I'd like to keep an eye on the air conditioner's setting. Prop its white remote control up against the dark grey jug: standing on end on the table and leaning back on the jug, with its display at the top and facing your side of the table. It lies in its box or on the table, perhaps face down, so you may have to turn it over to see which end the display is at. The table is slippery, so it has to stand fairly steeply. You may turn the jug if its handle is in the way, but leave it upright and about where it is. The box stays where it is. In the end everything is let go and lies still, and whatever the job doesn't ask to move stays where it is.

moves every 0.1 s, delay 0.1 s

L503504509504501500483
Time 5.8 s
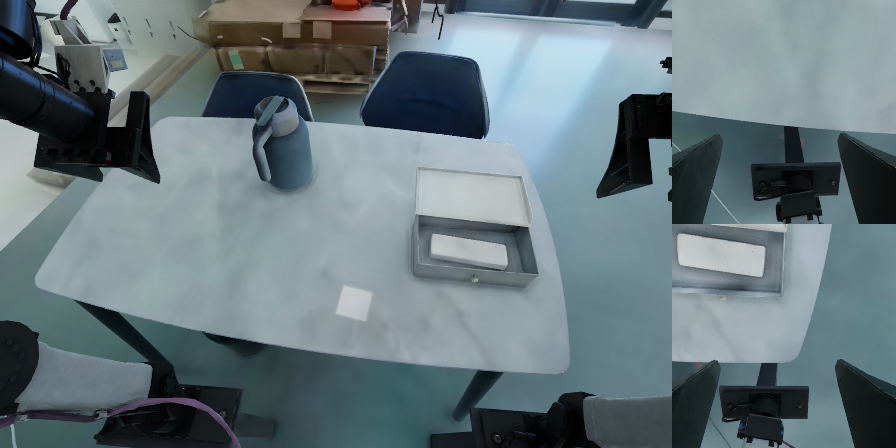C555 R598581320502589545600502493087 L422580332505588547600499492087

L505508518507501500483
L509512526512502499490
L514512528516504499500
L513506516512503499500
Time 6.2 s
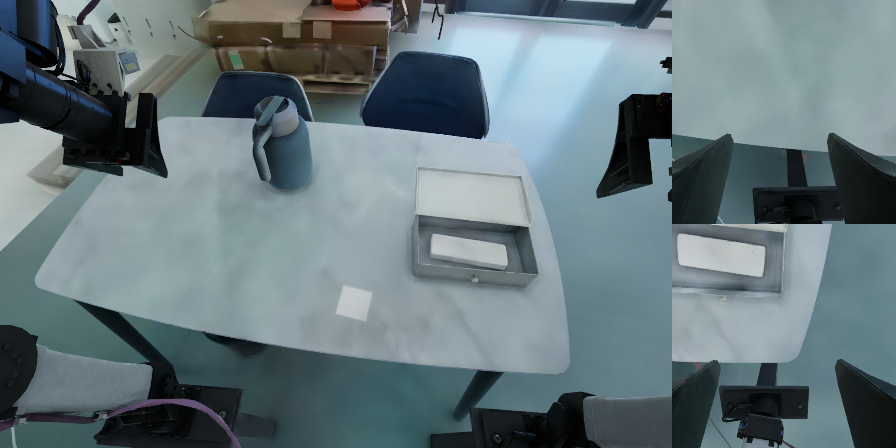C555 R598581320502589545600502493087 L422586341505584554600500491071

L516506514513504498500
L519508521517504497500
L518506515514504497500
L521510512513504497500
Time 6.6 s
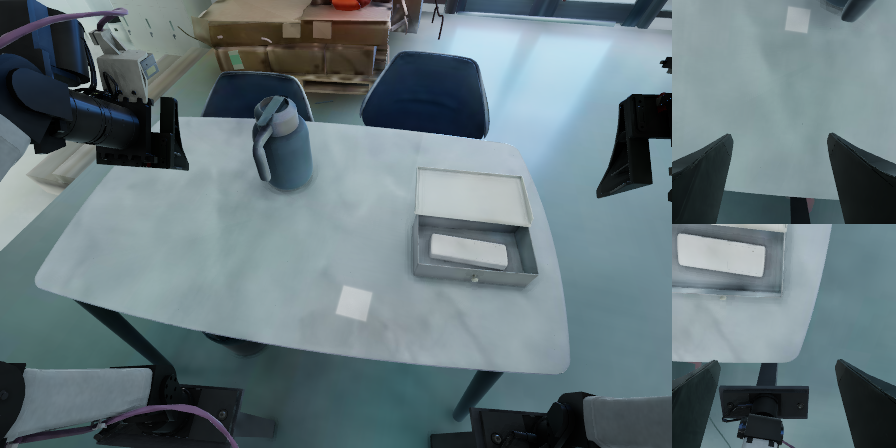C555 R598581320502589545600502493087 L426591349507574567599501488071

L524510517518505496500
L528513515520506495500
L529516510519507494500
L531516506519507494500
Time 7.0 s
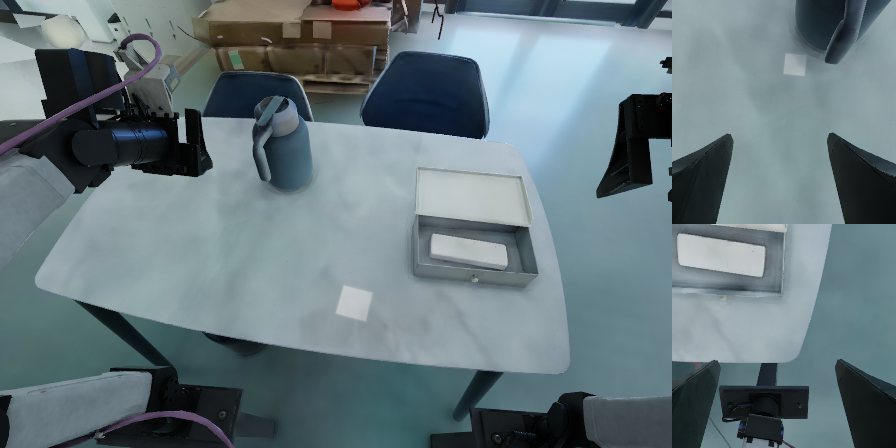C555 R598581320502589545600502493087 L433596357512557581599502483071

L531515503518508494500
L523509499512506495500
L520507499509505495500
L519502501511505495500
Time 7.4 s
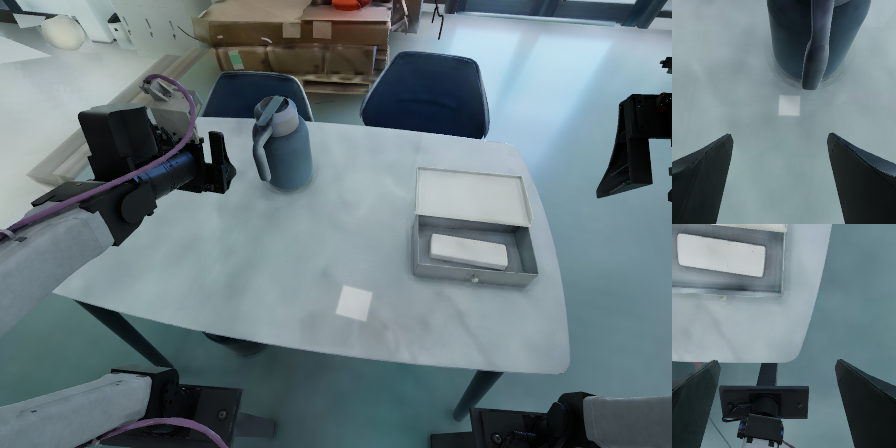C555 R598581320502589545600502493087 L440603360519541589598502478071

L519501500510505496500
L516502501507505497500
L514499503506504497500
L512499504505503497500
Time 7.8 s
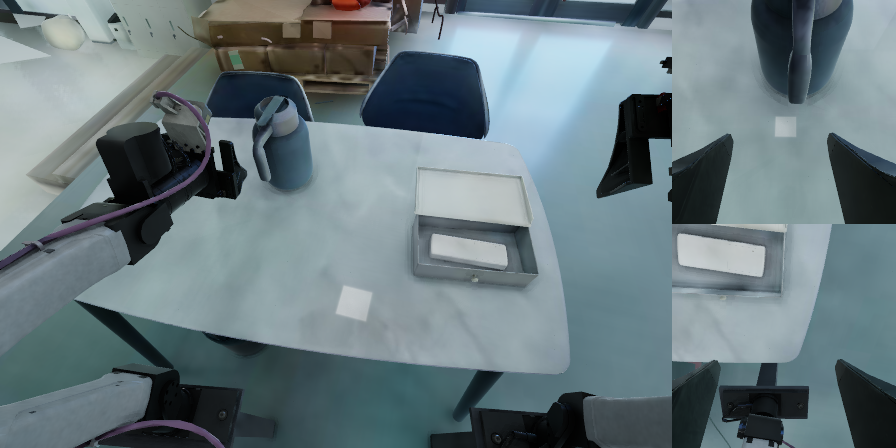C555 R598581320502589545600502493087 L445605361523531592597501475071

L512504504502503498500
L510505503501503498500
L509503505501503499500
L508503506
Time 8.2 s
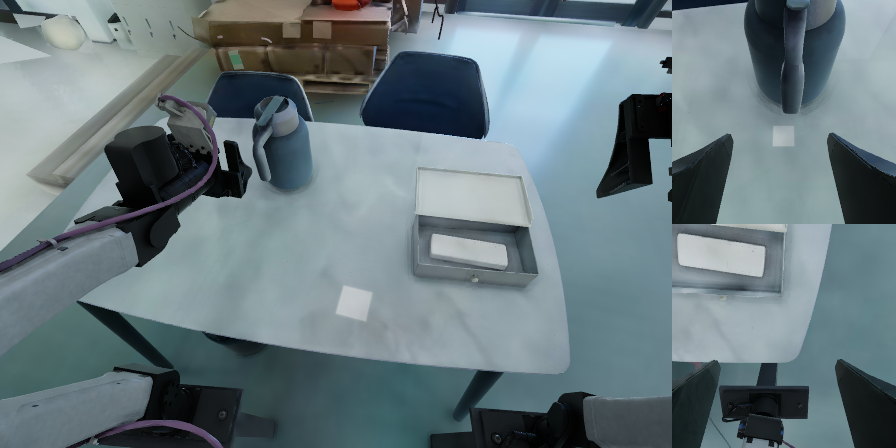C555 R598581320502589545600502493087 L447606363525528593597500474071

L508502505
L507498502
L507495501502502499500
L506494501503502499500
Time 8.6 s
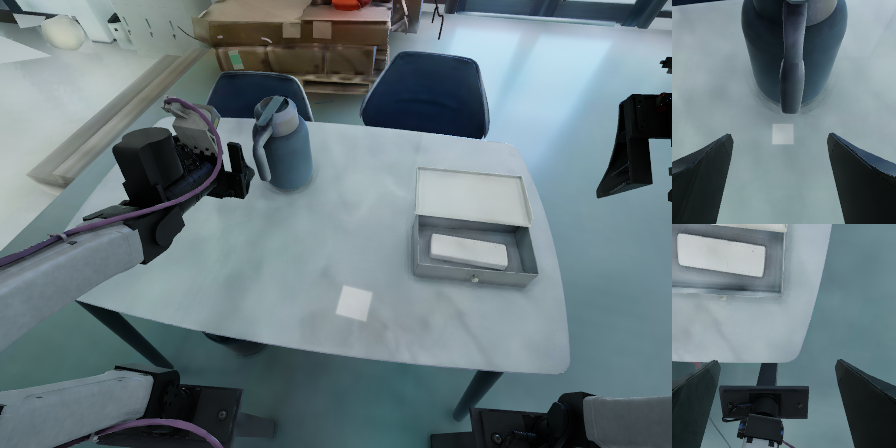C555 R598581320502589545600502493087 L447608364525529592597500474071

L506494501502502499500
L505496500
L504497500
L503497500
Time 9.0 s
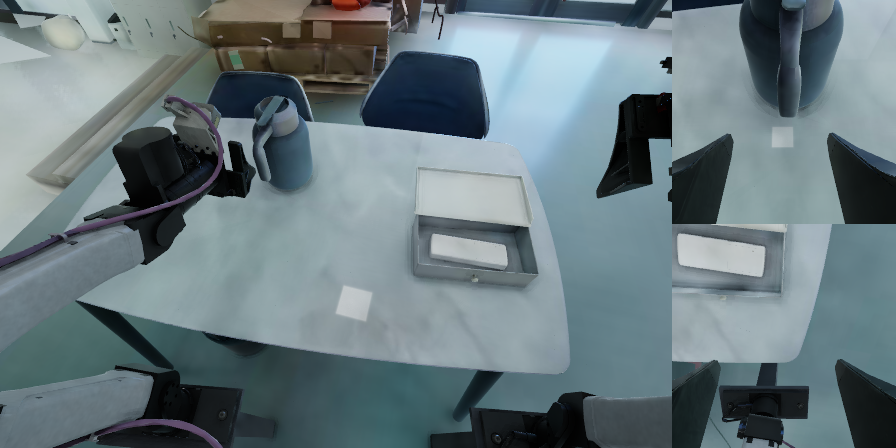C555 R598581320502589545600502493087 L448607364526528593596500473071

L503497500
L502497500
L501497501
L500497501
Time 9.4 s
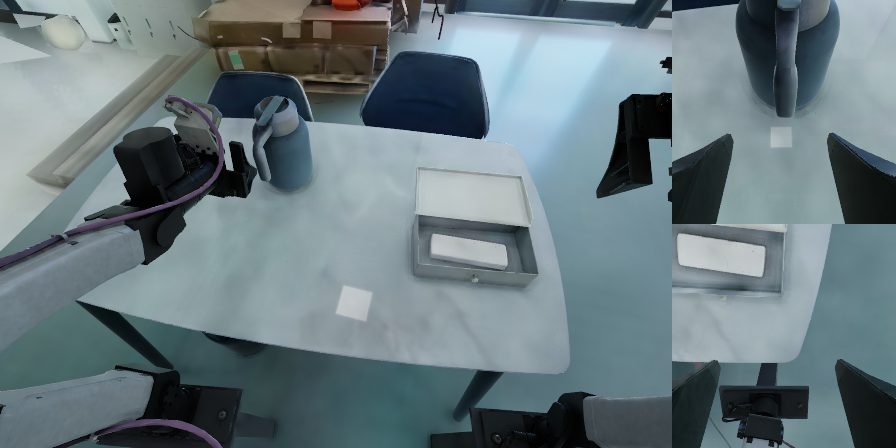C555 R598581320502589545600502493087 L449607364527528592596500472071

L500497501
L500497501
L500497501
L500497501
L500498501
L500497501
L500497501
L500497501
L500498501
L500498501
hold
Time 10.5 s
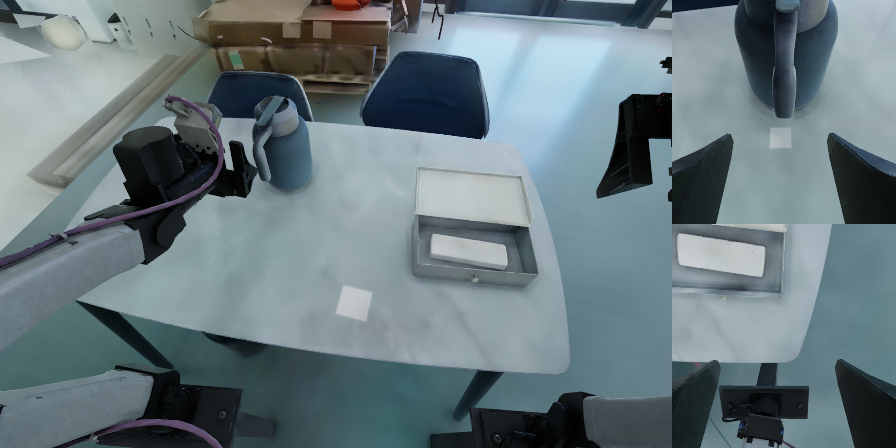C555 R598581320502589545600502493087 L449607364527528592596500472071

hold
hold
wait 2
L502505507501500500490
L505511514501500500490
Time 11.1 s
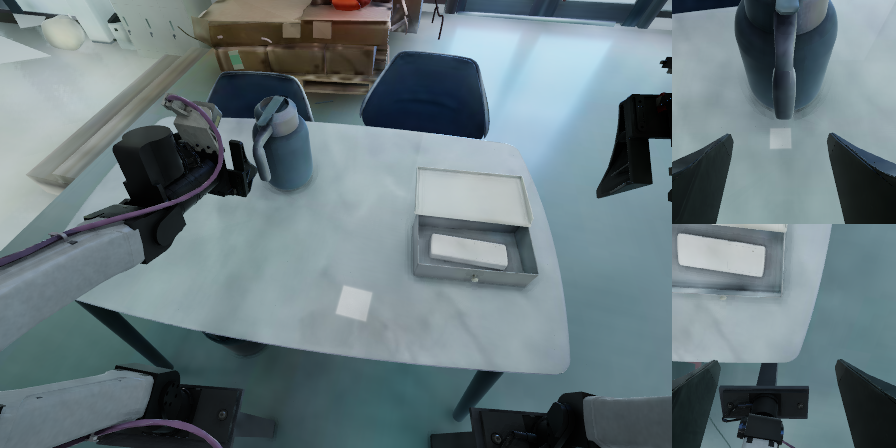C555 R598581320502589545600502493087 L449606364527527592596500472069

L508519523499501500494
L508521525
L507517525
L505510515
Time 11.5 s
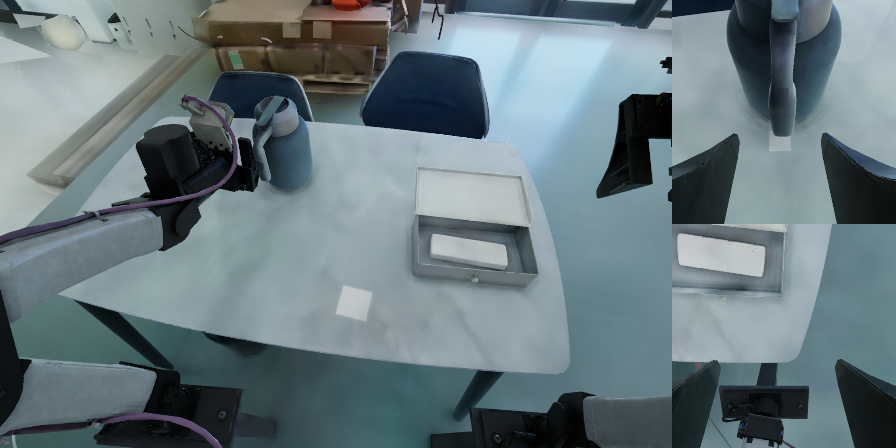C555 R598581320502589545600502493087 L452612372528527592596500471061

L504507513
L504506513
L504506514
L502508511
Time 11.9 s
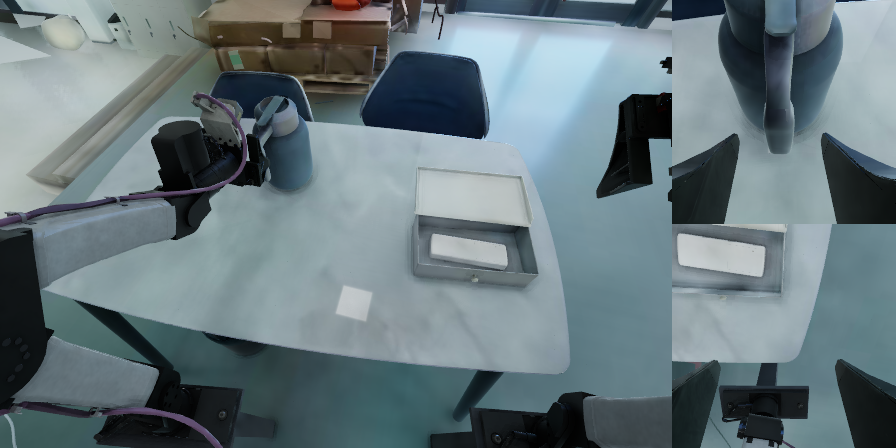C555 R598581320502589545600502493087 L454614377529527592595500470061

L500505507
L500504506
L501504507
L501505509
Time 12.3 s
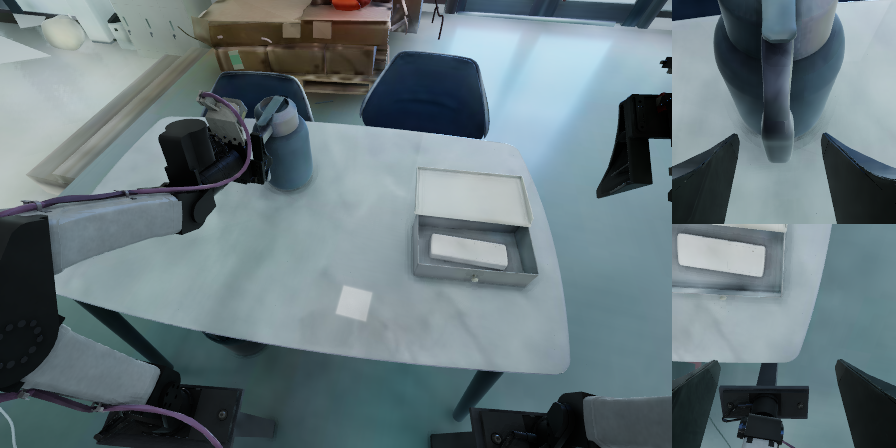C555 R598581320502589545600502493087 L455615379529527592595499470061

L500505507
L500504506500499500484
L500503506500499500484
L499504504500499501460
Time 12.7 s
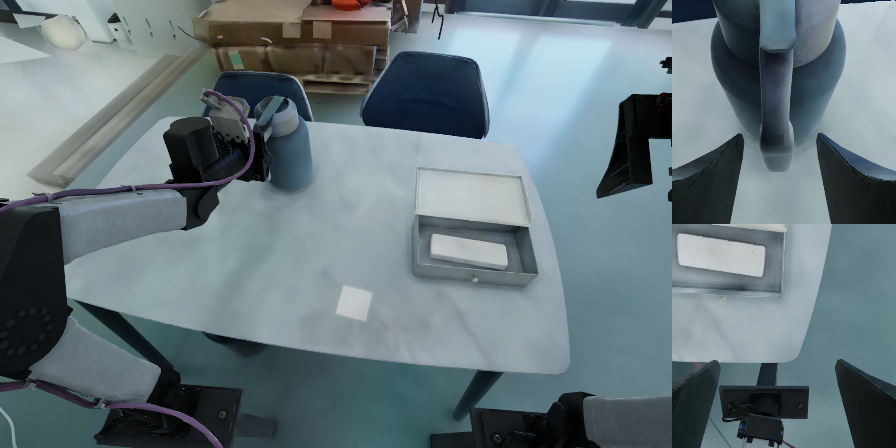C555 R598581320502589545600502493087 L455615381530527592595499469050

L499504502500499501460
L498503501500499501469
L499504501500500500476
L499504501500500500476
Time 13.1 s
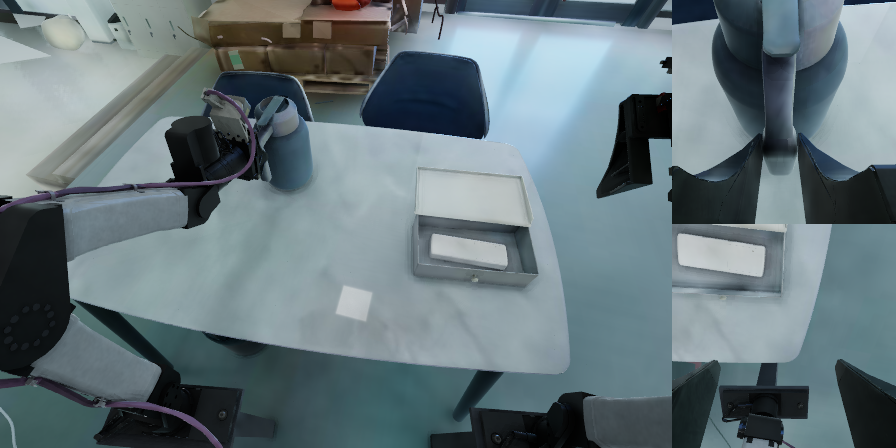C555 R597581320502589545600502493087 L455615382529526592595499470025

L499504501499500500476
L498504500
L498503500
L498503500
L498503500
L499503500
L499503500
L499503500
L499503499
L500503499
L500503499
L500503499
L500502499
L500502499
L500502499
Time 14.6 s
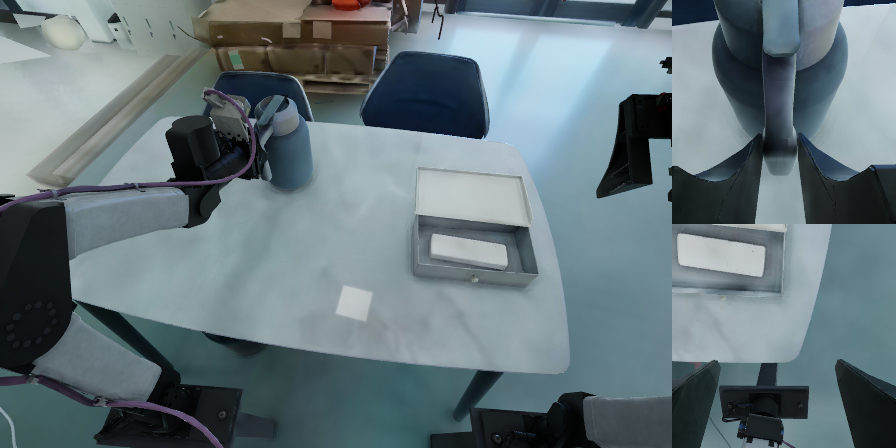C555 R597581320502589545600502493087 L455615382529526592595499470025

L500502499
L500502499
L500502499
L500502499
L500502499
L497502500500503500490
L495502501500506500490
L492502503500512500490
L488502505500516500490
L486502507500521500490
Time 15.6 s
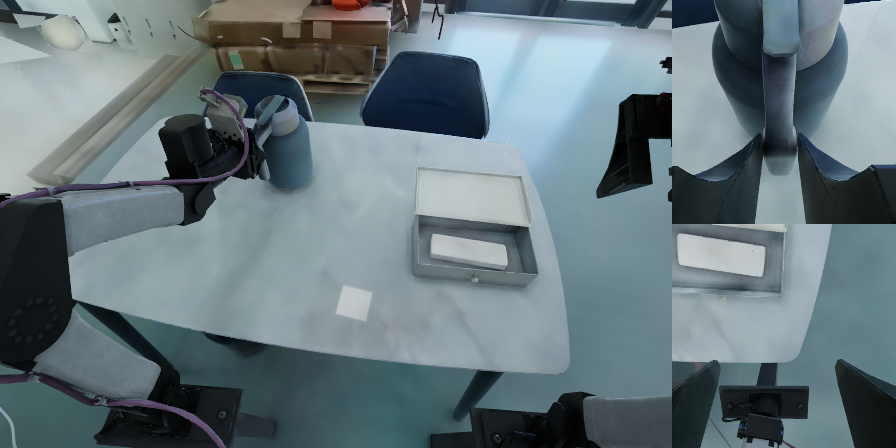C555 R597581320502589545600502493087 L454615383535526590593499464025

L486502507500524500490
L488502508500527500490
L489502507501528500490
L492501507502528500490
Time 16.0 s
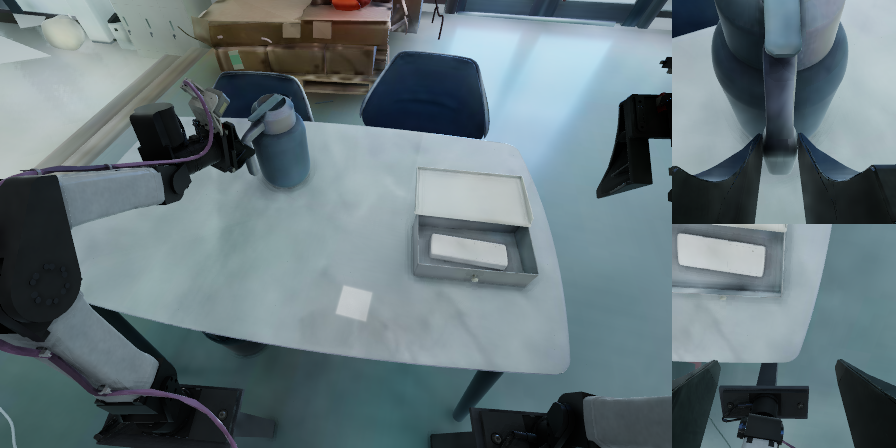C555 R597581320502589545600502493087 L447615387554527580583498445025

L495501505502526500490
L499501503502522500490
L501501502503519499490
L502501501503517499490
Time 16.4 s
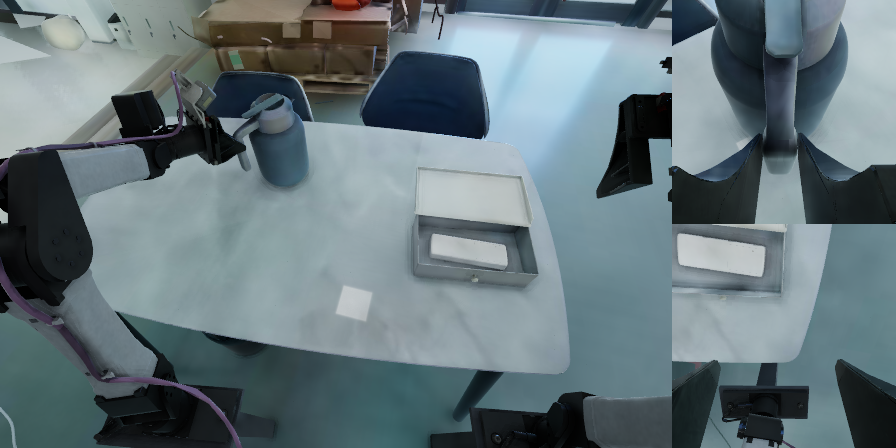C555 R597581320502589545600502493087 L443615391569528567570497429025

L502501501502516499490
L503501500502513499490
L503501501503513499490
L502501502503513498490
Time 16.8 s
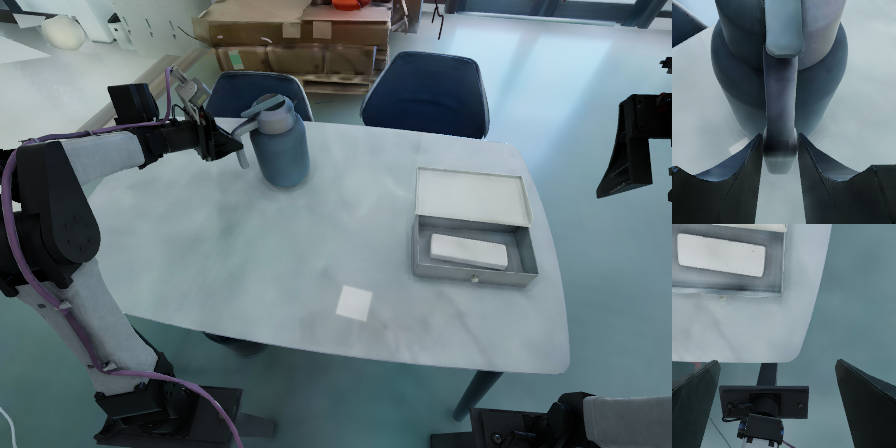C555 R597581320502589545600502493087 L441615392576528558561497421025

L503501502503512498490
L503501501503510499490
L503501499503507499490
L503501499503505499490
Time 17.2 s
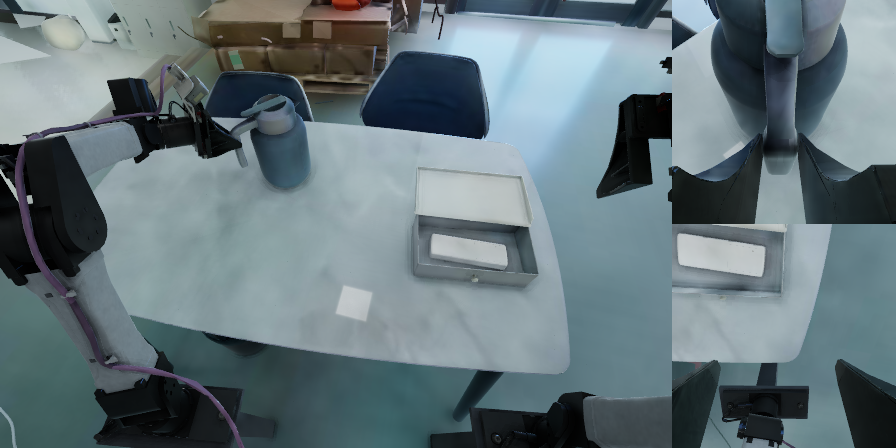C555 R597581320502589545600502493087 L441615394581527552555496416025

L504501498502504499490
L504501498502504499490
L503501498502504499490
L502501499502503499490
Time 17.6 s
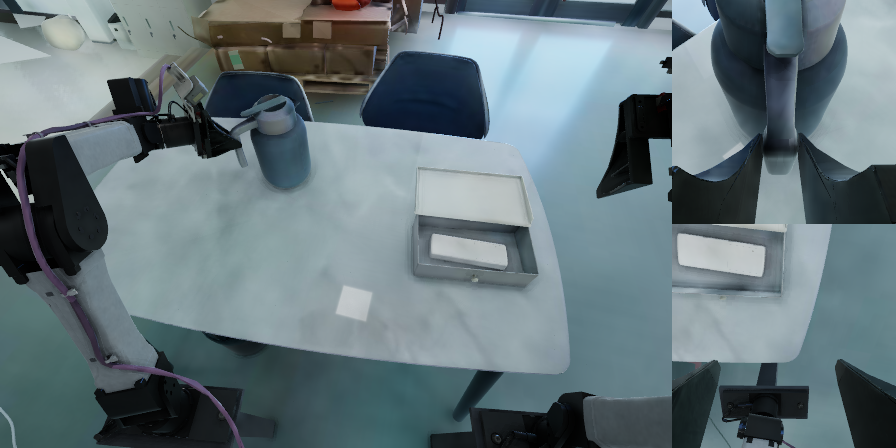C555 R597581320502589545600502493087 L441615393582527551553497416025

L503501499
L503501499
L502501499
L502501499
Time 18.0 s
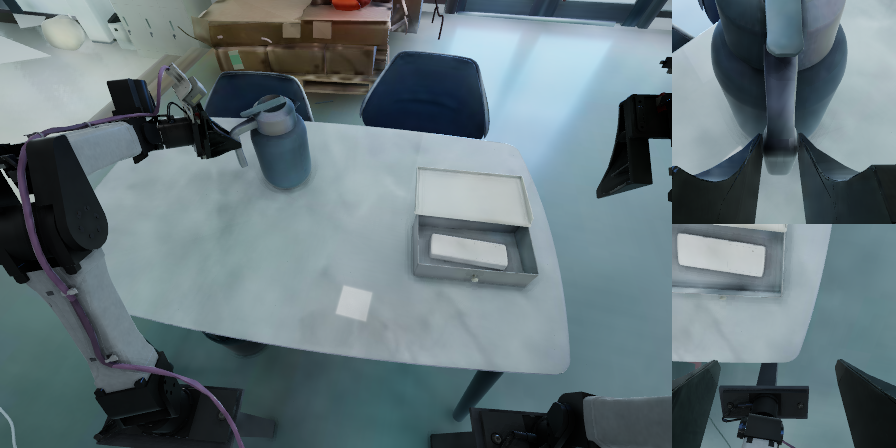C555 R598581320502589545600502493087 L440615393583525550552497415025

L502501499
R498500500500504502482 L502501499500501500536
R496500501500507504482 L502501499500500500536
R494501501500513507490 L494498495500500500528
R493502502499517509500 L486491491
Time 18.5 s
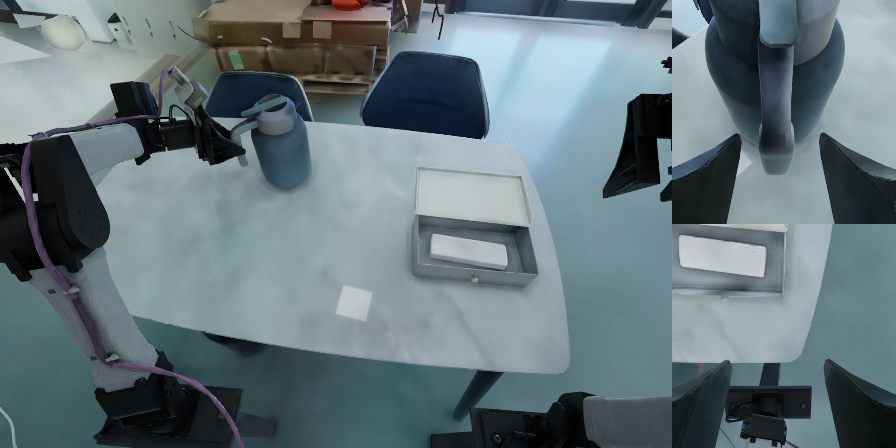C555 R597581320502589545599503490070 L441617393584525548551496414059

R490504504498522511500 L474482486501499501528
R489506505497524512500 L464473484503498501528
R491505504497519509500 L468467492508498502515
R491507505497519508500 L473455497513499503500
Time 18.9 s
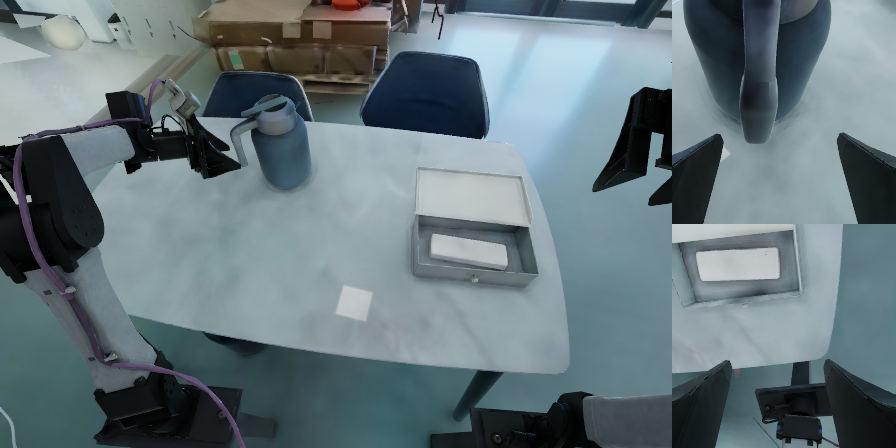C555 R595582321501590544595513472070 L436621387585528545550486415086

R490508506495521508500 L476449495513500504500
R490512508494525508500 L479449495512500504500
R490515509493527508500 L479450498514499504500
R491516509492528507500 L485456501513499504500
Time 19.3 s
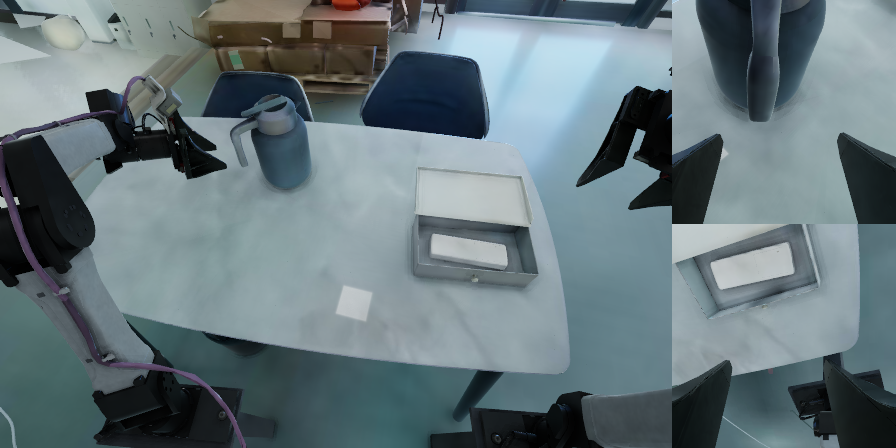C555 R591585323501592540587519454070 L430617384585527545550486414086

R491518509492529506500 L491462501511499504500
R492520510491529504500 L493465502510499504500
R492522510490530503500 L493466501509498503500
R493524511490530501500 L493466501508498503500
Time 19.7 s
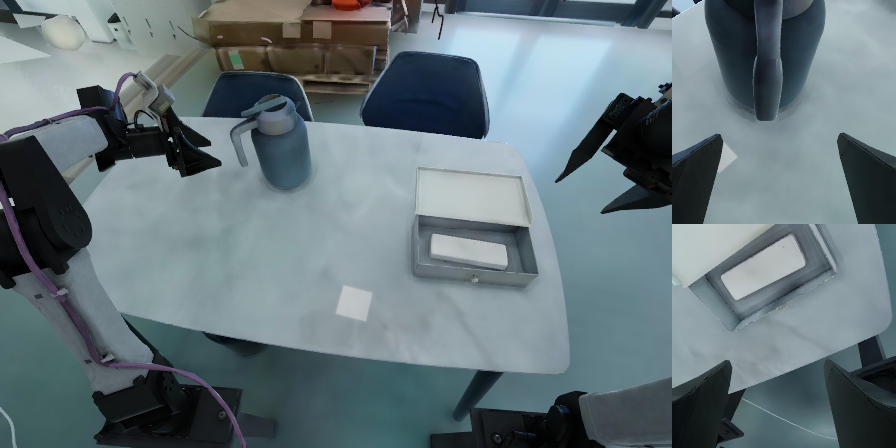C555 R587590326504595530569519430070 L429615384585526545549490414086

R493525511490530500500 L493467501508498503500
R494527510491530499500 L494471501507498502500
R495529510492531498500 L495482500504498501500
R495531510494531497500 L498494500
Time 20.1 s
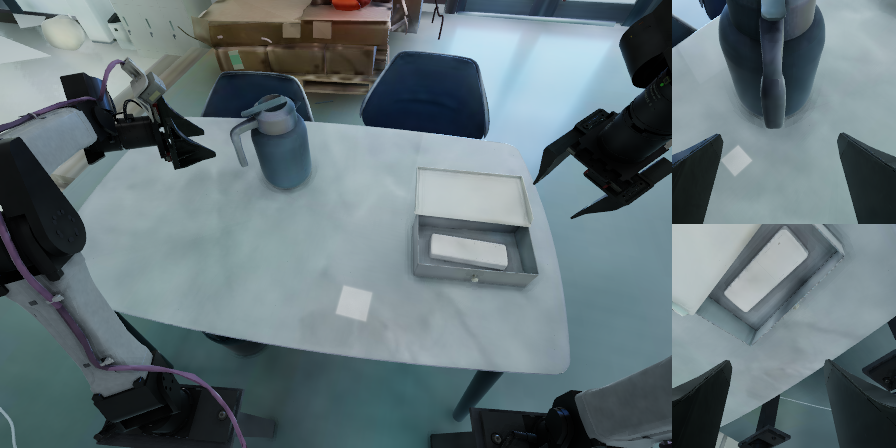C555 R584597330508598520551513415070 L428607384584525548550498414086

R496532511495531496500 L499502501
R497534511496531495500 L500503501
R498536510497531495500 L500503501
R498538508498531495500 L500504501
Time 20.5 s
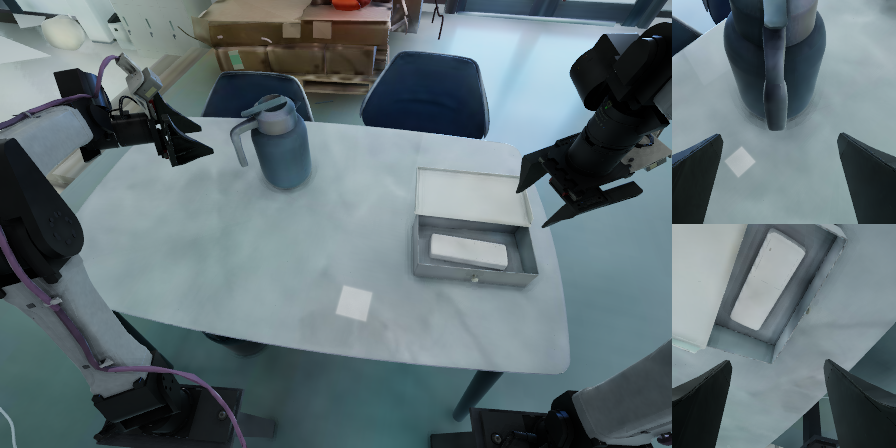C555 R582607332513599510525506403070 L427606384584524549551498414086

R499536506499529495500 L499504500
R501527504500523496500 L500504500
R502523502500519496500 L500504500
R503521501500516496500 L500504500
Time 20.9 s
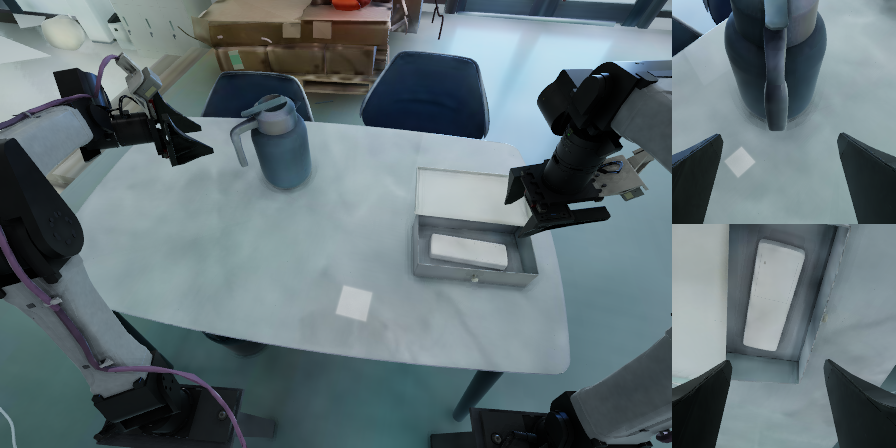C555 R580618334517599504499504400070 L427606385584524549551498414086

R502519500500514496500 L500504500
R502515500500511496500 L500504500
R502513500501509496500 L500504500
R502512500501508496500 L500503500
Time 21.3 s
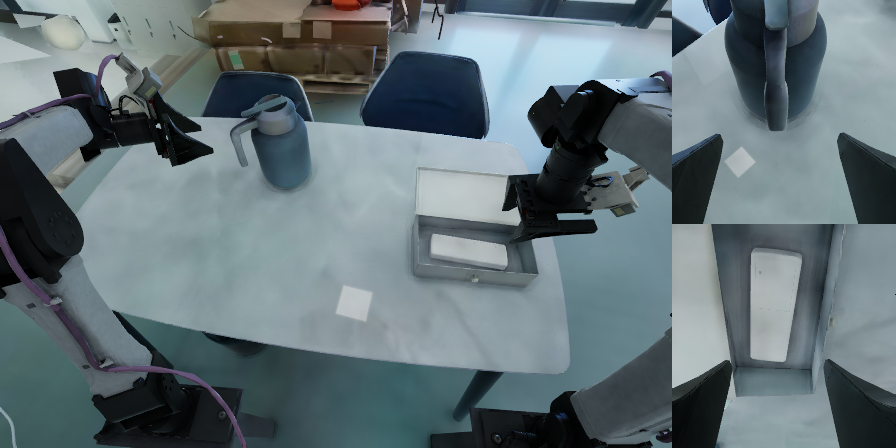C555 R580622333518598502488504401070 L427606385584524549551498414086

R502512499500508496500 L500504500
R502510500501507497500 L500503500
R503509500501506497500 L500503500
R503508499500506497500 L500503500
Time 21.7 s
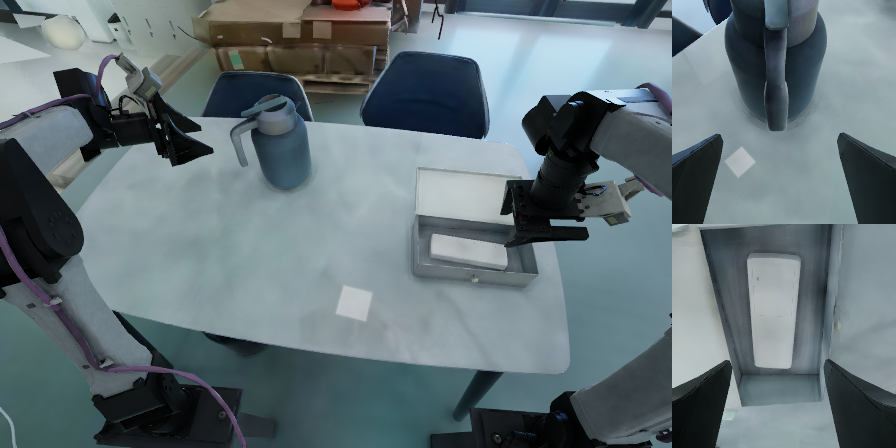C555 R580625333518598500482504402070 L427606385584524549551498414086

R503506499500504497500 L500503500
R503504500501503497500 L500503500
R502503500501502497500 L500503500
R502502500501502497500 L500503500
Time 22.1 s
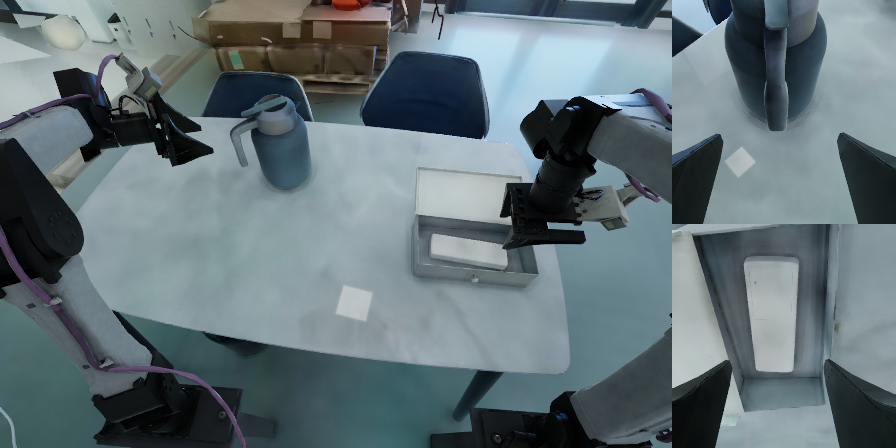C555 R580627333518598500479504402070 L427606385584524549551498414086

R502501500501501497500 L500503500
R502501500501501497500 L500503500
R502500500501501497500 L500503500
R502499500 L500503500
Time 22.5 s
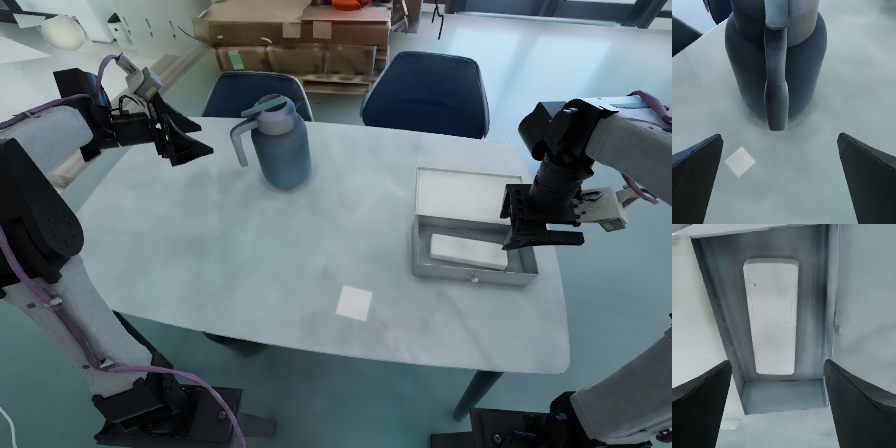C555 R580627333519598500478504402070 L427606385584524549551498414086

R502499500 L500503500
L500502500
hold
R500498500
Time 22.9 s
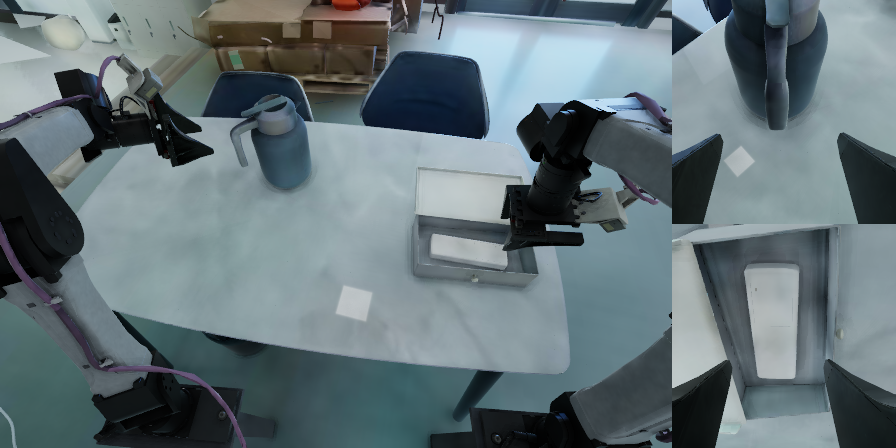C555 R581628333521598500477504403070 L427606385584524549551498414086

R499498500
R499498500
hold
hold
hold
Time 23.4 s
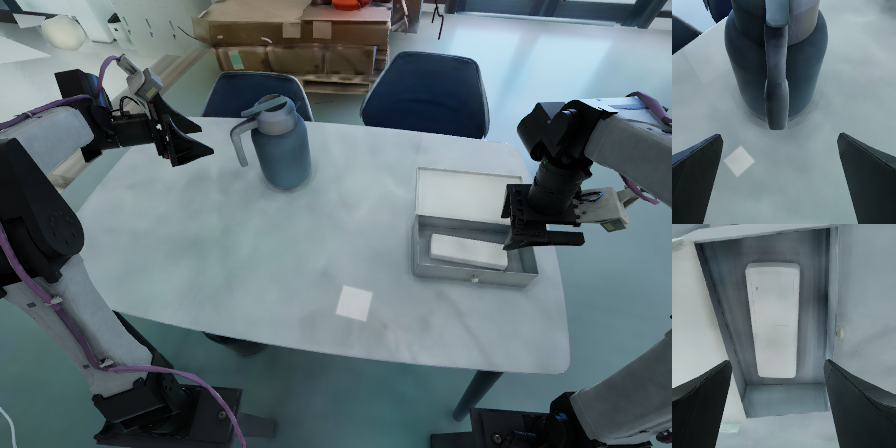C555 R580627333521598500478505403070 L427606385584525549551498414086

hold
R501504504498499500500
R501508507497499501500
R501517508497499501500
R501525509496499501500
R501531506496499501500
R502536499494499501500
R502538497494499501500
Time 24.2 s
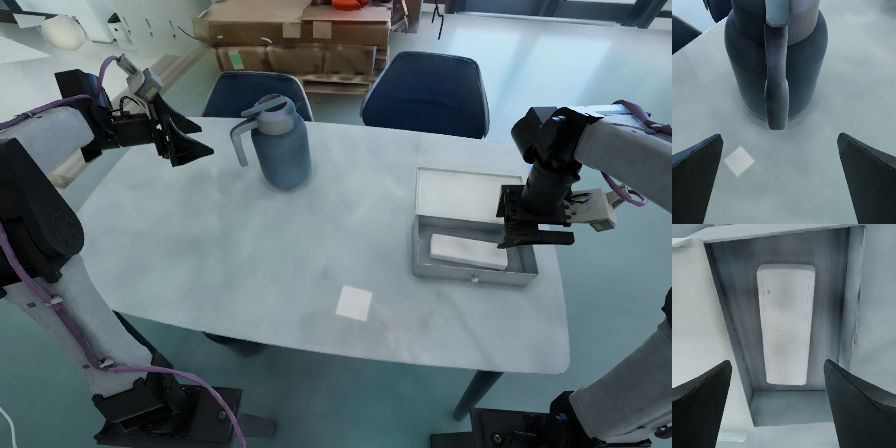C555 R580632336521598502478507403070 L427606385584525549551498414086

R502537497494499501500
R502537497494499501500
R502535496494499501500
R502528496495499501500
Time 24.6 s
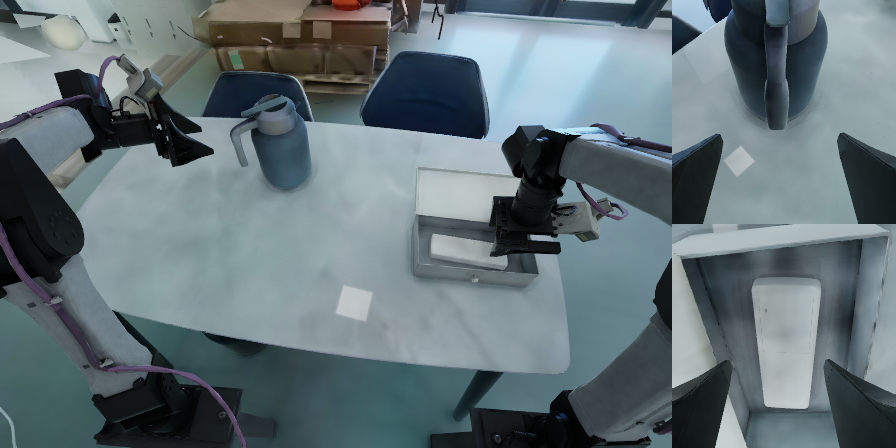C555 R580642337521598501478506403070 L427606385584525549551497414086

R502525495495499501500
R502523496495499501500
R502523496495499501500
R502522495495499501500
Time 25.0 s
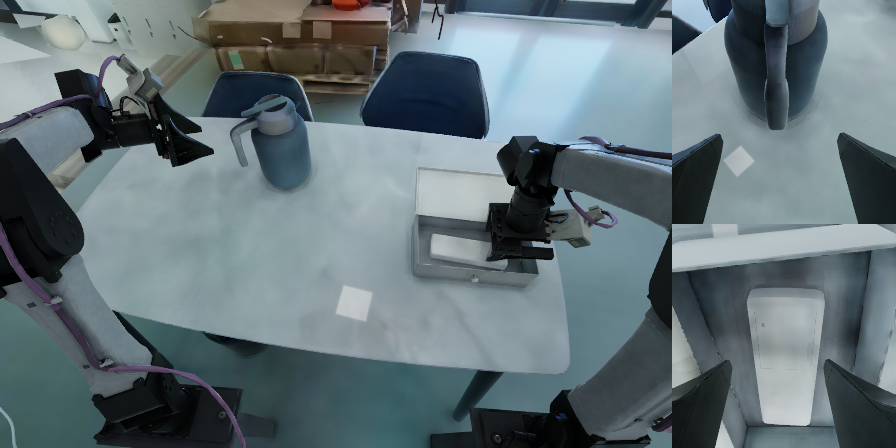C555 R580647337521598501478506403070 L427606385584525549551497414086

R501520495495499501500
R501519496495499501500
R502518497495499501500
R502518496495499501500
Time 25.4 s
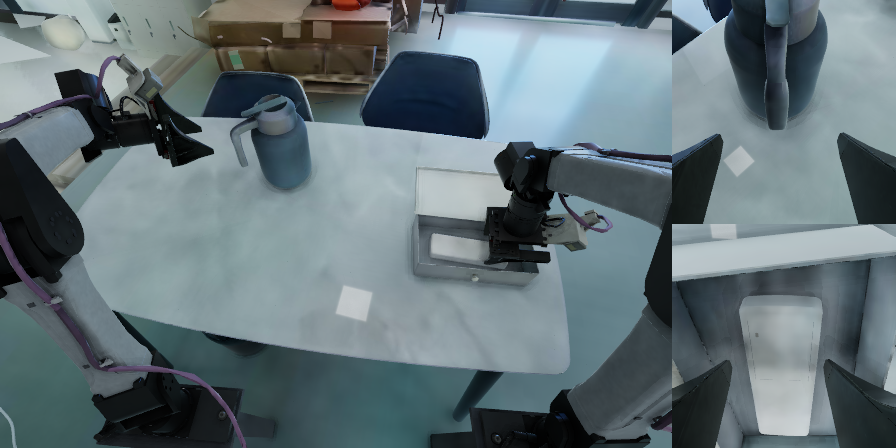C555 R580649337521598501478505403070 L427606385584525549551497414086

R502517496495499501500
R502517496495499501500
R502515496496499501500
R501515496496499501500
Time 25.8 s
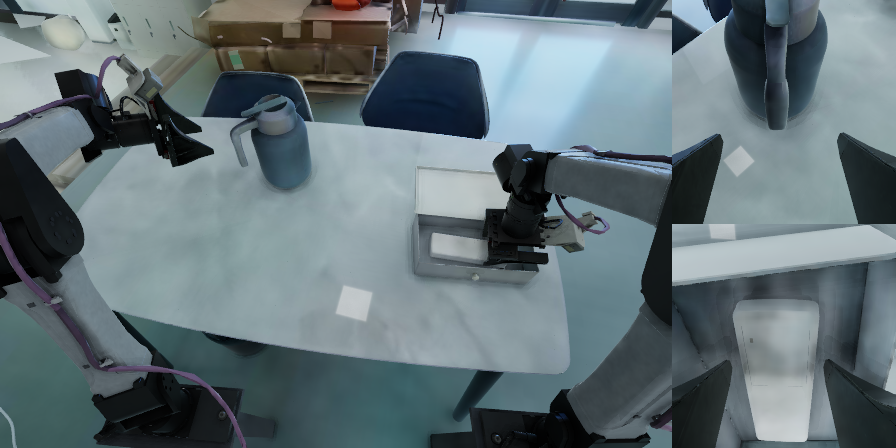C555 R580651337521598501478505403070 L427606385584525549551497414086

R501513496495499501493
R502512496495499501493
R502512496496499501500
R502510497496499501500
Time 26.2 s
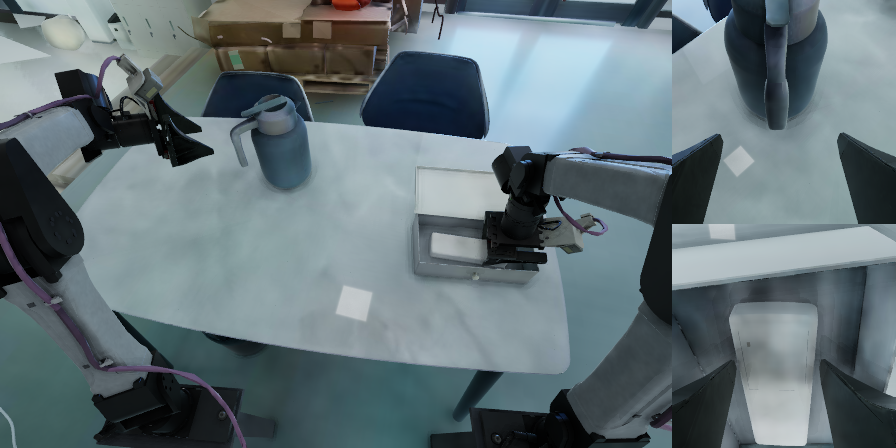C555 R580652337521598500478505403063 L427606385584525549551497414086

R501508497497499501500
R501505498
R501502499499500501460
R500501500499500501460
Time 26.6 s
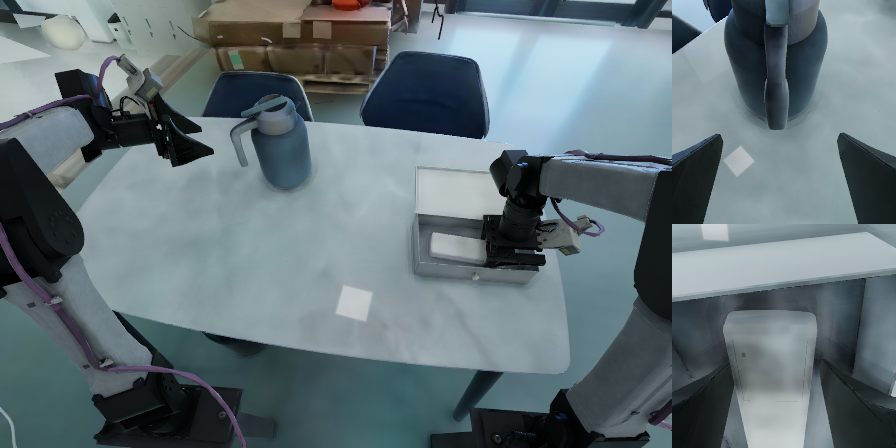C555 R580654336521598498479502402060 L427606385584525549551497414086

R500501500499500501460
R500501500499500500460
R500501501500500500460
hold
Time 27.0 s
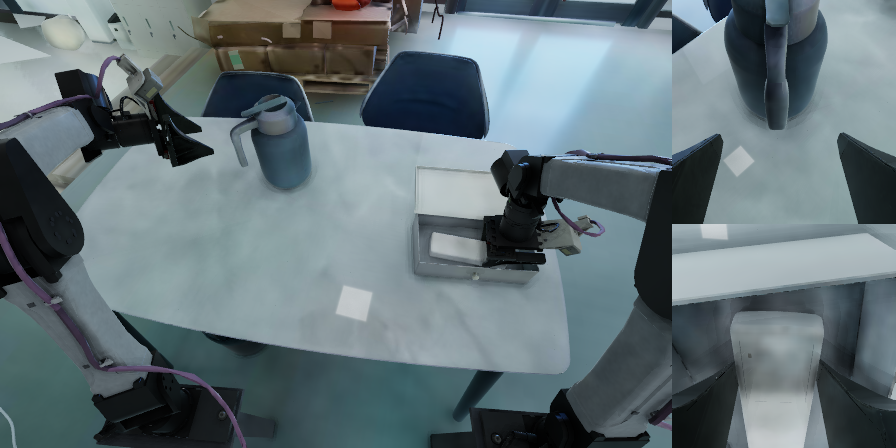C555 R581654336520598498479502402057 L427606385584525549551497414086

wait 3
R500496500 L502493500
R500491500 L504487500
R500481501 L512479500503501500500
R500471502 L519471500505500501500
R500457508504500500490 L530468496507501500500
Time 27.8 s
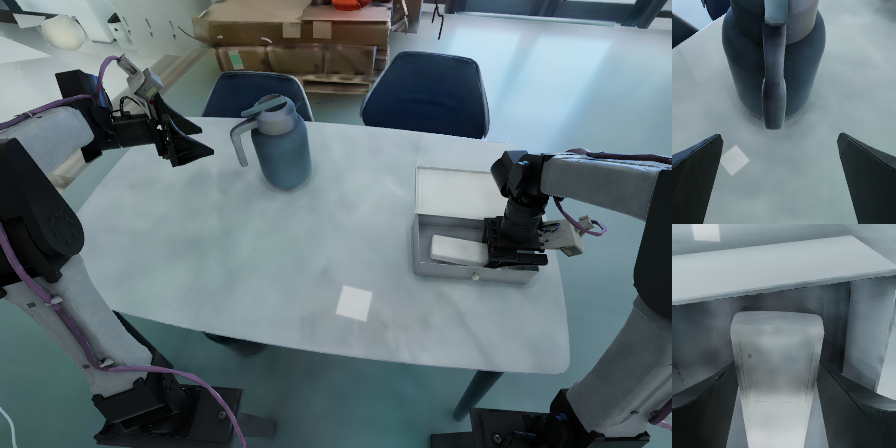C555 R581653334520598493479498402057 L428606385584524549552496414086

R500447512506500500490 L539466489507501499500
R500454513508500500490 L530469488505500498500
R491452515510498503490 L527473485503500497500
R482449512509496507490 L526477485503499497500
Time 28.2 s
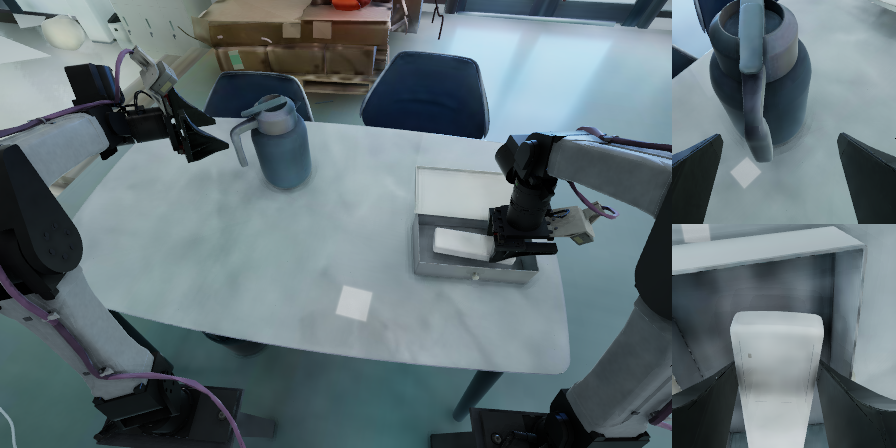C555 R580645334520597490480494402057 L437601384585520549550502413086

R479450512509496508490 L526479485503499497500
R469455514511495513490 L529476482503500496500
R458461513510493517490 L529475479504500495500
R459467510509493516490 L524478481503500496500
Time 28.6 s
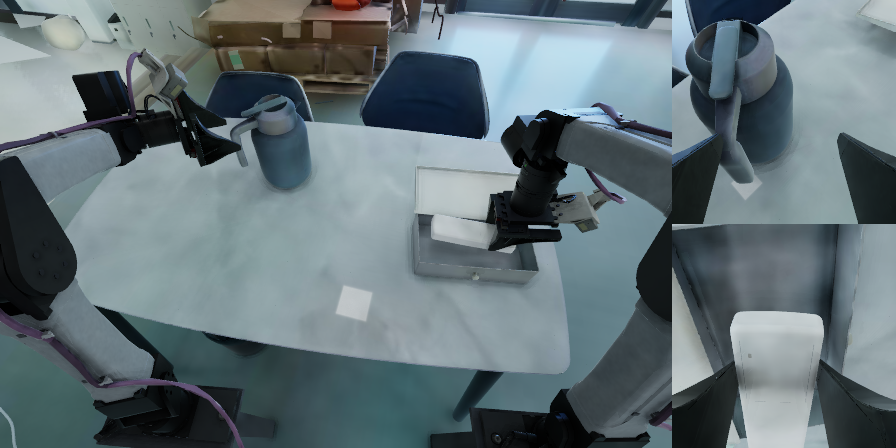C555 R575636337511599493483495402057 L446599379586514549549504413086

R455468509509493519490 L525479478503500495500
R452469508508493521490 L525479477505500495500
R458470507508494518490 L521481479503500496500
R454469507507494520490 L522480477502501495500
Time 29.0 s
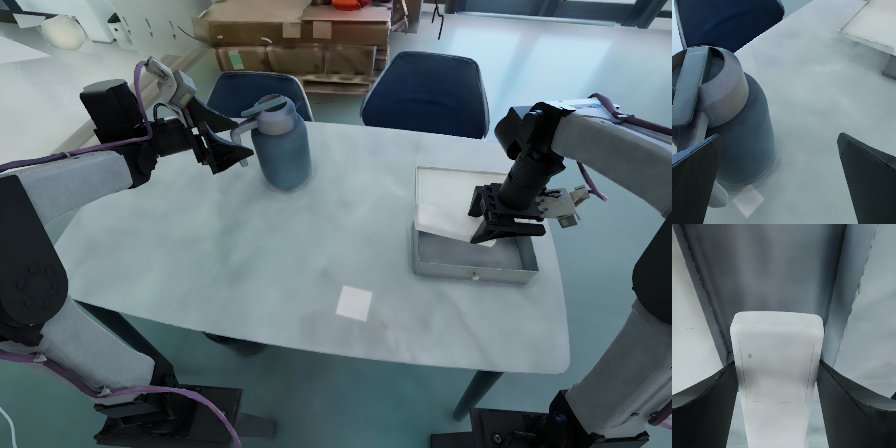C555 R566633339497600495489495401057 L453598374587509548547505412086

R451469506507493522490 L522479475505500494500
R458472506507494519490 L519481478504500495500
R455472504505493520490 L519481475502501495500
R451470504505493523490 L520481473504501494500
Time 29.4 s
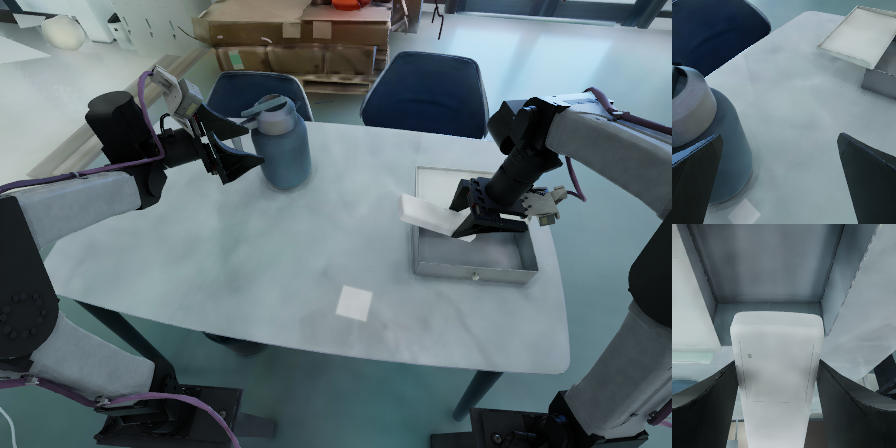C555 R555629339481598497494496400057 L460596366589504545545505411086

R458473504505494519490 L517481478504501495500
R455471502505494521490 L518482475503501494500
R453468503506493524490 L519481472504501494500
R460470503506494520490 L515483477504500495500
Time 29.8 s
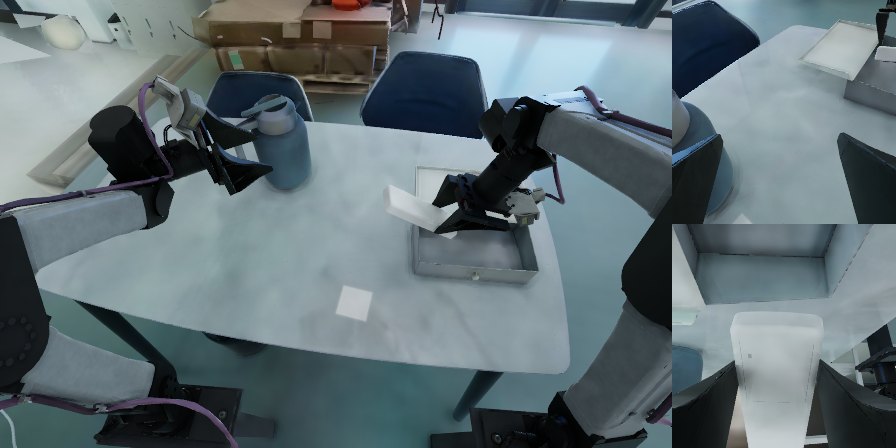C555 R545625340465594496499496400057 L465594359591498542542506410086

R458467500505493522490 L515481476504501494500
R455463499505492524490 L516481473505501493500
R449458499505491527490 L520482465504503492500
R447455496504490529490 L520481463504503492500
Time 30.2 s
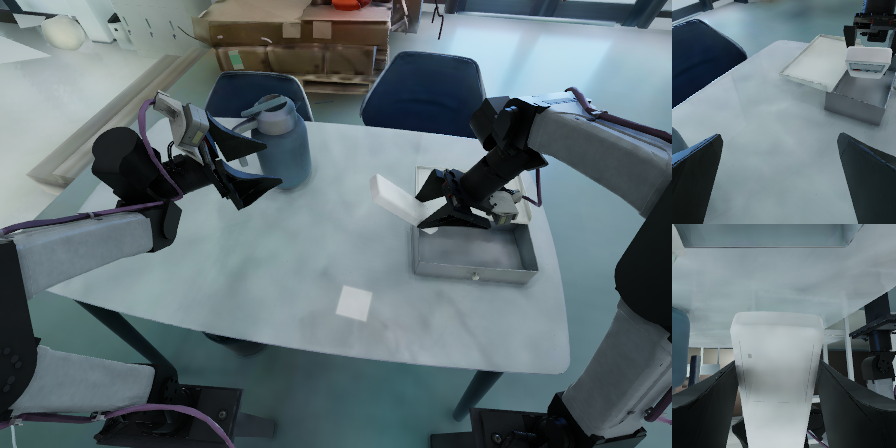C555 R536621340449586495505498400057 L471593350592492538539507408086

R447453494504490530490 L518481463504503491500
R449451492504490531490 L518480463505503491500
R450450489503489531490 L518480464504503491500
R454450486503489530490 L517480467504502491500
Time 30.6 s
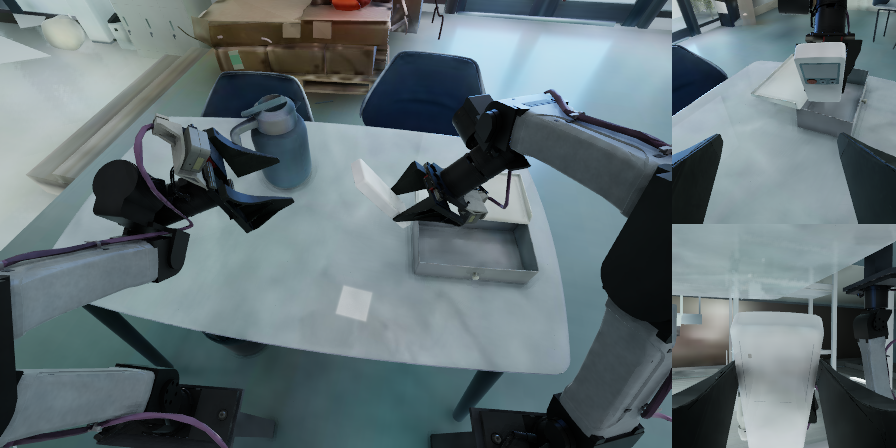C555 R523614339430571492513501401057 L478590337594484531533509406086

R464456488503491524490 L511481478503500492500
R470460487502492522490 L510482484503499493500
R473464487501493519490 L510482487504499493500
R474467487501493518490 L510481486505499494500
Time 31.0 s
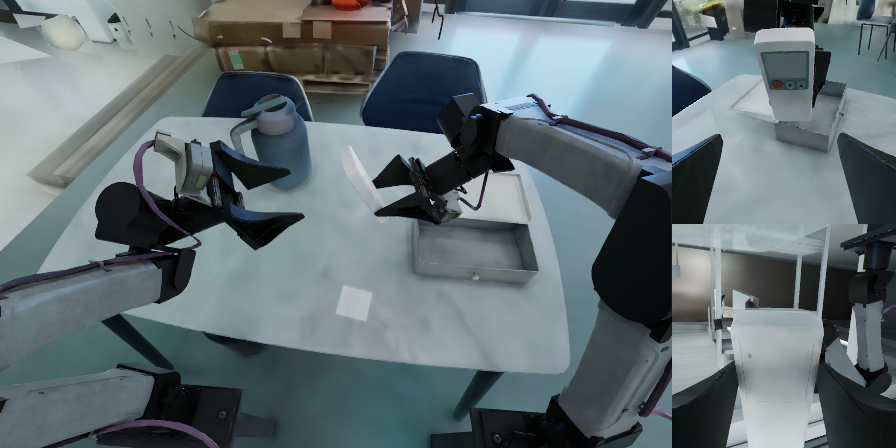C555 R513607338419557488520507402057 L483589329594479527529508405086

R479472487499494514490 L506482491504498495500
R482476487498495512490 L504483495504498495500
R483479488498496510490 L504484497504498496500
R483479487499496510490 L505486497504498496500
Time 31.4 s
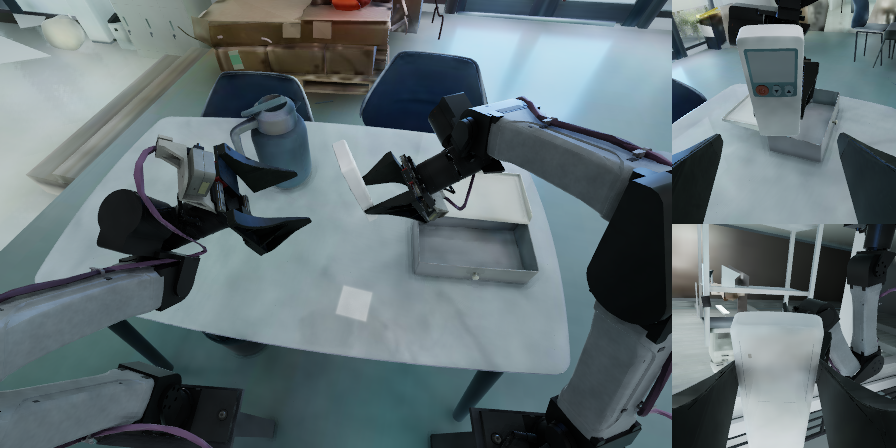C555 R509603336415550485523511403057 L485587326594476525528509404086

R484481486498496509490 L505486497504498496500
R487482486497496508490 L504486498504497497500
R487484486497496507490 L504486499504497497500
R486485486498497507490 L504484500506497497500
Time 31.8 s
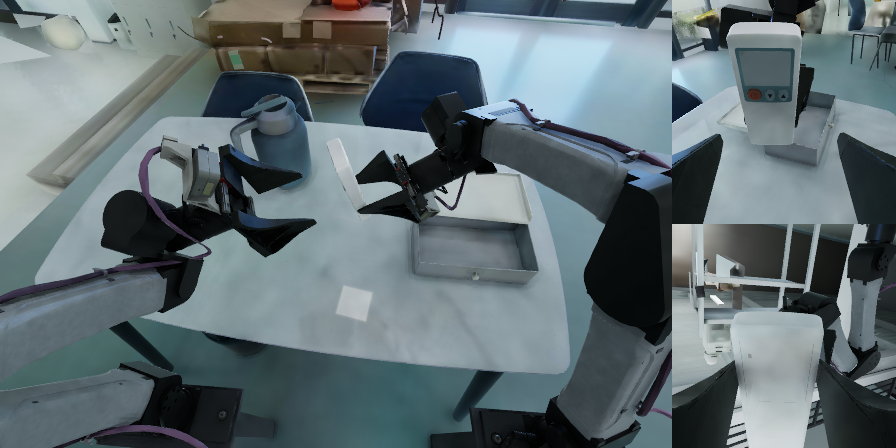C555 R506602336413547484525513404057 L487587325594475525527508404086

R487486487498497507490 L502483500507497497500
R491486486496497506490 L501483501506497497500
R493484487496498505490 L500484501506497497500
R494484488497498505490 L500484500506497497500
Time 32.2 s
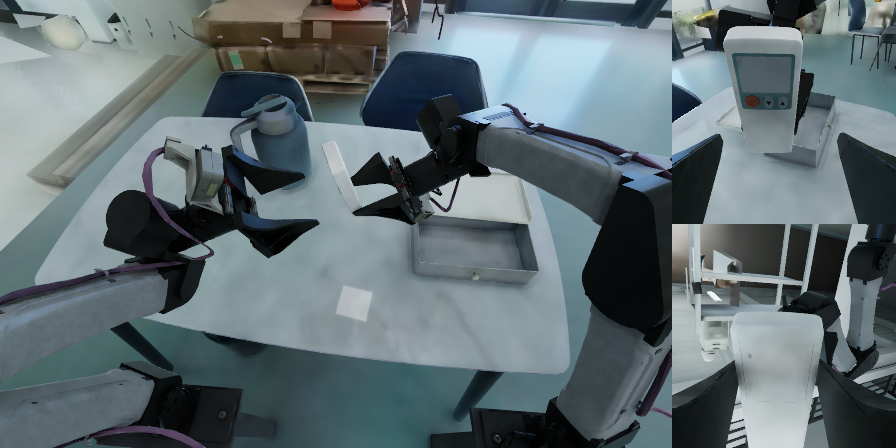C555 R504603335413545483526514404057 L488587325594475525528508404086

R494484488497498505490 L500484500506497497500
R494484488498497505490 L500484500506497497500
R495484490499498505490 L499485500505498498500
R497485493500499504490 L499488501504498498500
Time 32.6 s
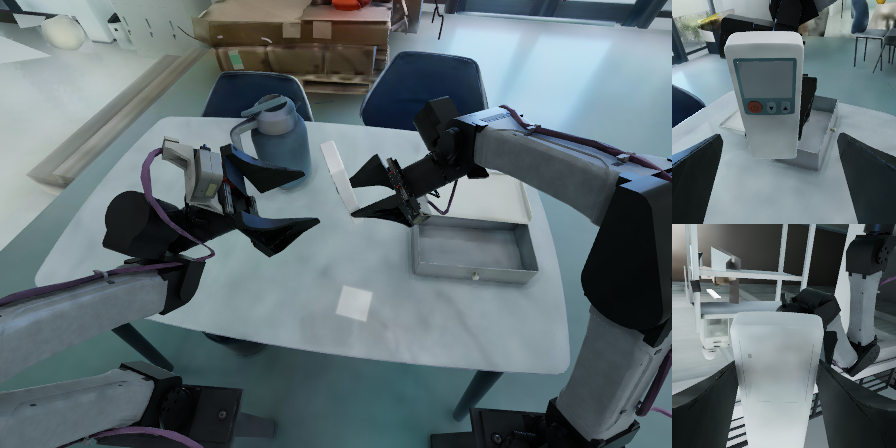C555 R503602333412543480527511404057 L488585325593473526529510405086

R500488495 L500492501503499499500
R500489497 L501494501
R500493499 L501495500
R500498500 L500497500
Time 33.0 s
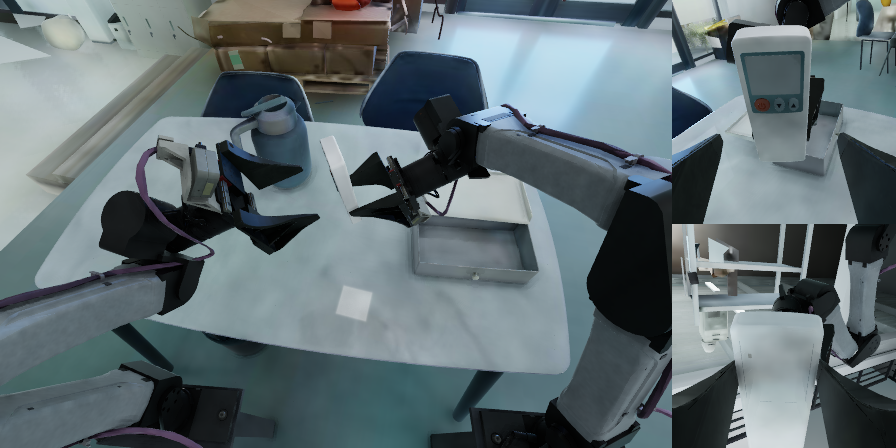C555 R502599332411541480527511404057 L488583325592472526531512405086

hold
hold
hold
L506498502499501500500
L511496504498501499500
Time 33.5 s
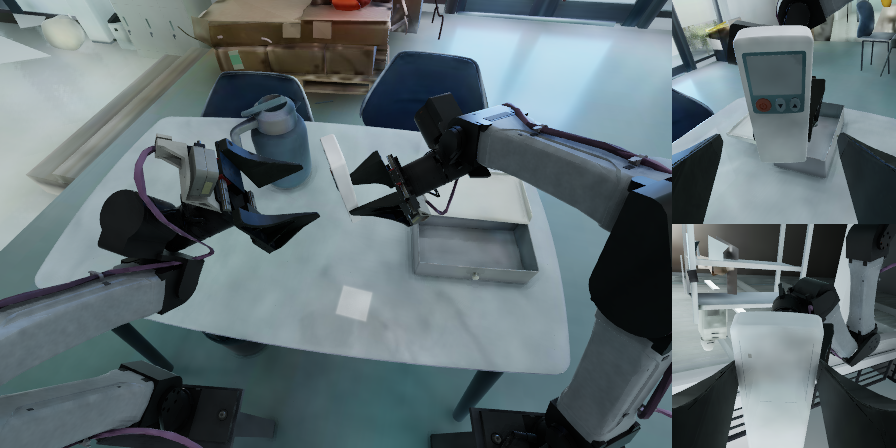C555 R502598332411540480527512404057 L488582325592472526530512406086

L517494507497500498500
L519497510496499498500
L514500510496498499500
L512500510498498500500
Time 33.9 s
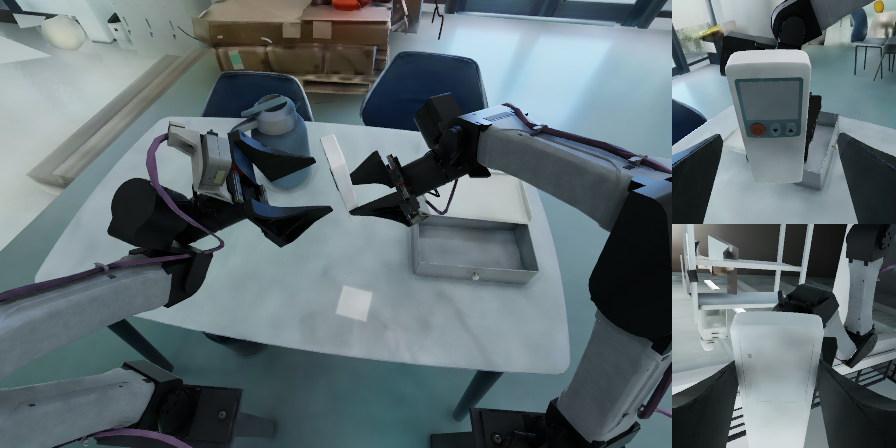C555 R502598332411540480527512404057 L494579326592471524528510405086

L512500510
L512501509
L510503508
L509504507
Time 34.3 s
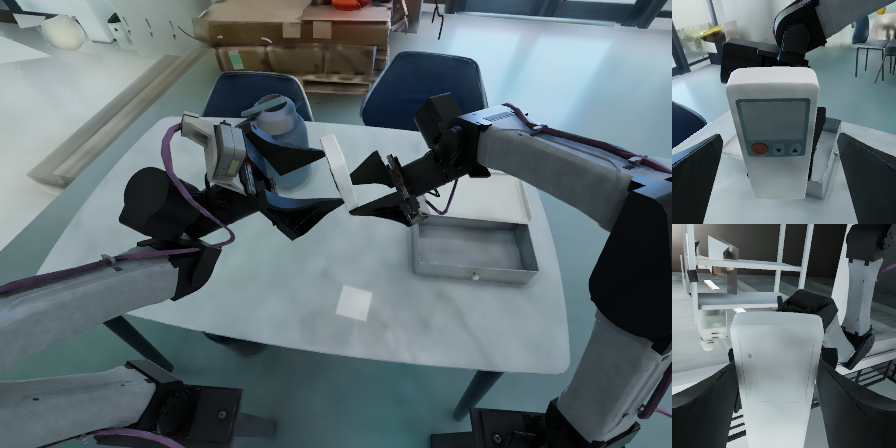C555 R502598332411540480527512404057 L498578328592470525529510405086

L508504506
L508504506
L507504506
L506504506
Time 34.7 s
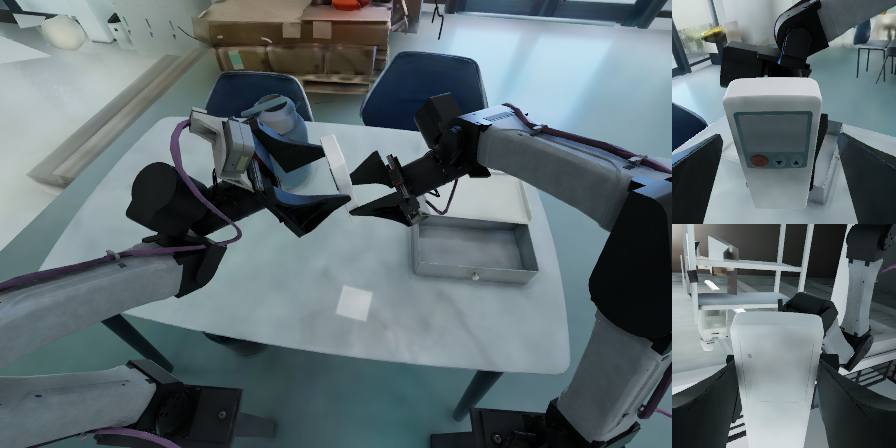C555 R502598332411541480527512404057 L500577328592470525529510405086

L506506506
L505506505
L504506504
L503506504498499501487
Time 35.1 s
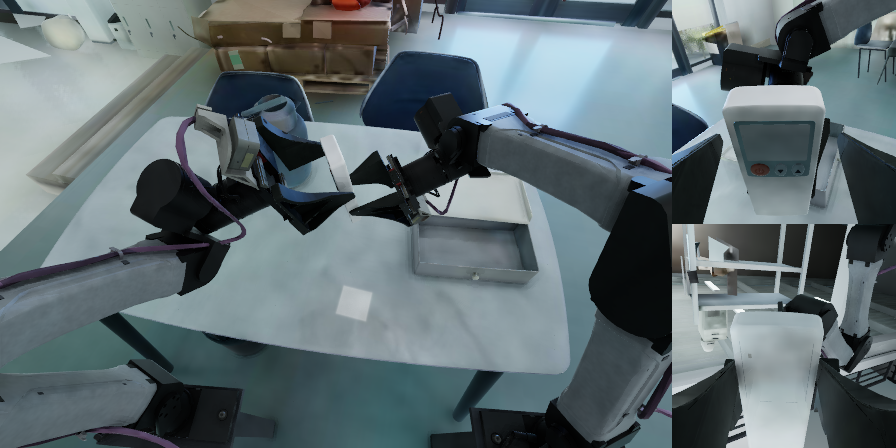C555 R502599332411541480527512404057 L501577329592470526530510405086

L502506503498500501487
L502506503499500500492
L502505503
L502505502
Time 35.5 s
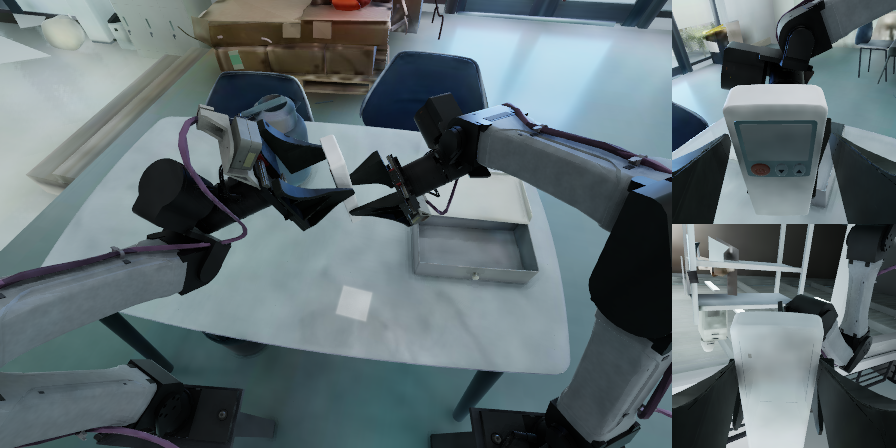C555 R502599332411541480527512404057 L501577329592471526530510405074

L501503501
L500501500499500500460
L500501500499500500460
L500501500499500500460
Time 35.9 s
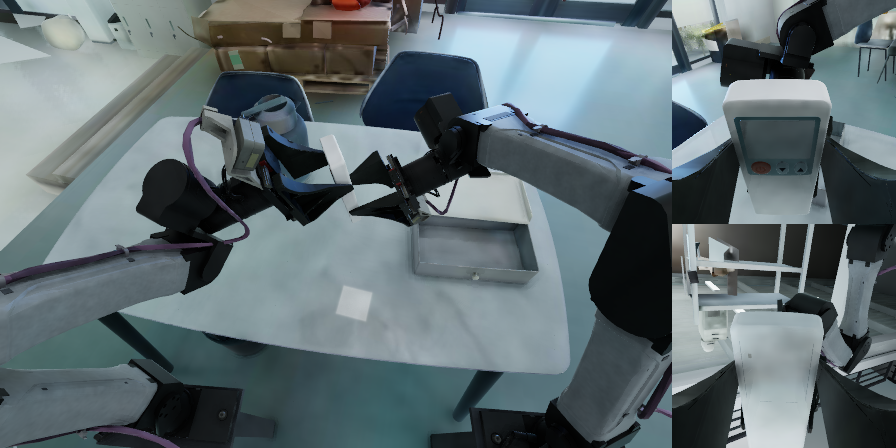C555 R502599332411541480526512404057 L501578330592471526530509405056

L500501500499500500460
L500501500499500500460
hold
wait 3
R500500500500500500531
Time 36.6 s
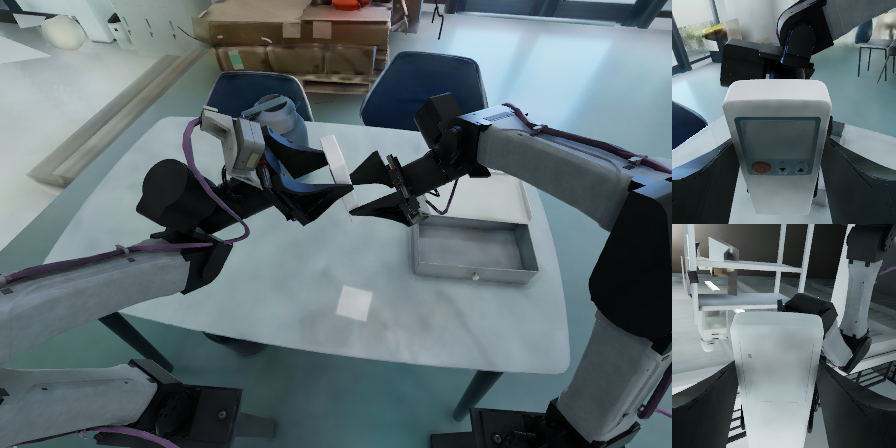C555 R502599332411541480526512404057 L501578330592471526530509405056

R500500500500500500531
R500500500500500500526
hold
hold
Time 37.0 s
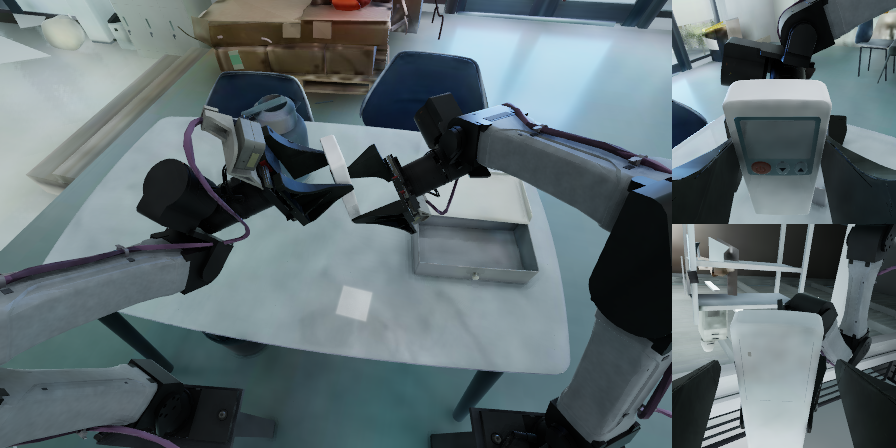C555 R502599332411541480526512404087 L501578330592471527530509405056

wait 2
R508497503 L489503500500499500490
R516495505500499499500 L478507501499498500490
R526488509 L469512508497493499490
R534484517506500502500 L464514513495489499490
R528492518507500502500 L472509511496491499490
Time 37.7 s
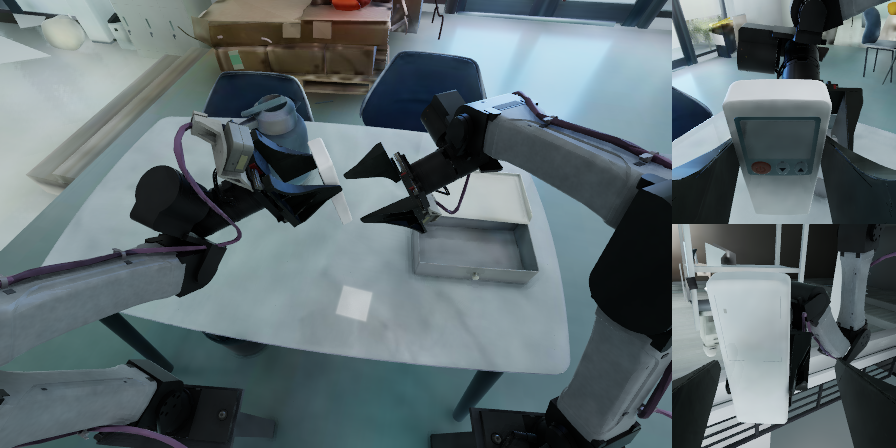C555 R507595331412542478528507404087 L496582332590472532535505406056

R524495515507499502500 L475507517495487499490
R522495511505499502500 L474508524494484498490
R518496511505499502500 L478506521496485498490
R516497511505500503500 L476509525495483499490
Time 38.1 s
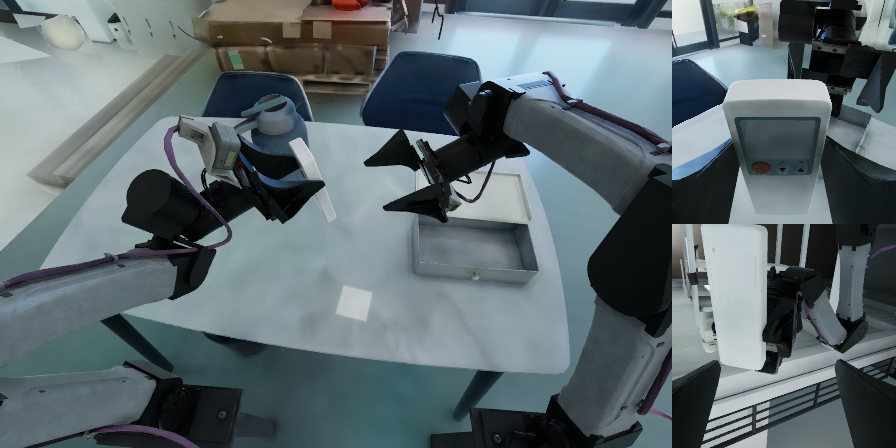C555 R514591333412542479527509404087 L489585338585474545546499411056

R514498510503500502500 L475514530493480500490
R511501509 L479511525495484501490
R508502510 L477512527496482502490
R505504509 L475516531494480503490
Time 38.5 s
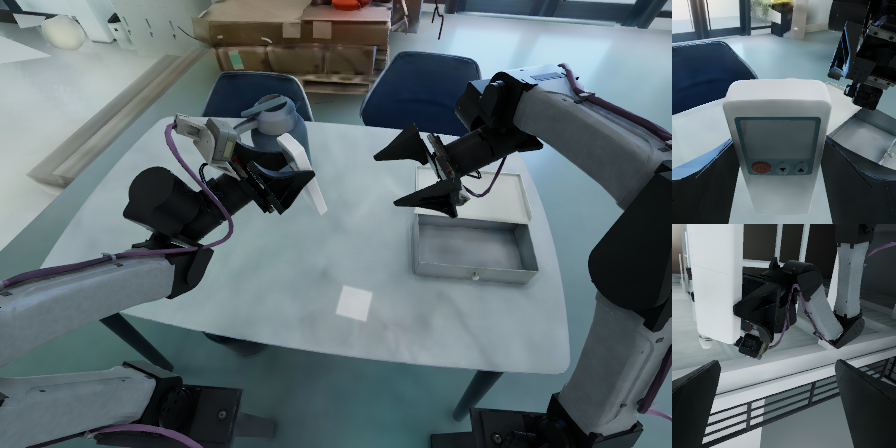C555 R518590333411541479528512405087 L484588345577478560559491420056

R504503509 L471519536493476504490
R504503509 L469518538494475505490
R504503509 L467515537496474507490
R504504507 L465512537497474508490
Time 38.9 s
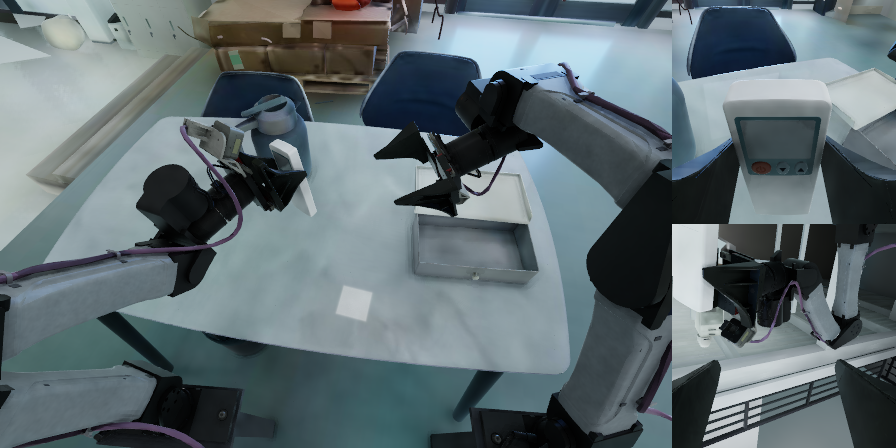C555 R518590334411541480528513405087 L477598354564491576575485435056

R503502504 L464512536497475509490
L463513535497475509490
L472505525500482507490
L472507523499483508490
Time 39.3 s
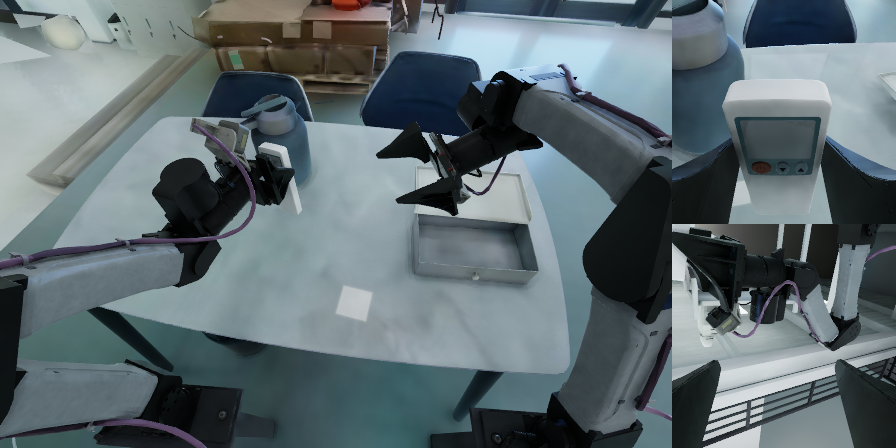C555 R519591336411541480527513405087 L469607363545504589589488456056

L471510524498483509490
L475508522499486508490
L476509521499487507490
L479507519500489506490
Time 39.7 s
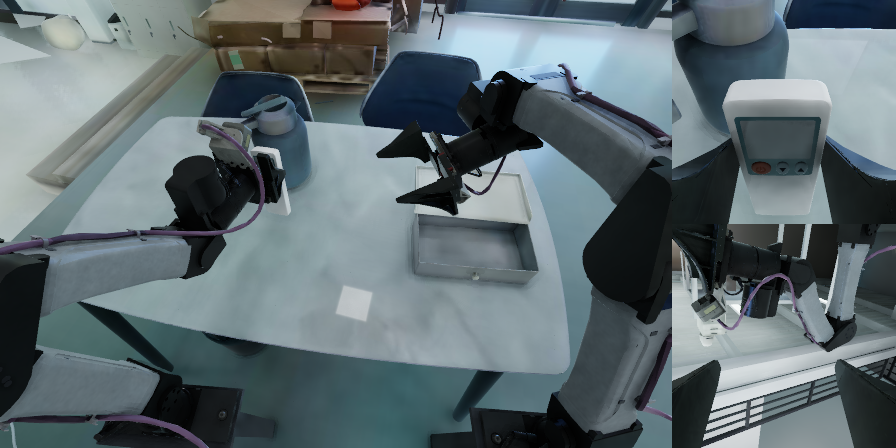C555 R519591336411541480527513405087 L462614368530512595595493471056

L481507519500490506490
L484504515500492505490
L488500515502494504490
L490498514503495504490
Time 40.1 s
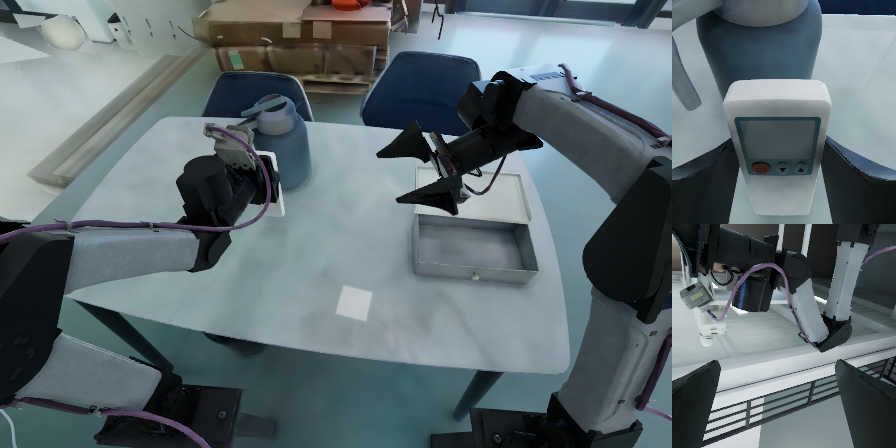C555 R519591336411541480527513405087 L459619372521517596598496479056

L491499514502496503490
L492498512502497503490
L493495512503498502490
L493496512503498502490
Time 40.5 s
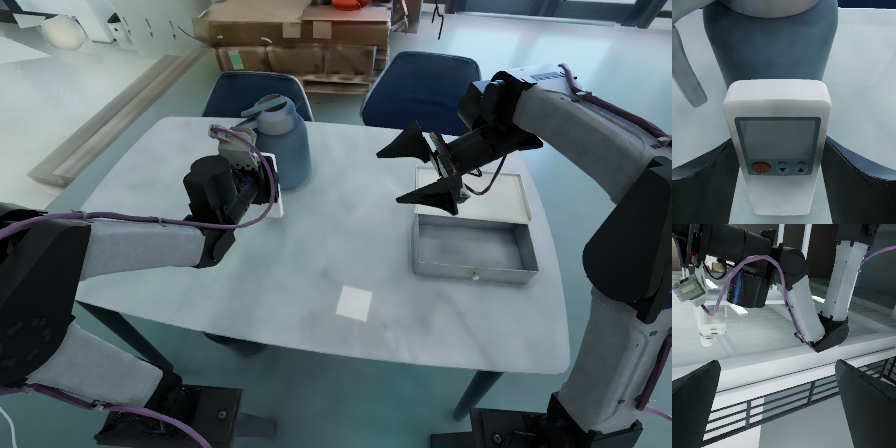C555 R519591336411541480527513405087 L458622373518519597598498482056

L494496513503499502490
L495495511504499502490
L495492510504499501490
L496491508503500501490
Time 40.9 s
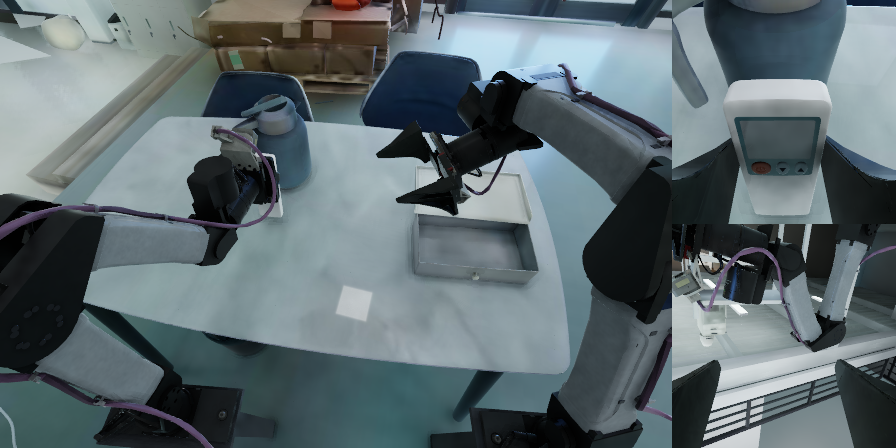C555 R519591336411541480527513405087 L457624375517519597598499483056

L496491507503500501490
L496490507503500501490
L496491506503500501490
L497493505
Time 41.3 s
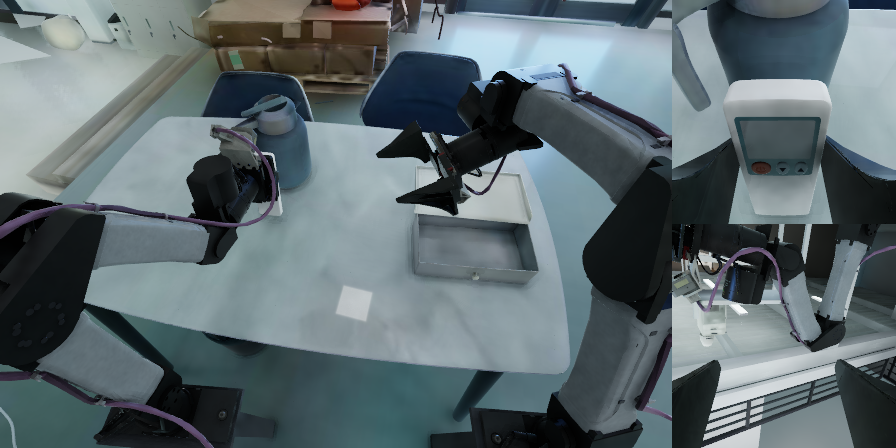C555 R519591336411541480527513405087 L456623376516518597599499483056

L499496503
L500498502
hold
hold
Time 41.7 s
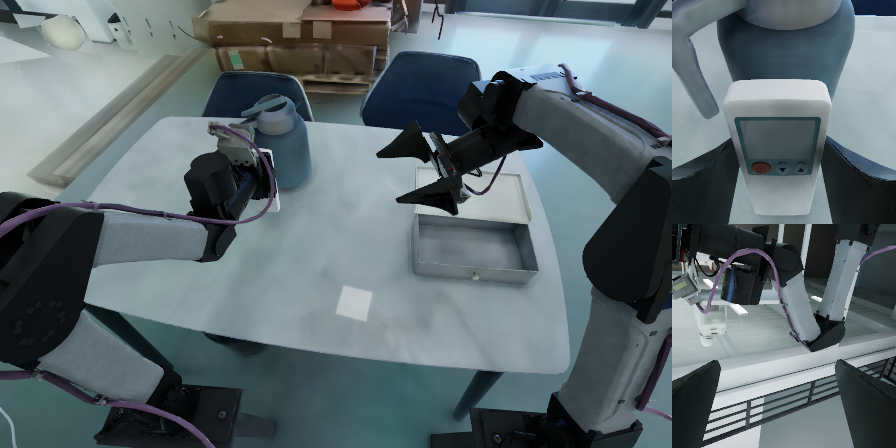C555 R519591336411541480527513405087 L455622377516516597599500484056

hold
hold
L503501505
L504503511
L505506516
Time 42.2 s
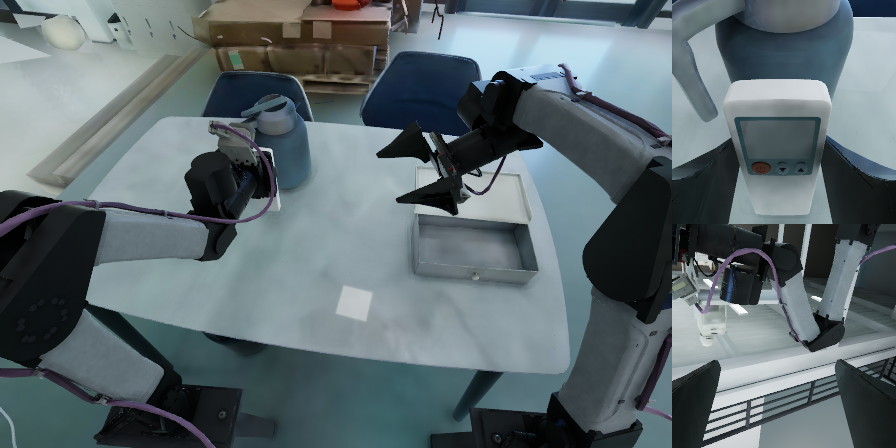C555 R519591336411541480527513405087 L456622378516516597599500484056

L504507517
L503506512
L502506510
L503505509
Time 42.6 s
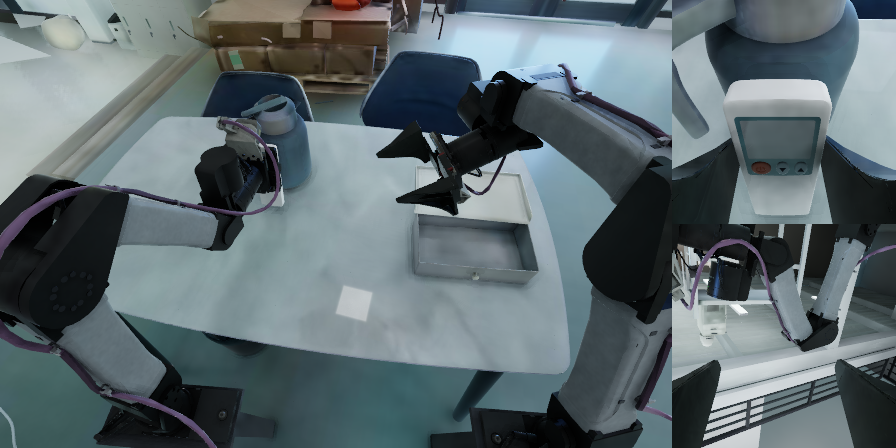C555 R519591336411541480527513405087 L457624383516516597599500484056

L502506508
L501508505
L501508503
L501508502
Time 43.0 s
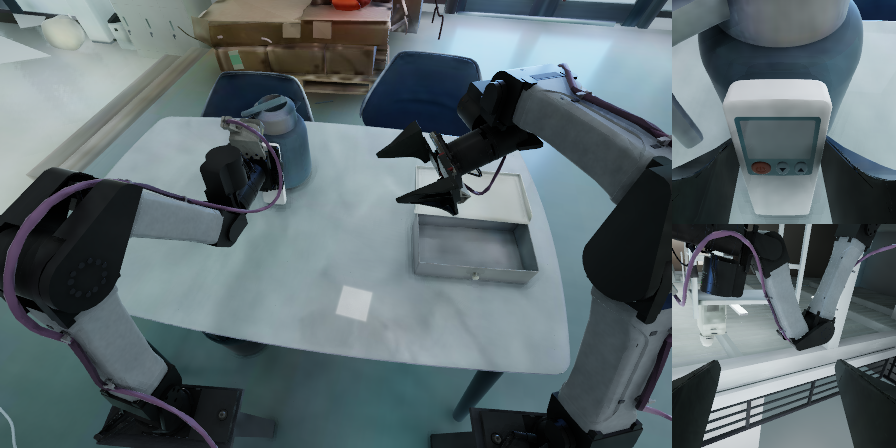C555 R519591336411541480527513405087 L458626386516516597599500483056

L501508501
L500507501
L500506500
L500505499
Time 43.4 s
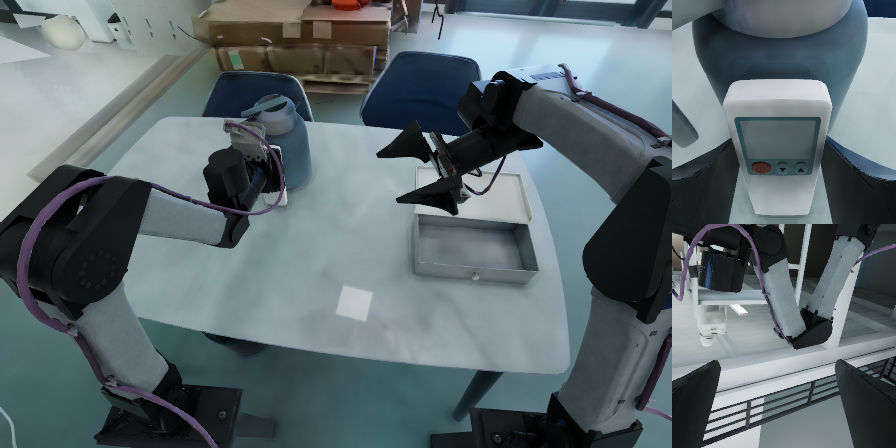C555 R519591336411541480527513405087 L458628387516516597599500483056

L500504499
L500503499
L500504499
L500503499
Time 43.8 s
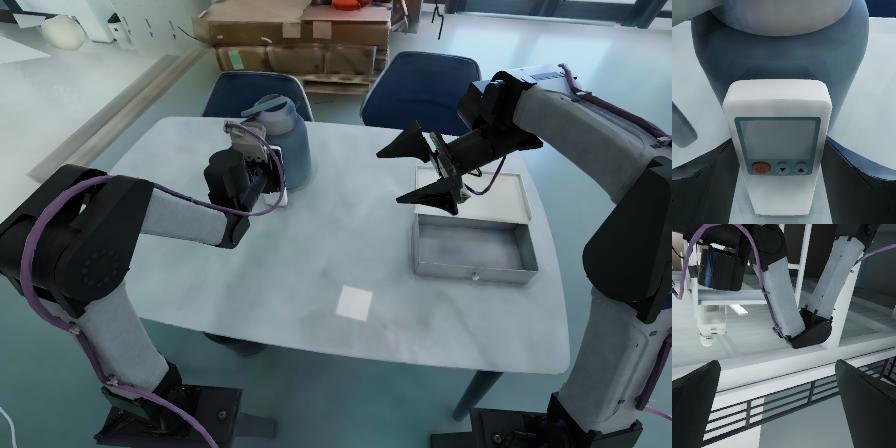C555 R519591336411541480527513405087 L458628387516515597599500483056

L500503499
L500503498
L500502499
L500503499
L500502499
L500503499
L500502499
L500503499
L500502499
L500502499
L500502499
L500502499
L500502499
L500502499
L500502499
L500502499
L500502499
L500502499
L500502499
L500502499
L500502499
L500503499
L500505499
L500506498
L500507498
L499507498
L499507498
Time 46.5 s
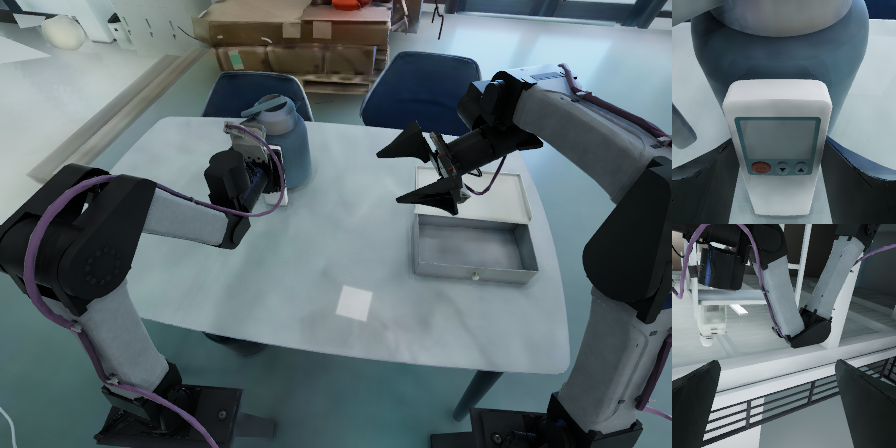C555 R519591336411541480527513405087 L458628387516514598599500483056

L499507497
L500507497
L499507497
L499507498
L499507498
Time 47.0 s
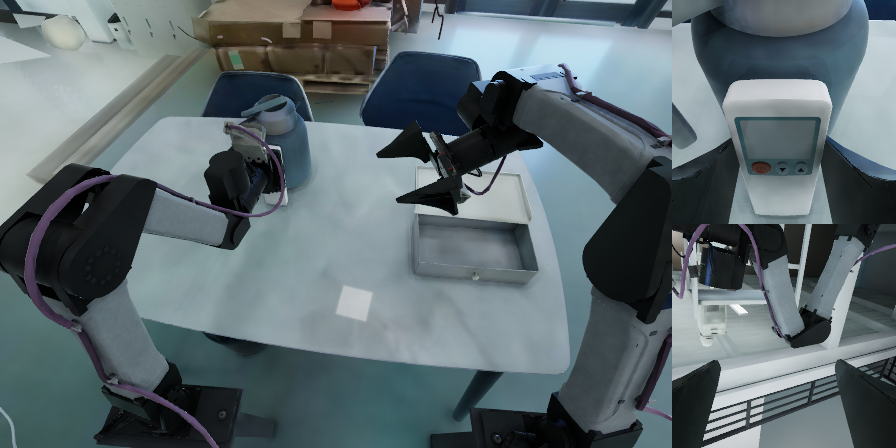C555 R519591336411541480527513405087 L458628387516514598599500483056

L500507498
L500506498
L499506498
L499506498
L500506498
L500506498
L499506498
L499505499
L500503499499500500528
L500501499500500500528
L499498493500500500523
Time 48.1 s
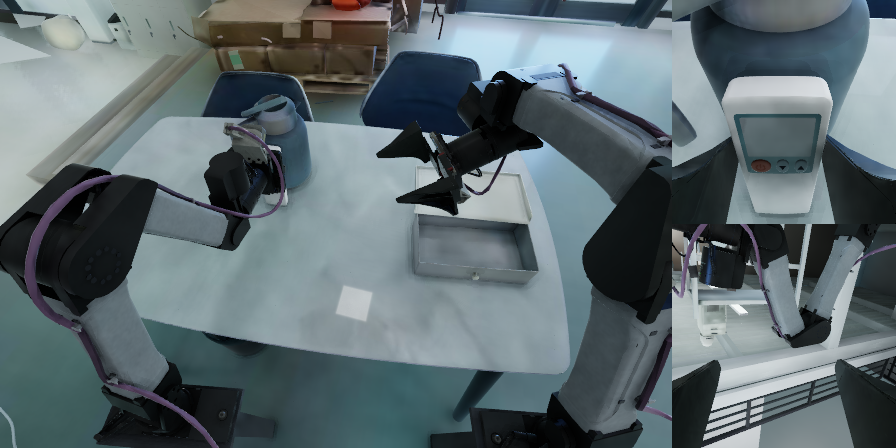C555 R519591336411541480527513405087 L458631386516517597599500483070

L500477493506500498500
L498462485509500498500
L497449479511500497500
L497432476513500496500
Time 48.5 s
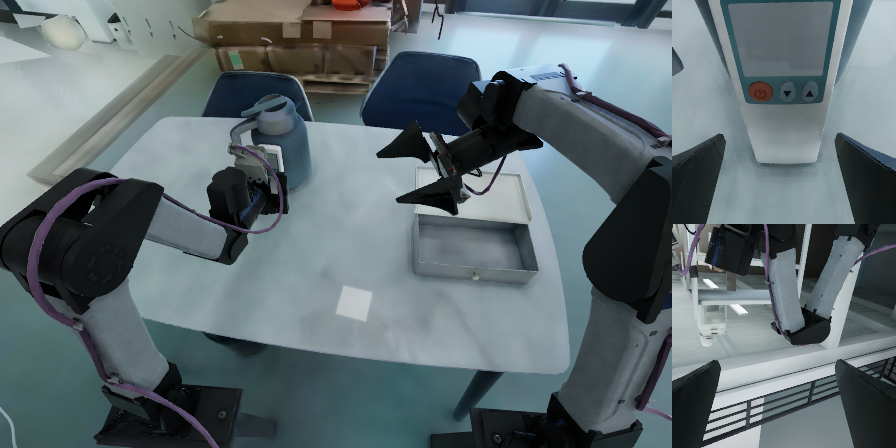C555 R519591336411541480527513405087 L455639376516526595599501483082

L498428474513500496500
L500431479513500496500
L501435485513499496500
L501445493512499496500
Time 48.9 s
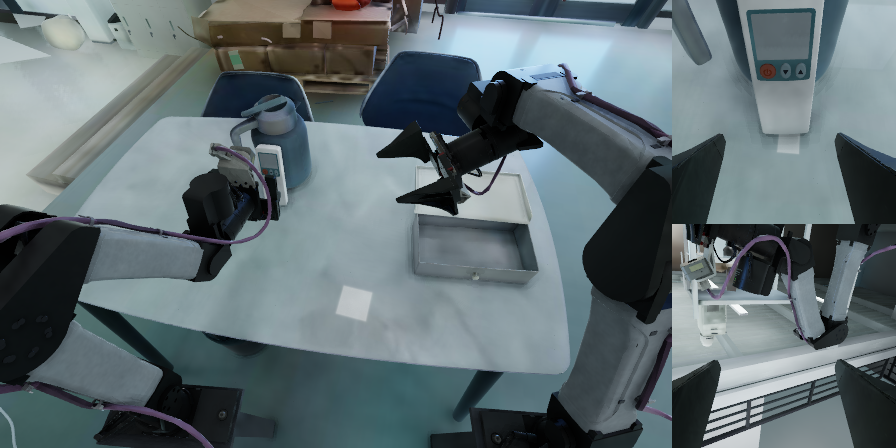C555 R519591336411541480527513405087 L454629367517525595598501482082

L501451497511499496500
L501458502511498497500
L502461504511498497500
L502463505511499496500
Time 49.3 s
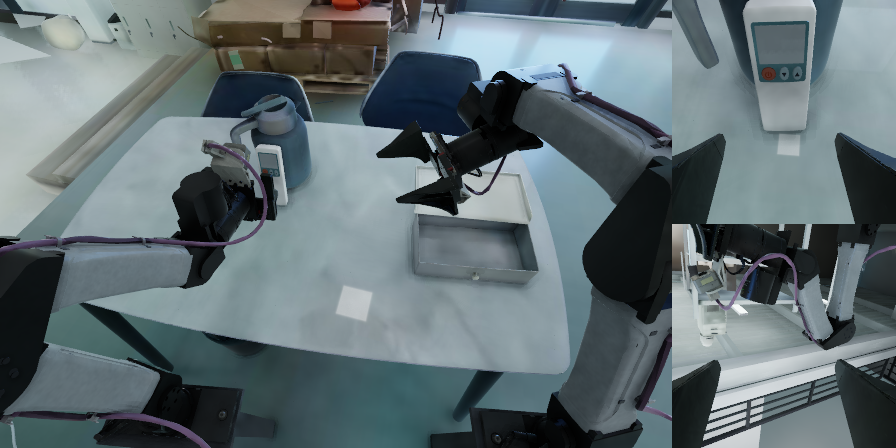C555 R519591336411541480527513405087 L454626365517524596598501482082

L501462505511499496500
L502462505511499496500
L502461506511499496500
L502466506509499497500
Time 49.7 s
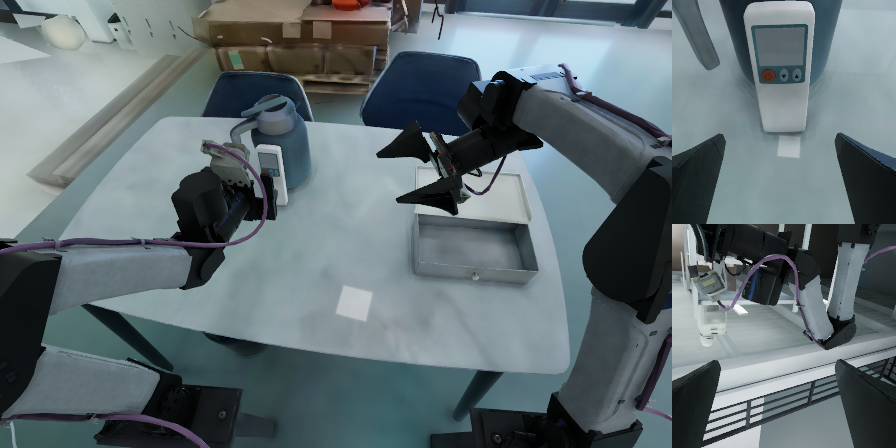C555 R519591336411541480527513405087 L454623364517522596598501482082

L502476505506499498500
L502483506504499498500
L502488504503500499500
L501493503
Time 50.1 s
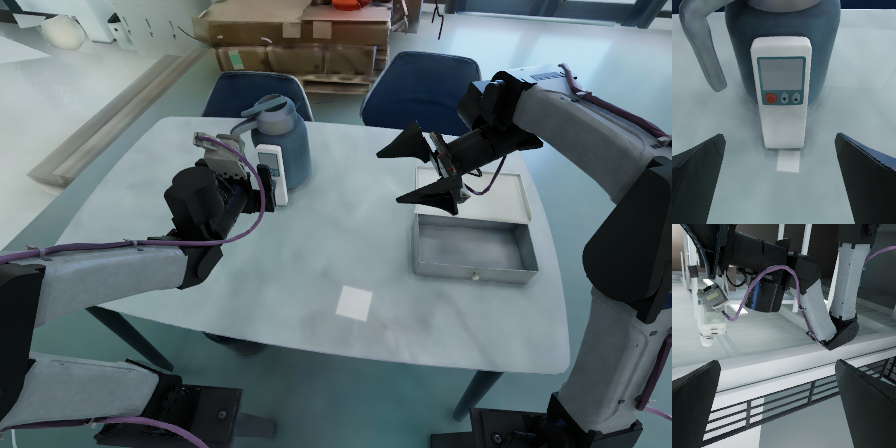C555 R519591336411541480527513405087 L454618365516516597599501483082

L501496501
L501498501
hold
hold
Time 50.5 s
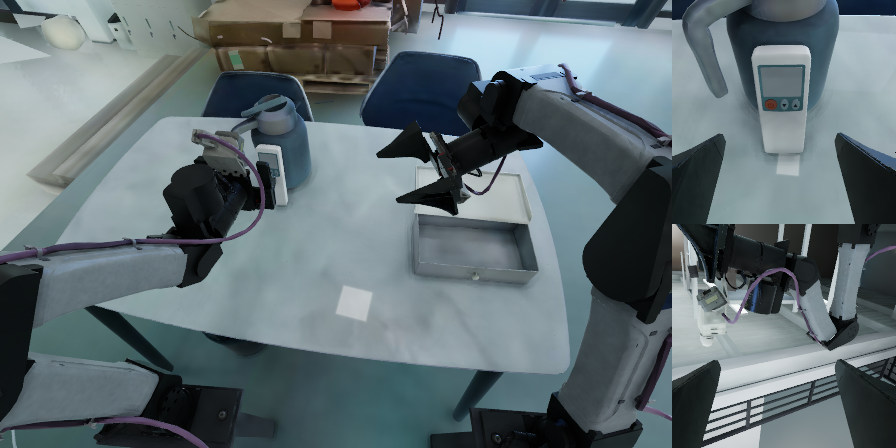C555 R519591336411541480527513405087 L454616366516515598599500483082

hold
hold
hold
hold
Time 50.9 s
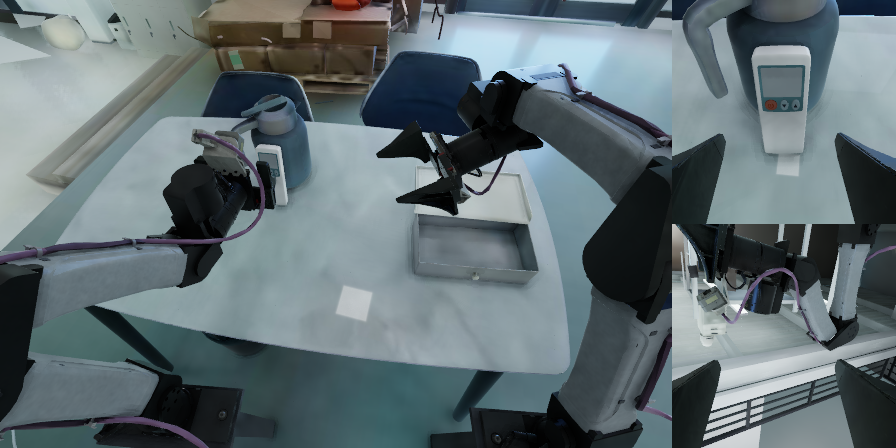C555 R519591336411541480527513405087 L454616366516515598599500483082

hold
hold
hold
hold
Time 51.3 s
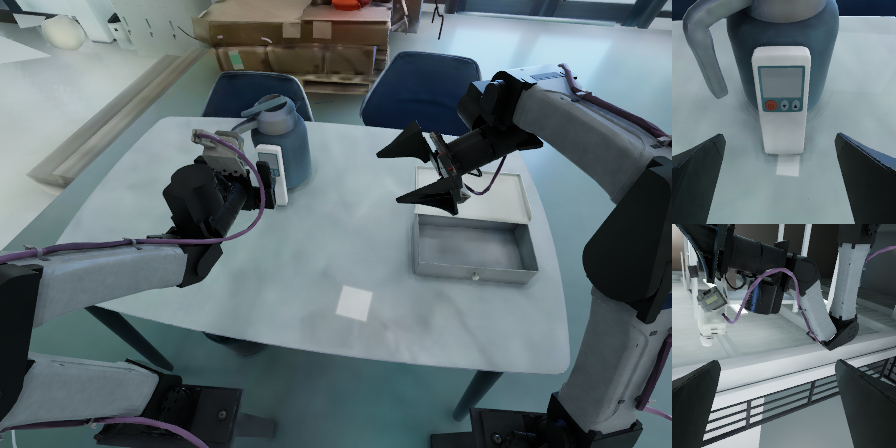C555 R519591336411541480527513405087 L454616366516515598599500483082

hold
hold
hold
hold
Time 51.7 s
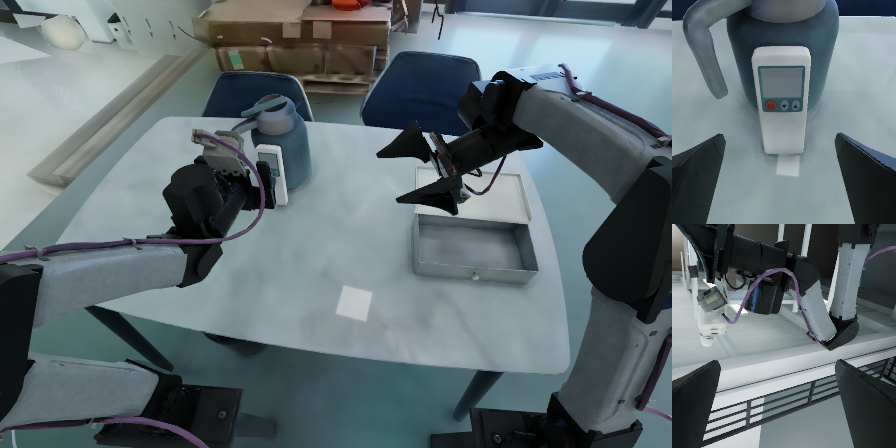C555 R519591336411541480527513405087 L454616366516515598599500483082

done
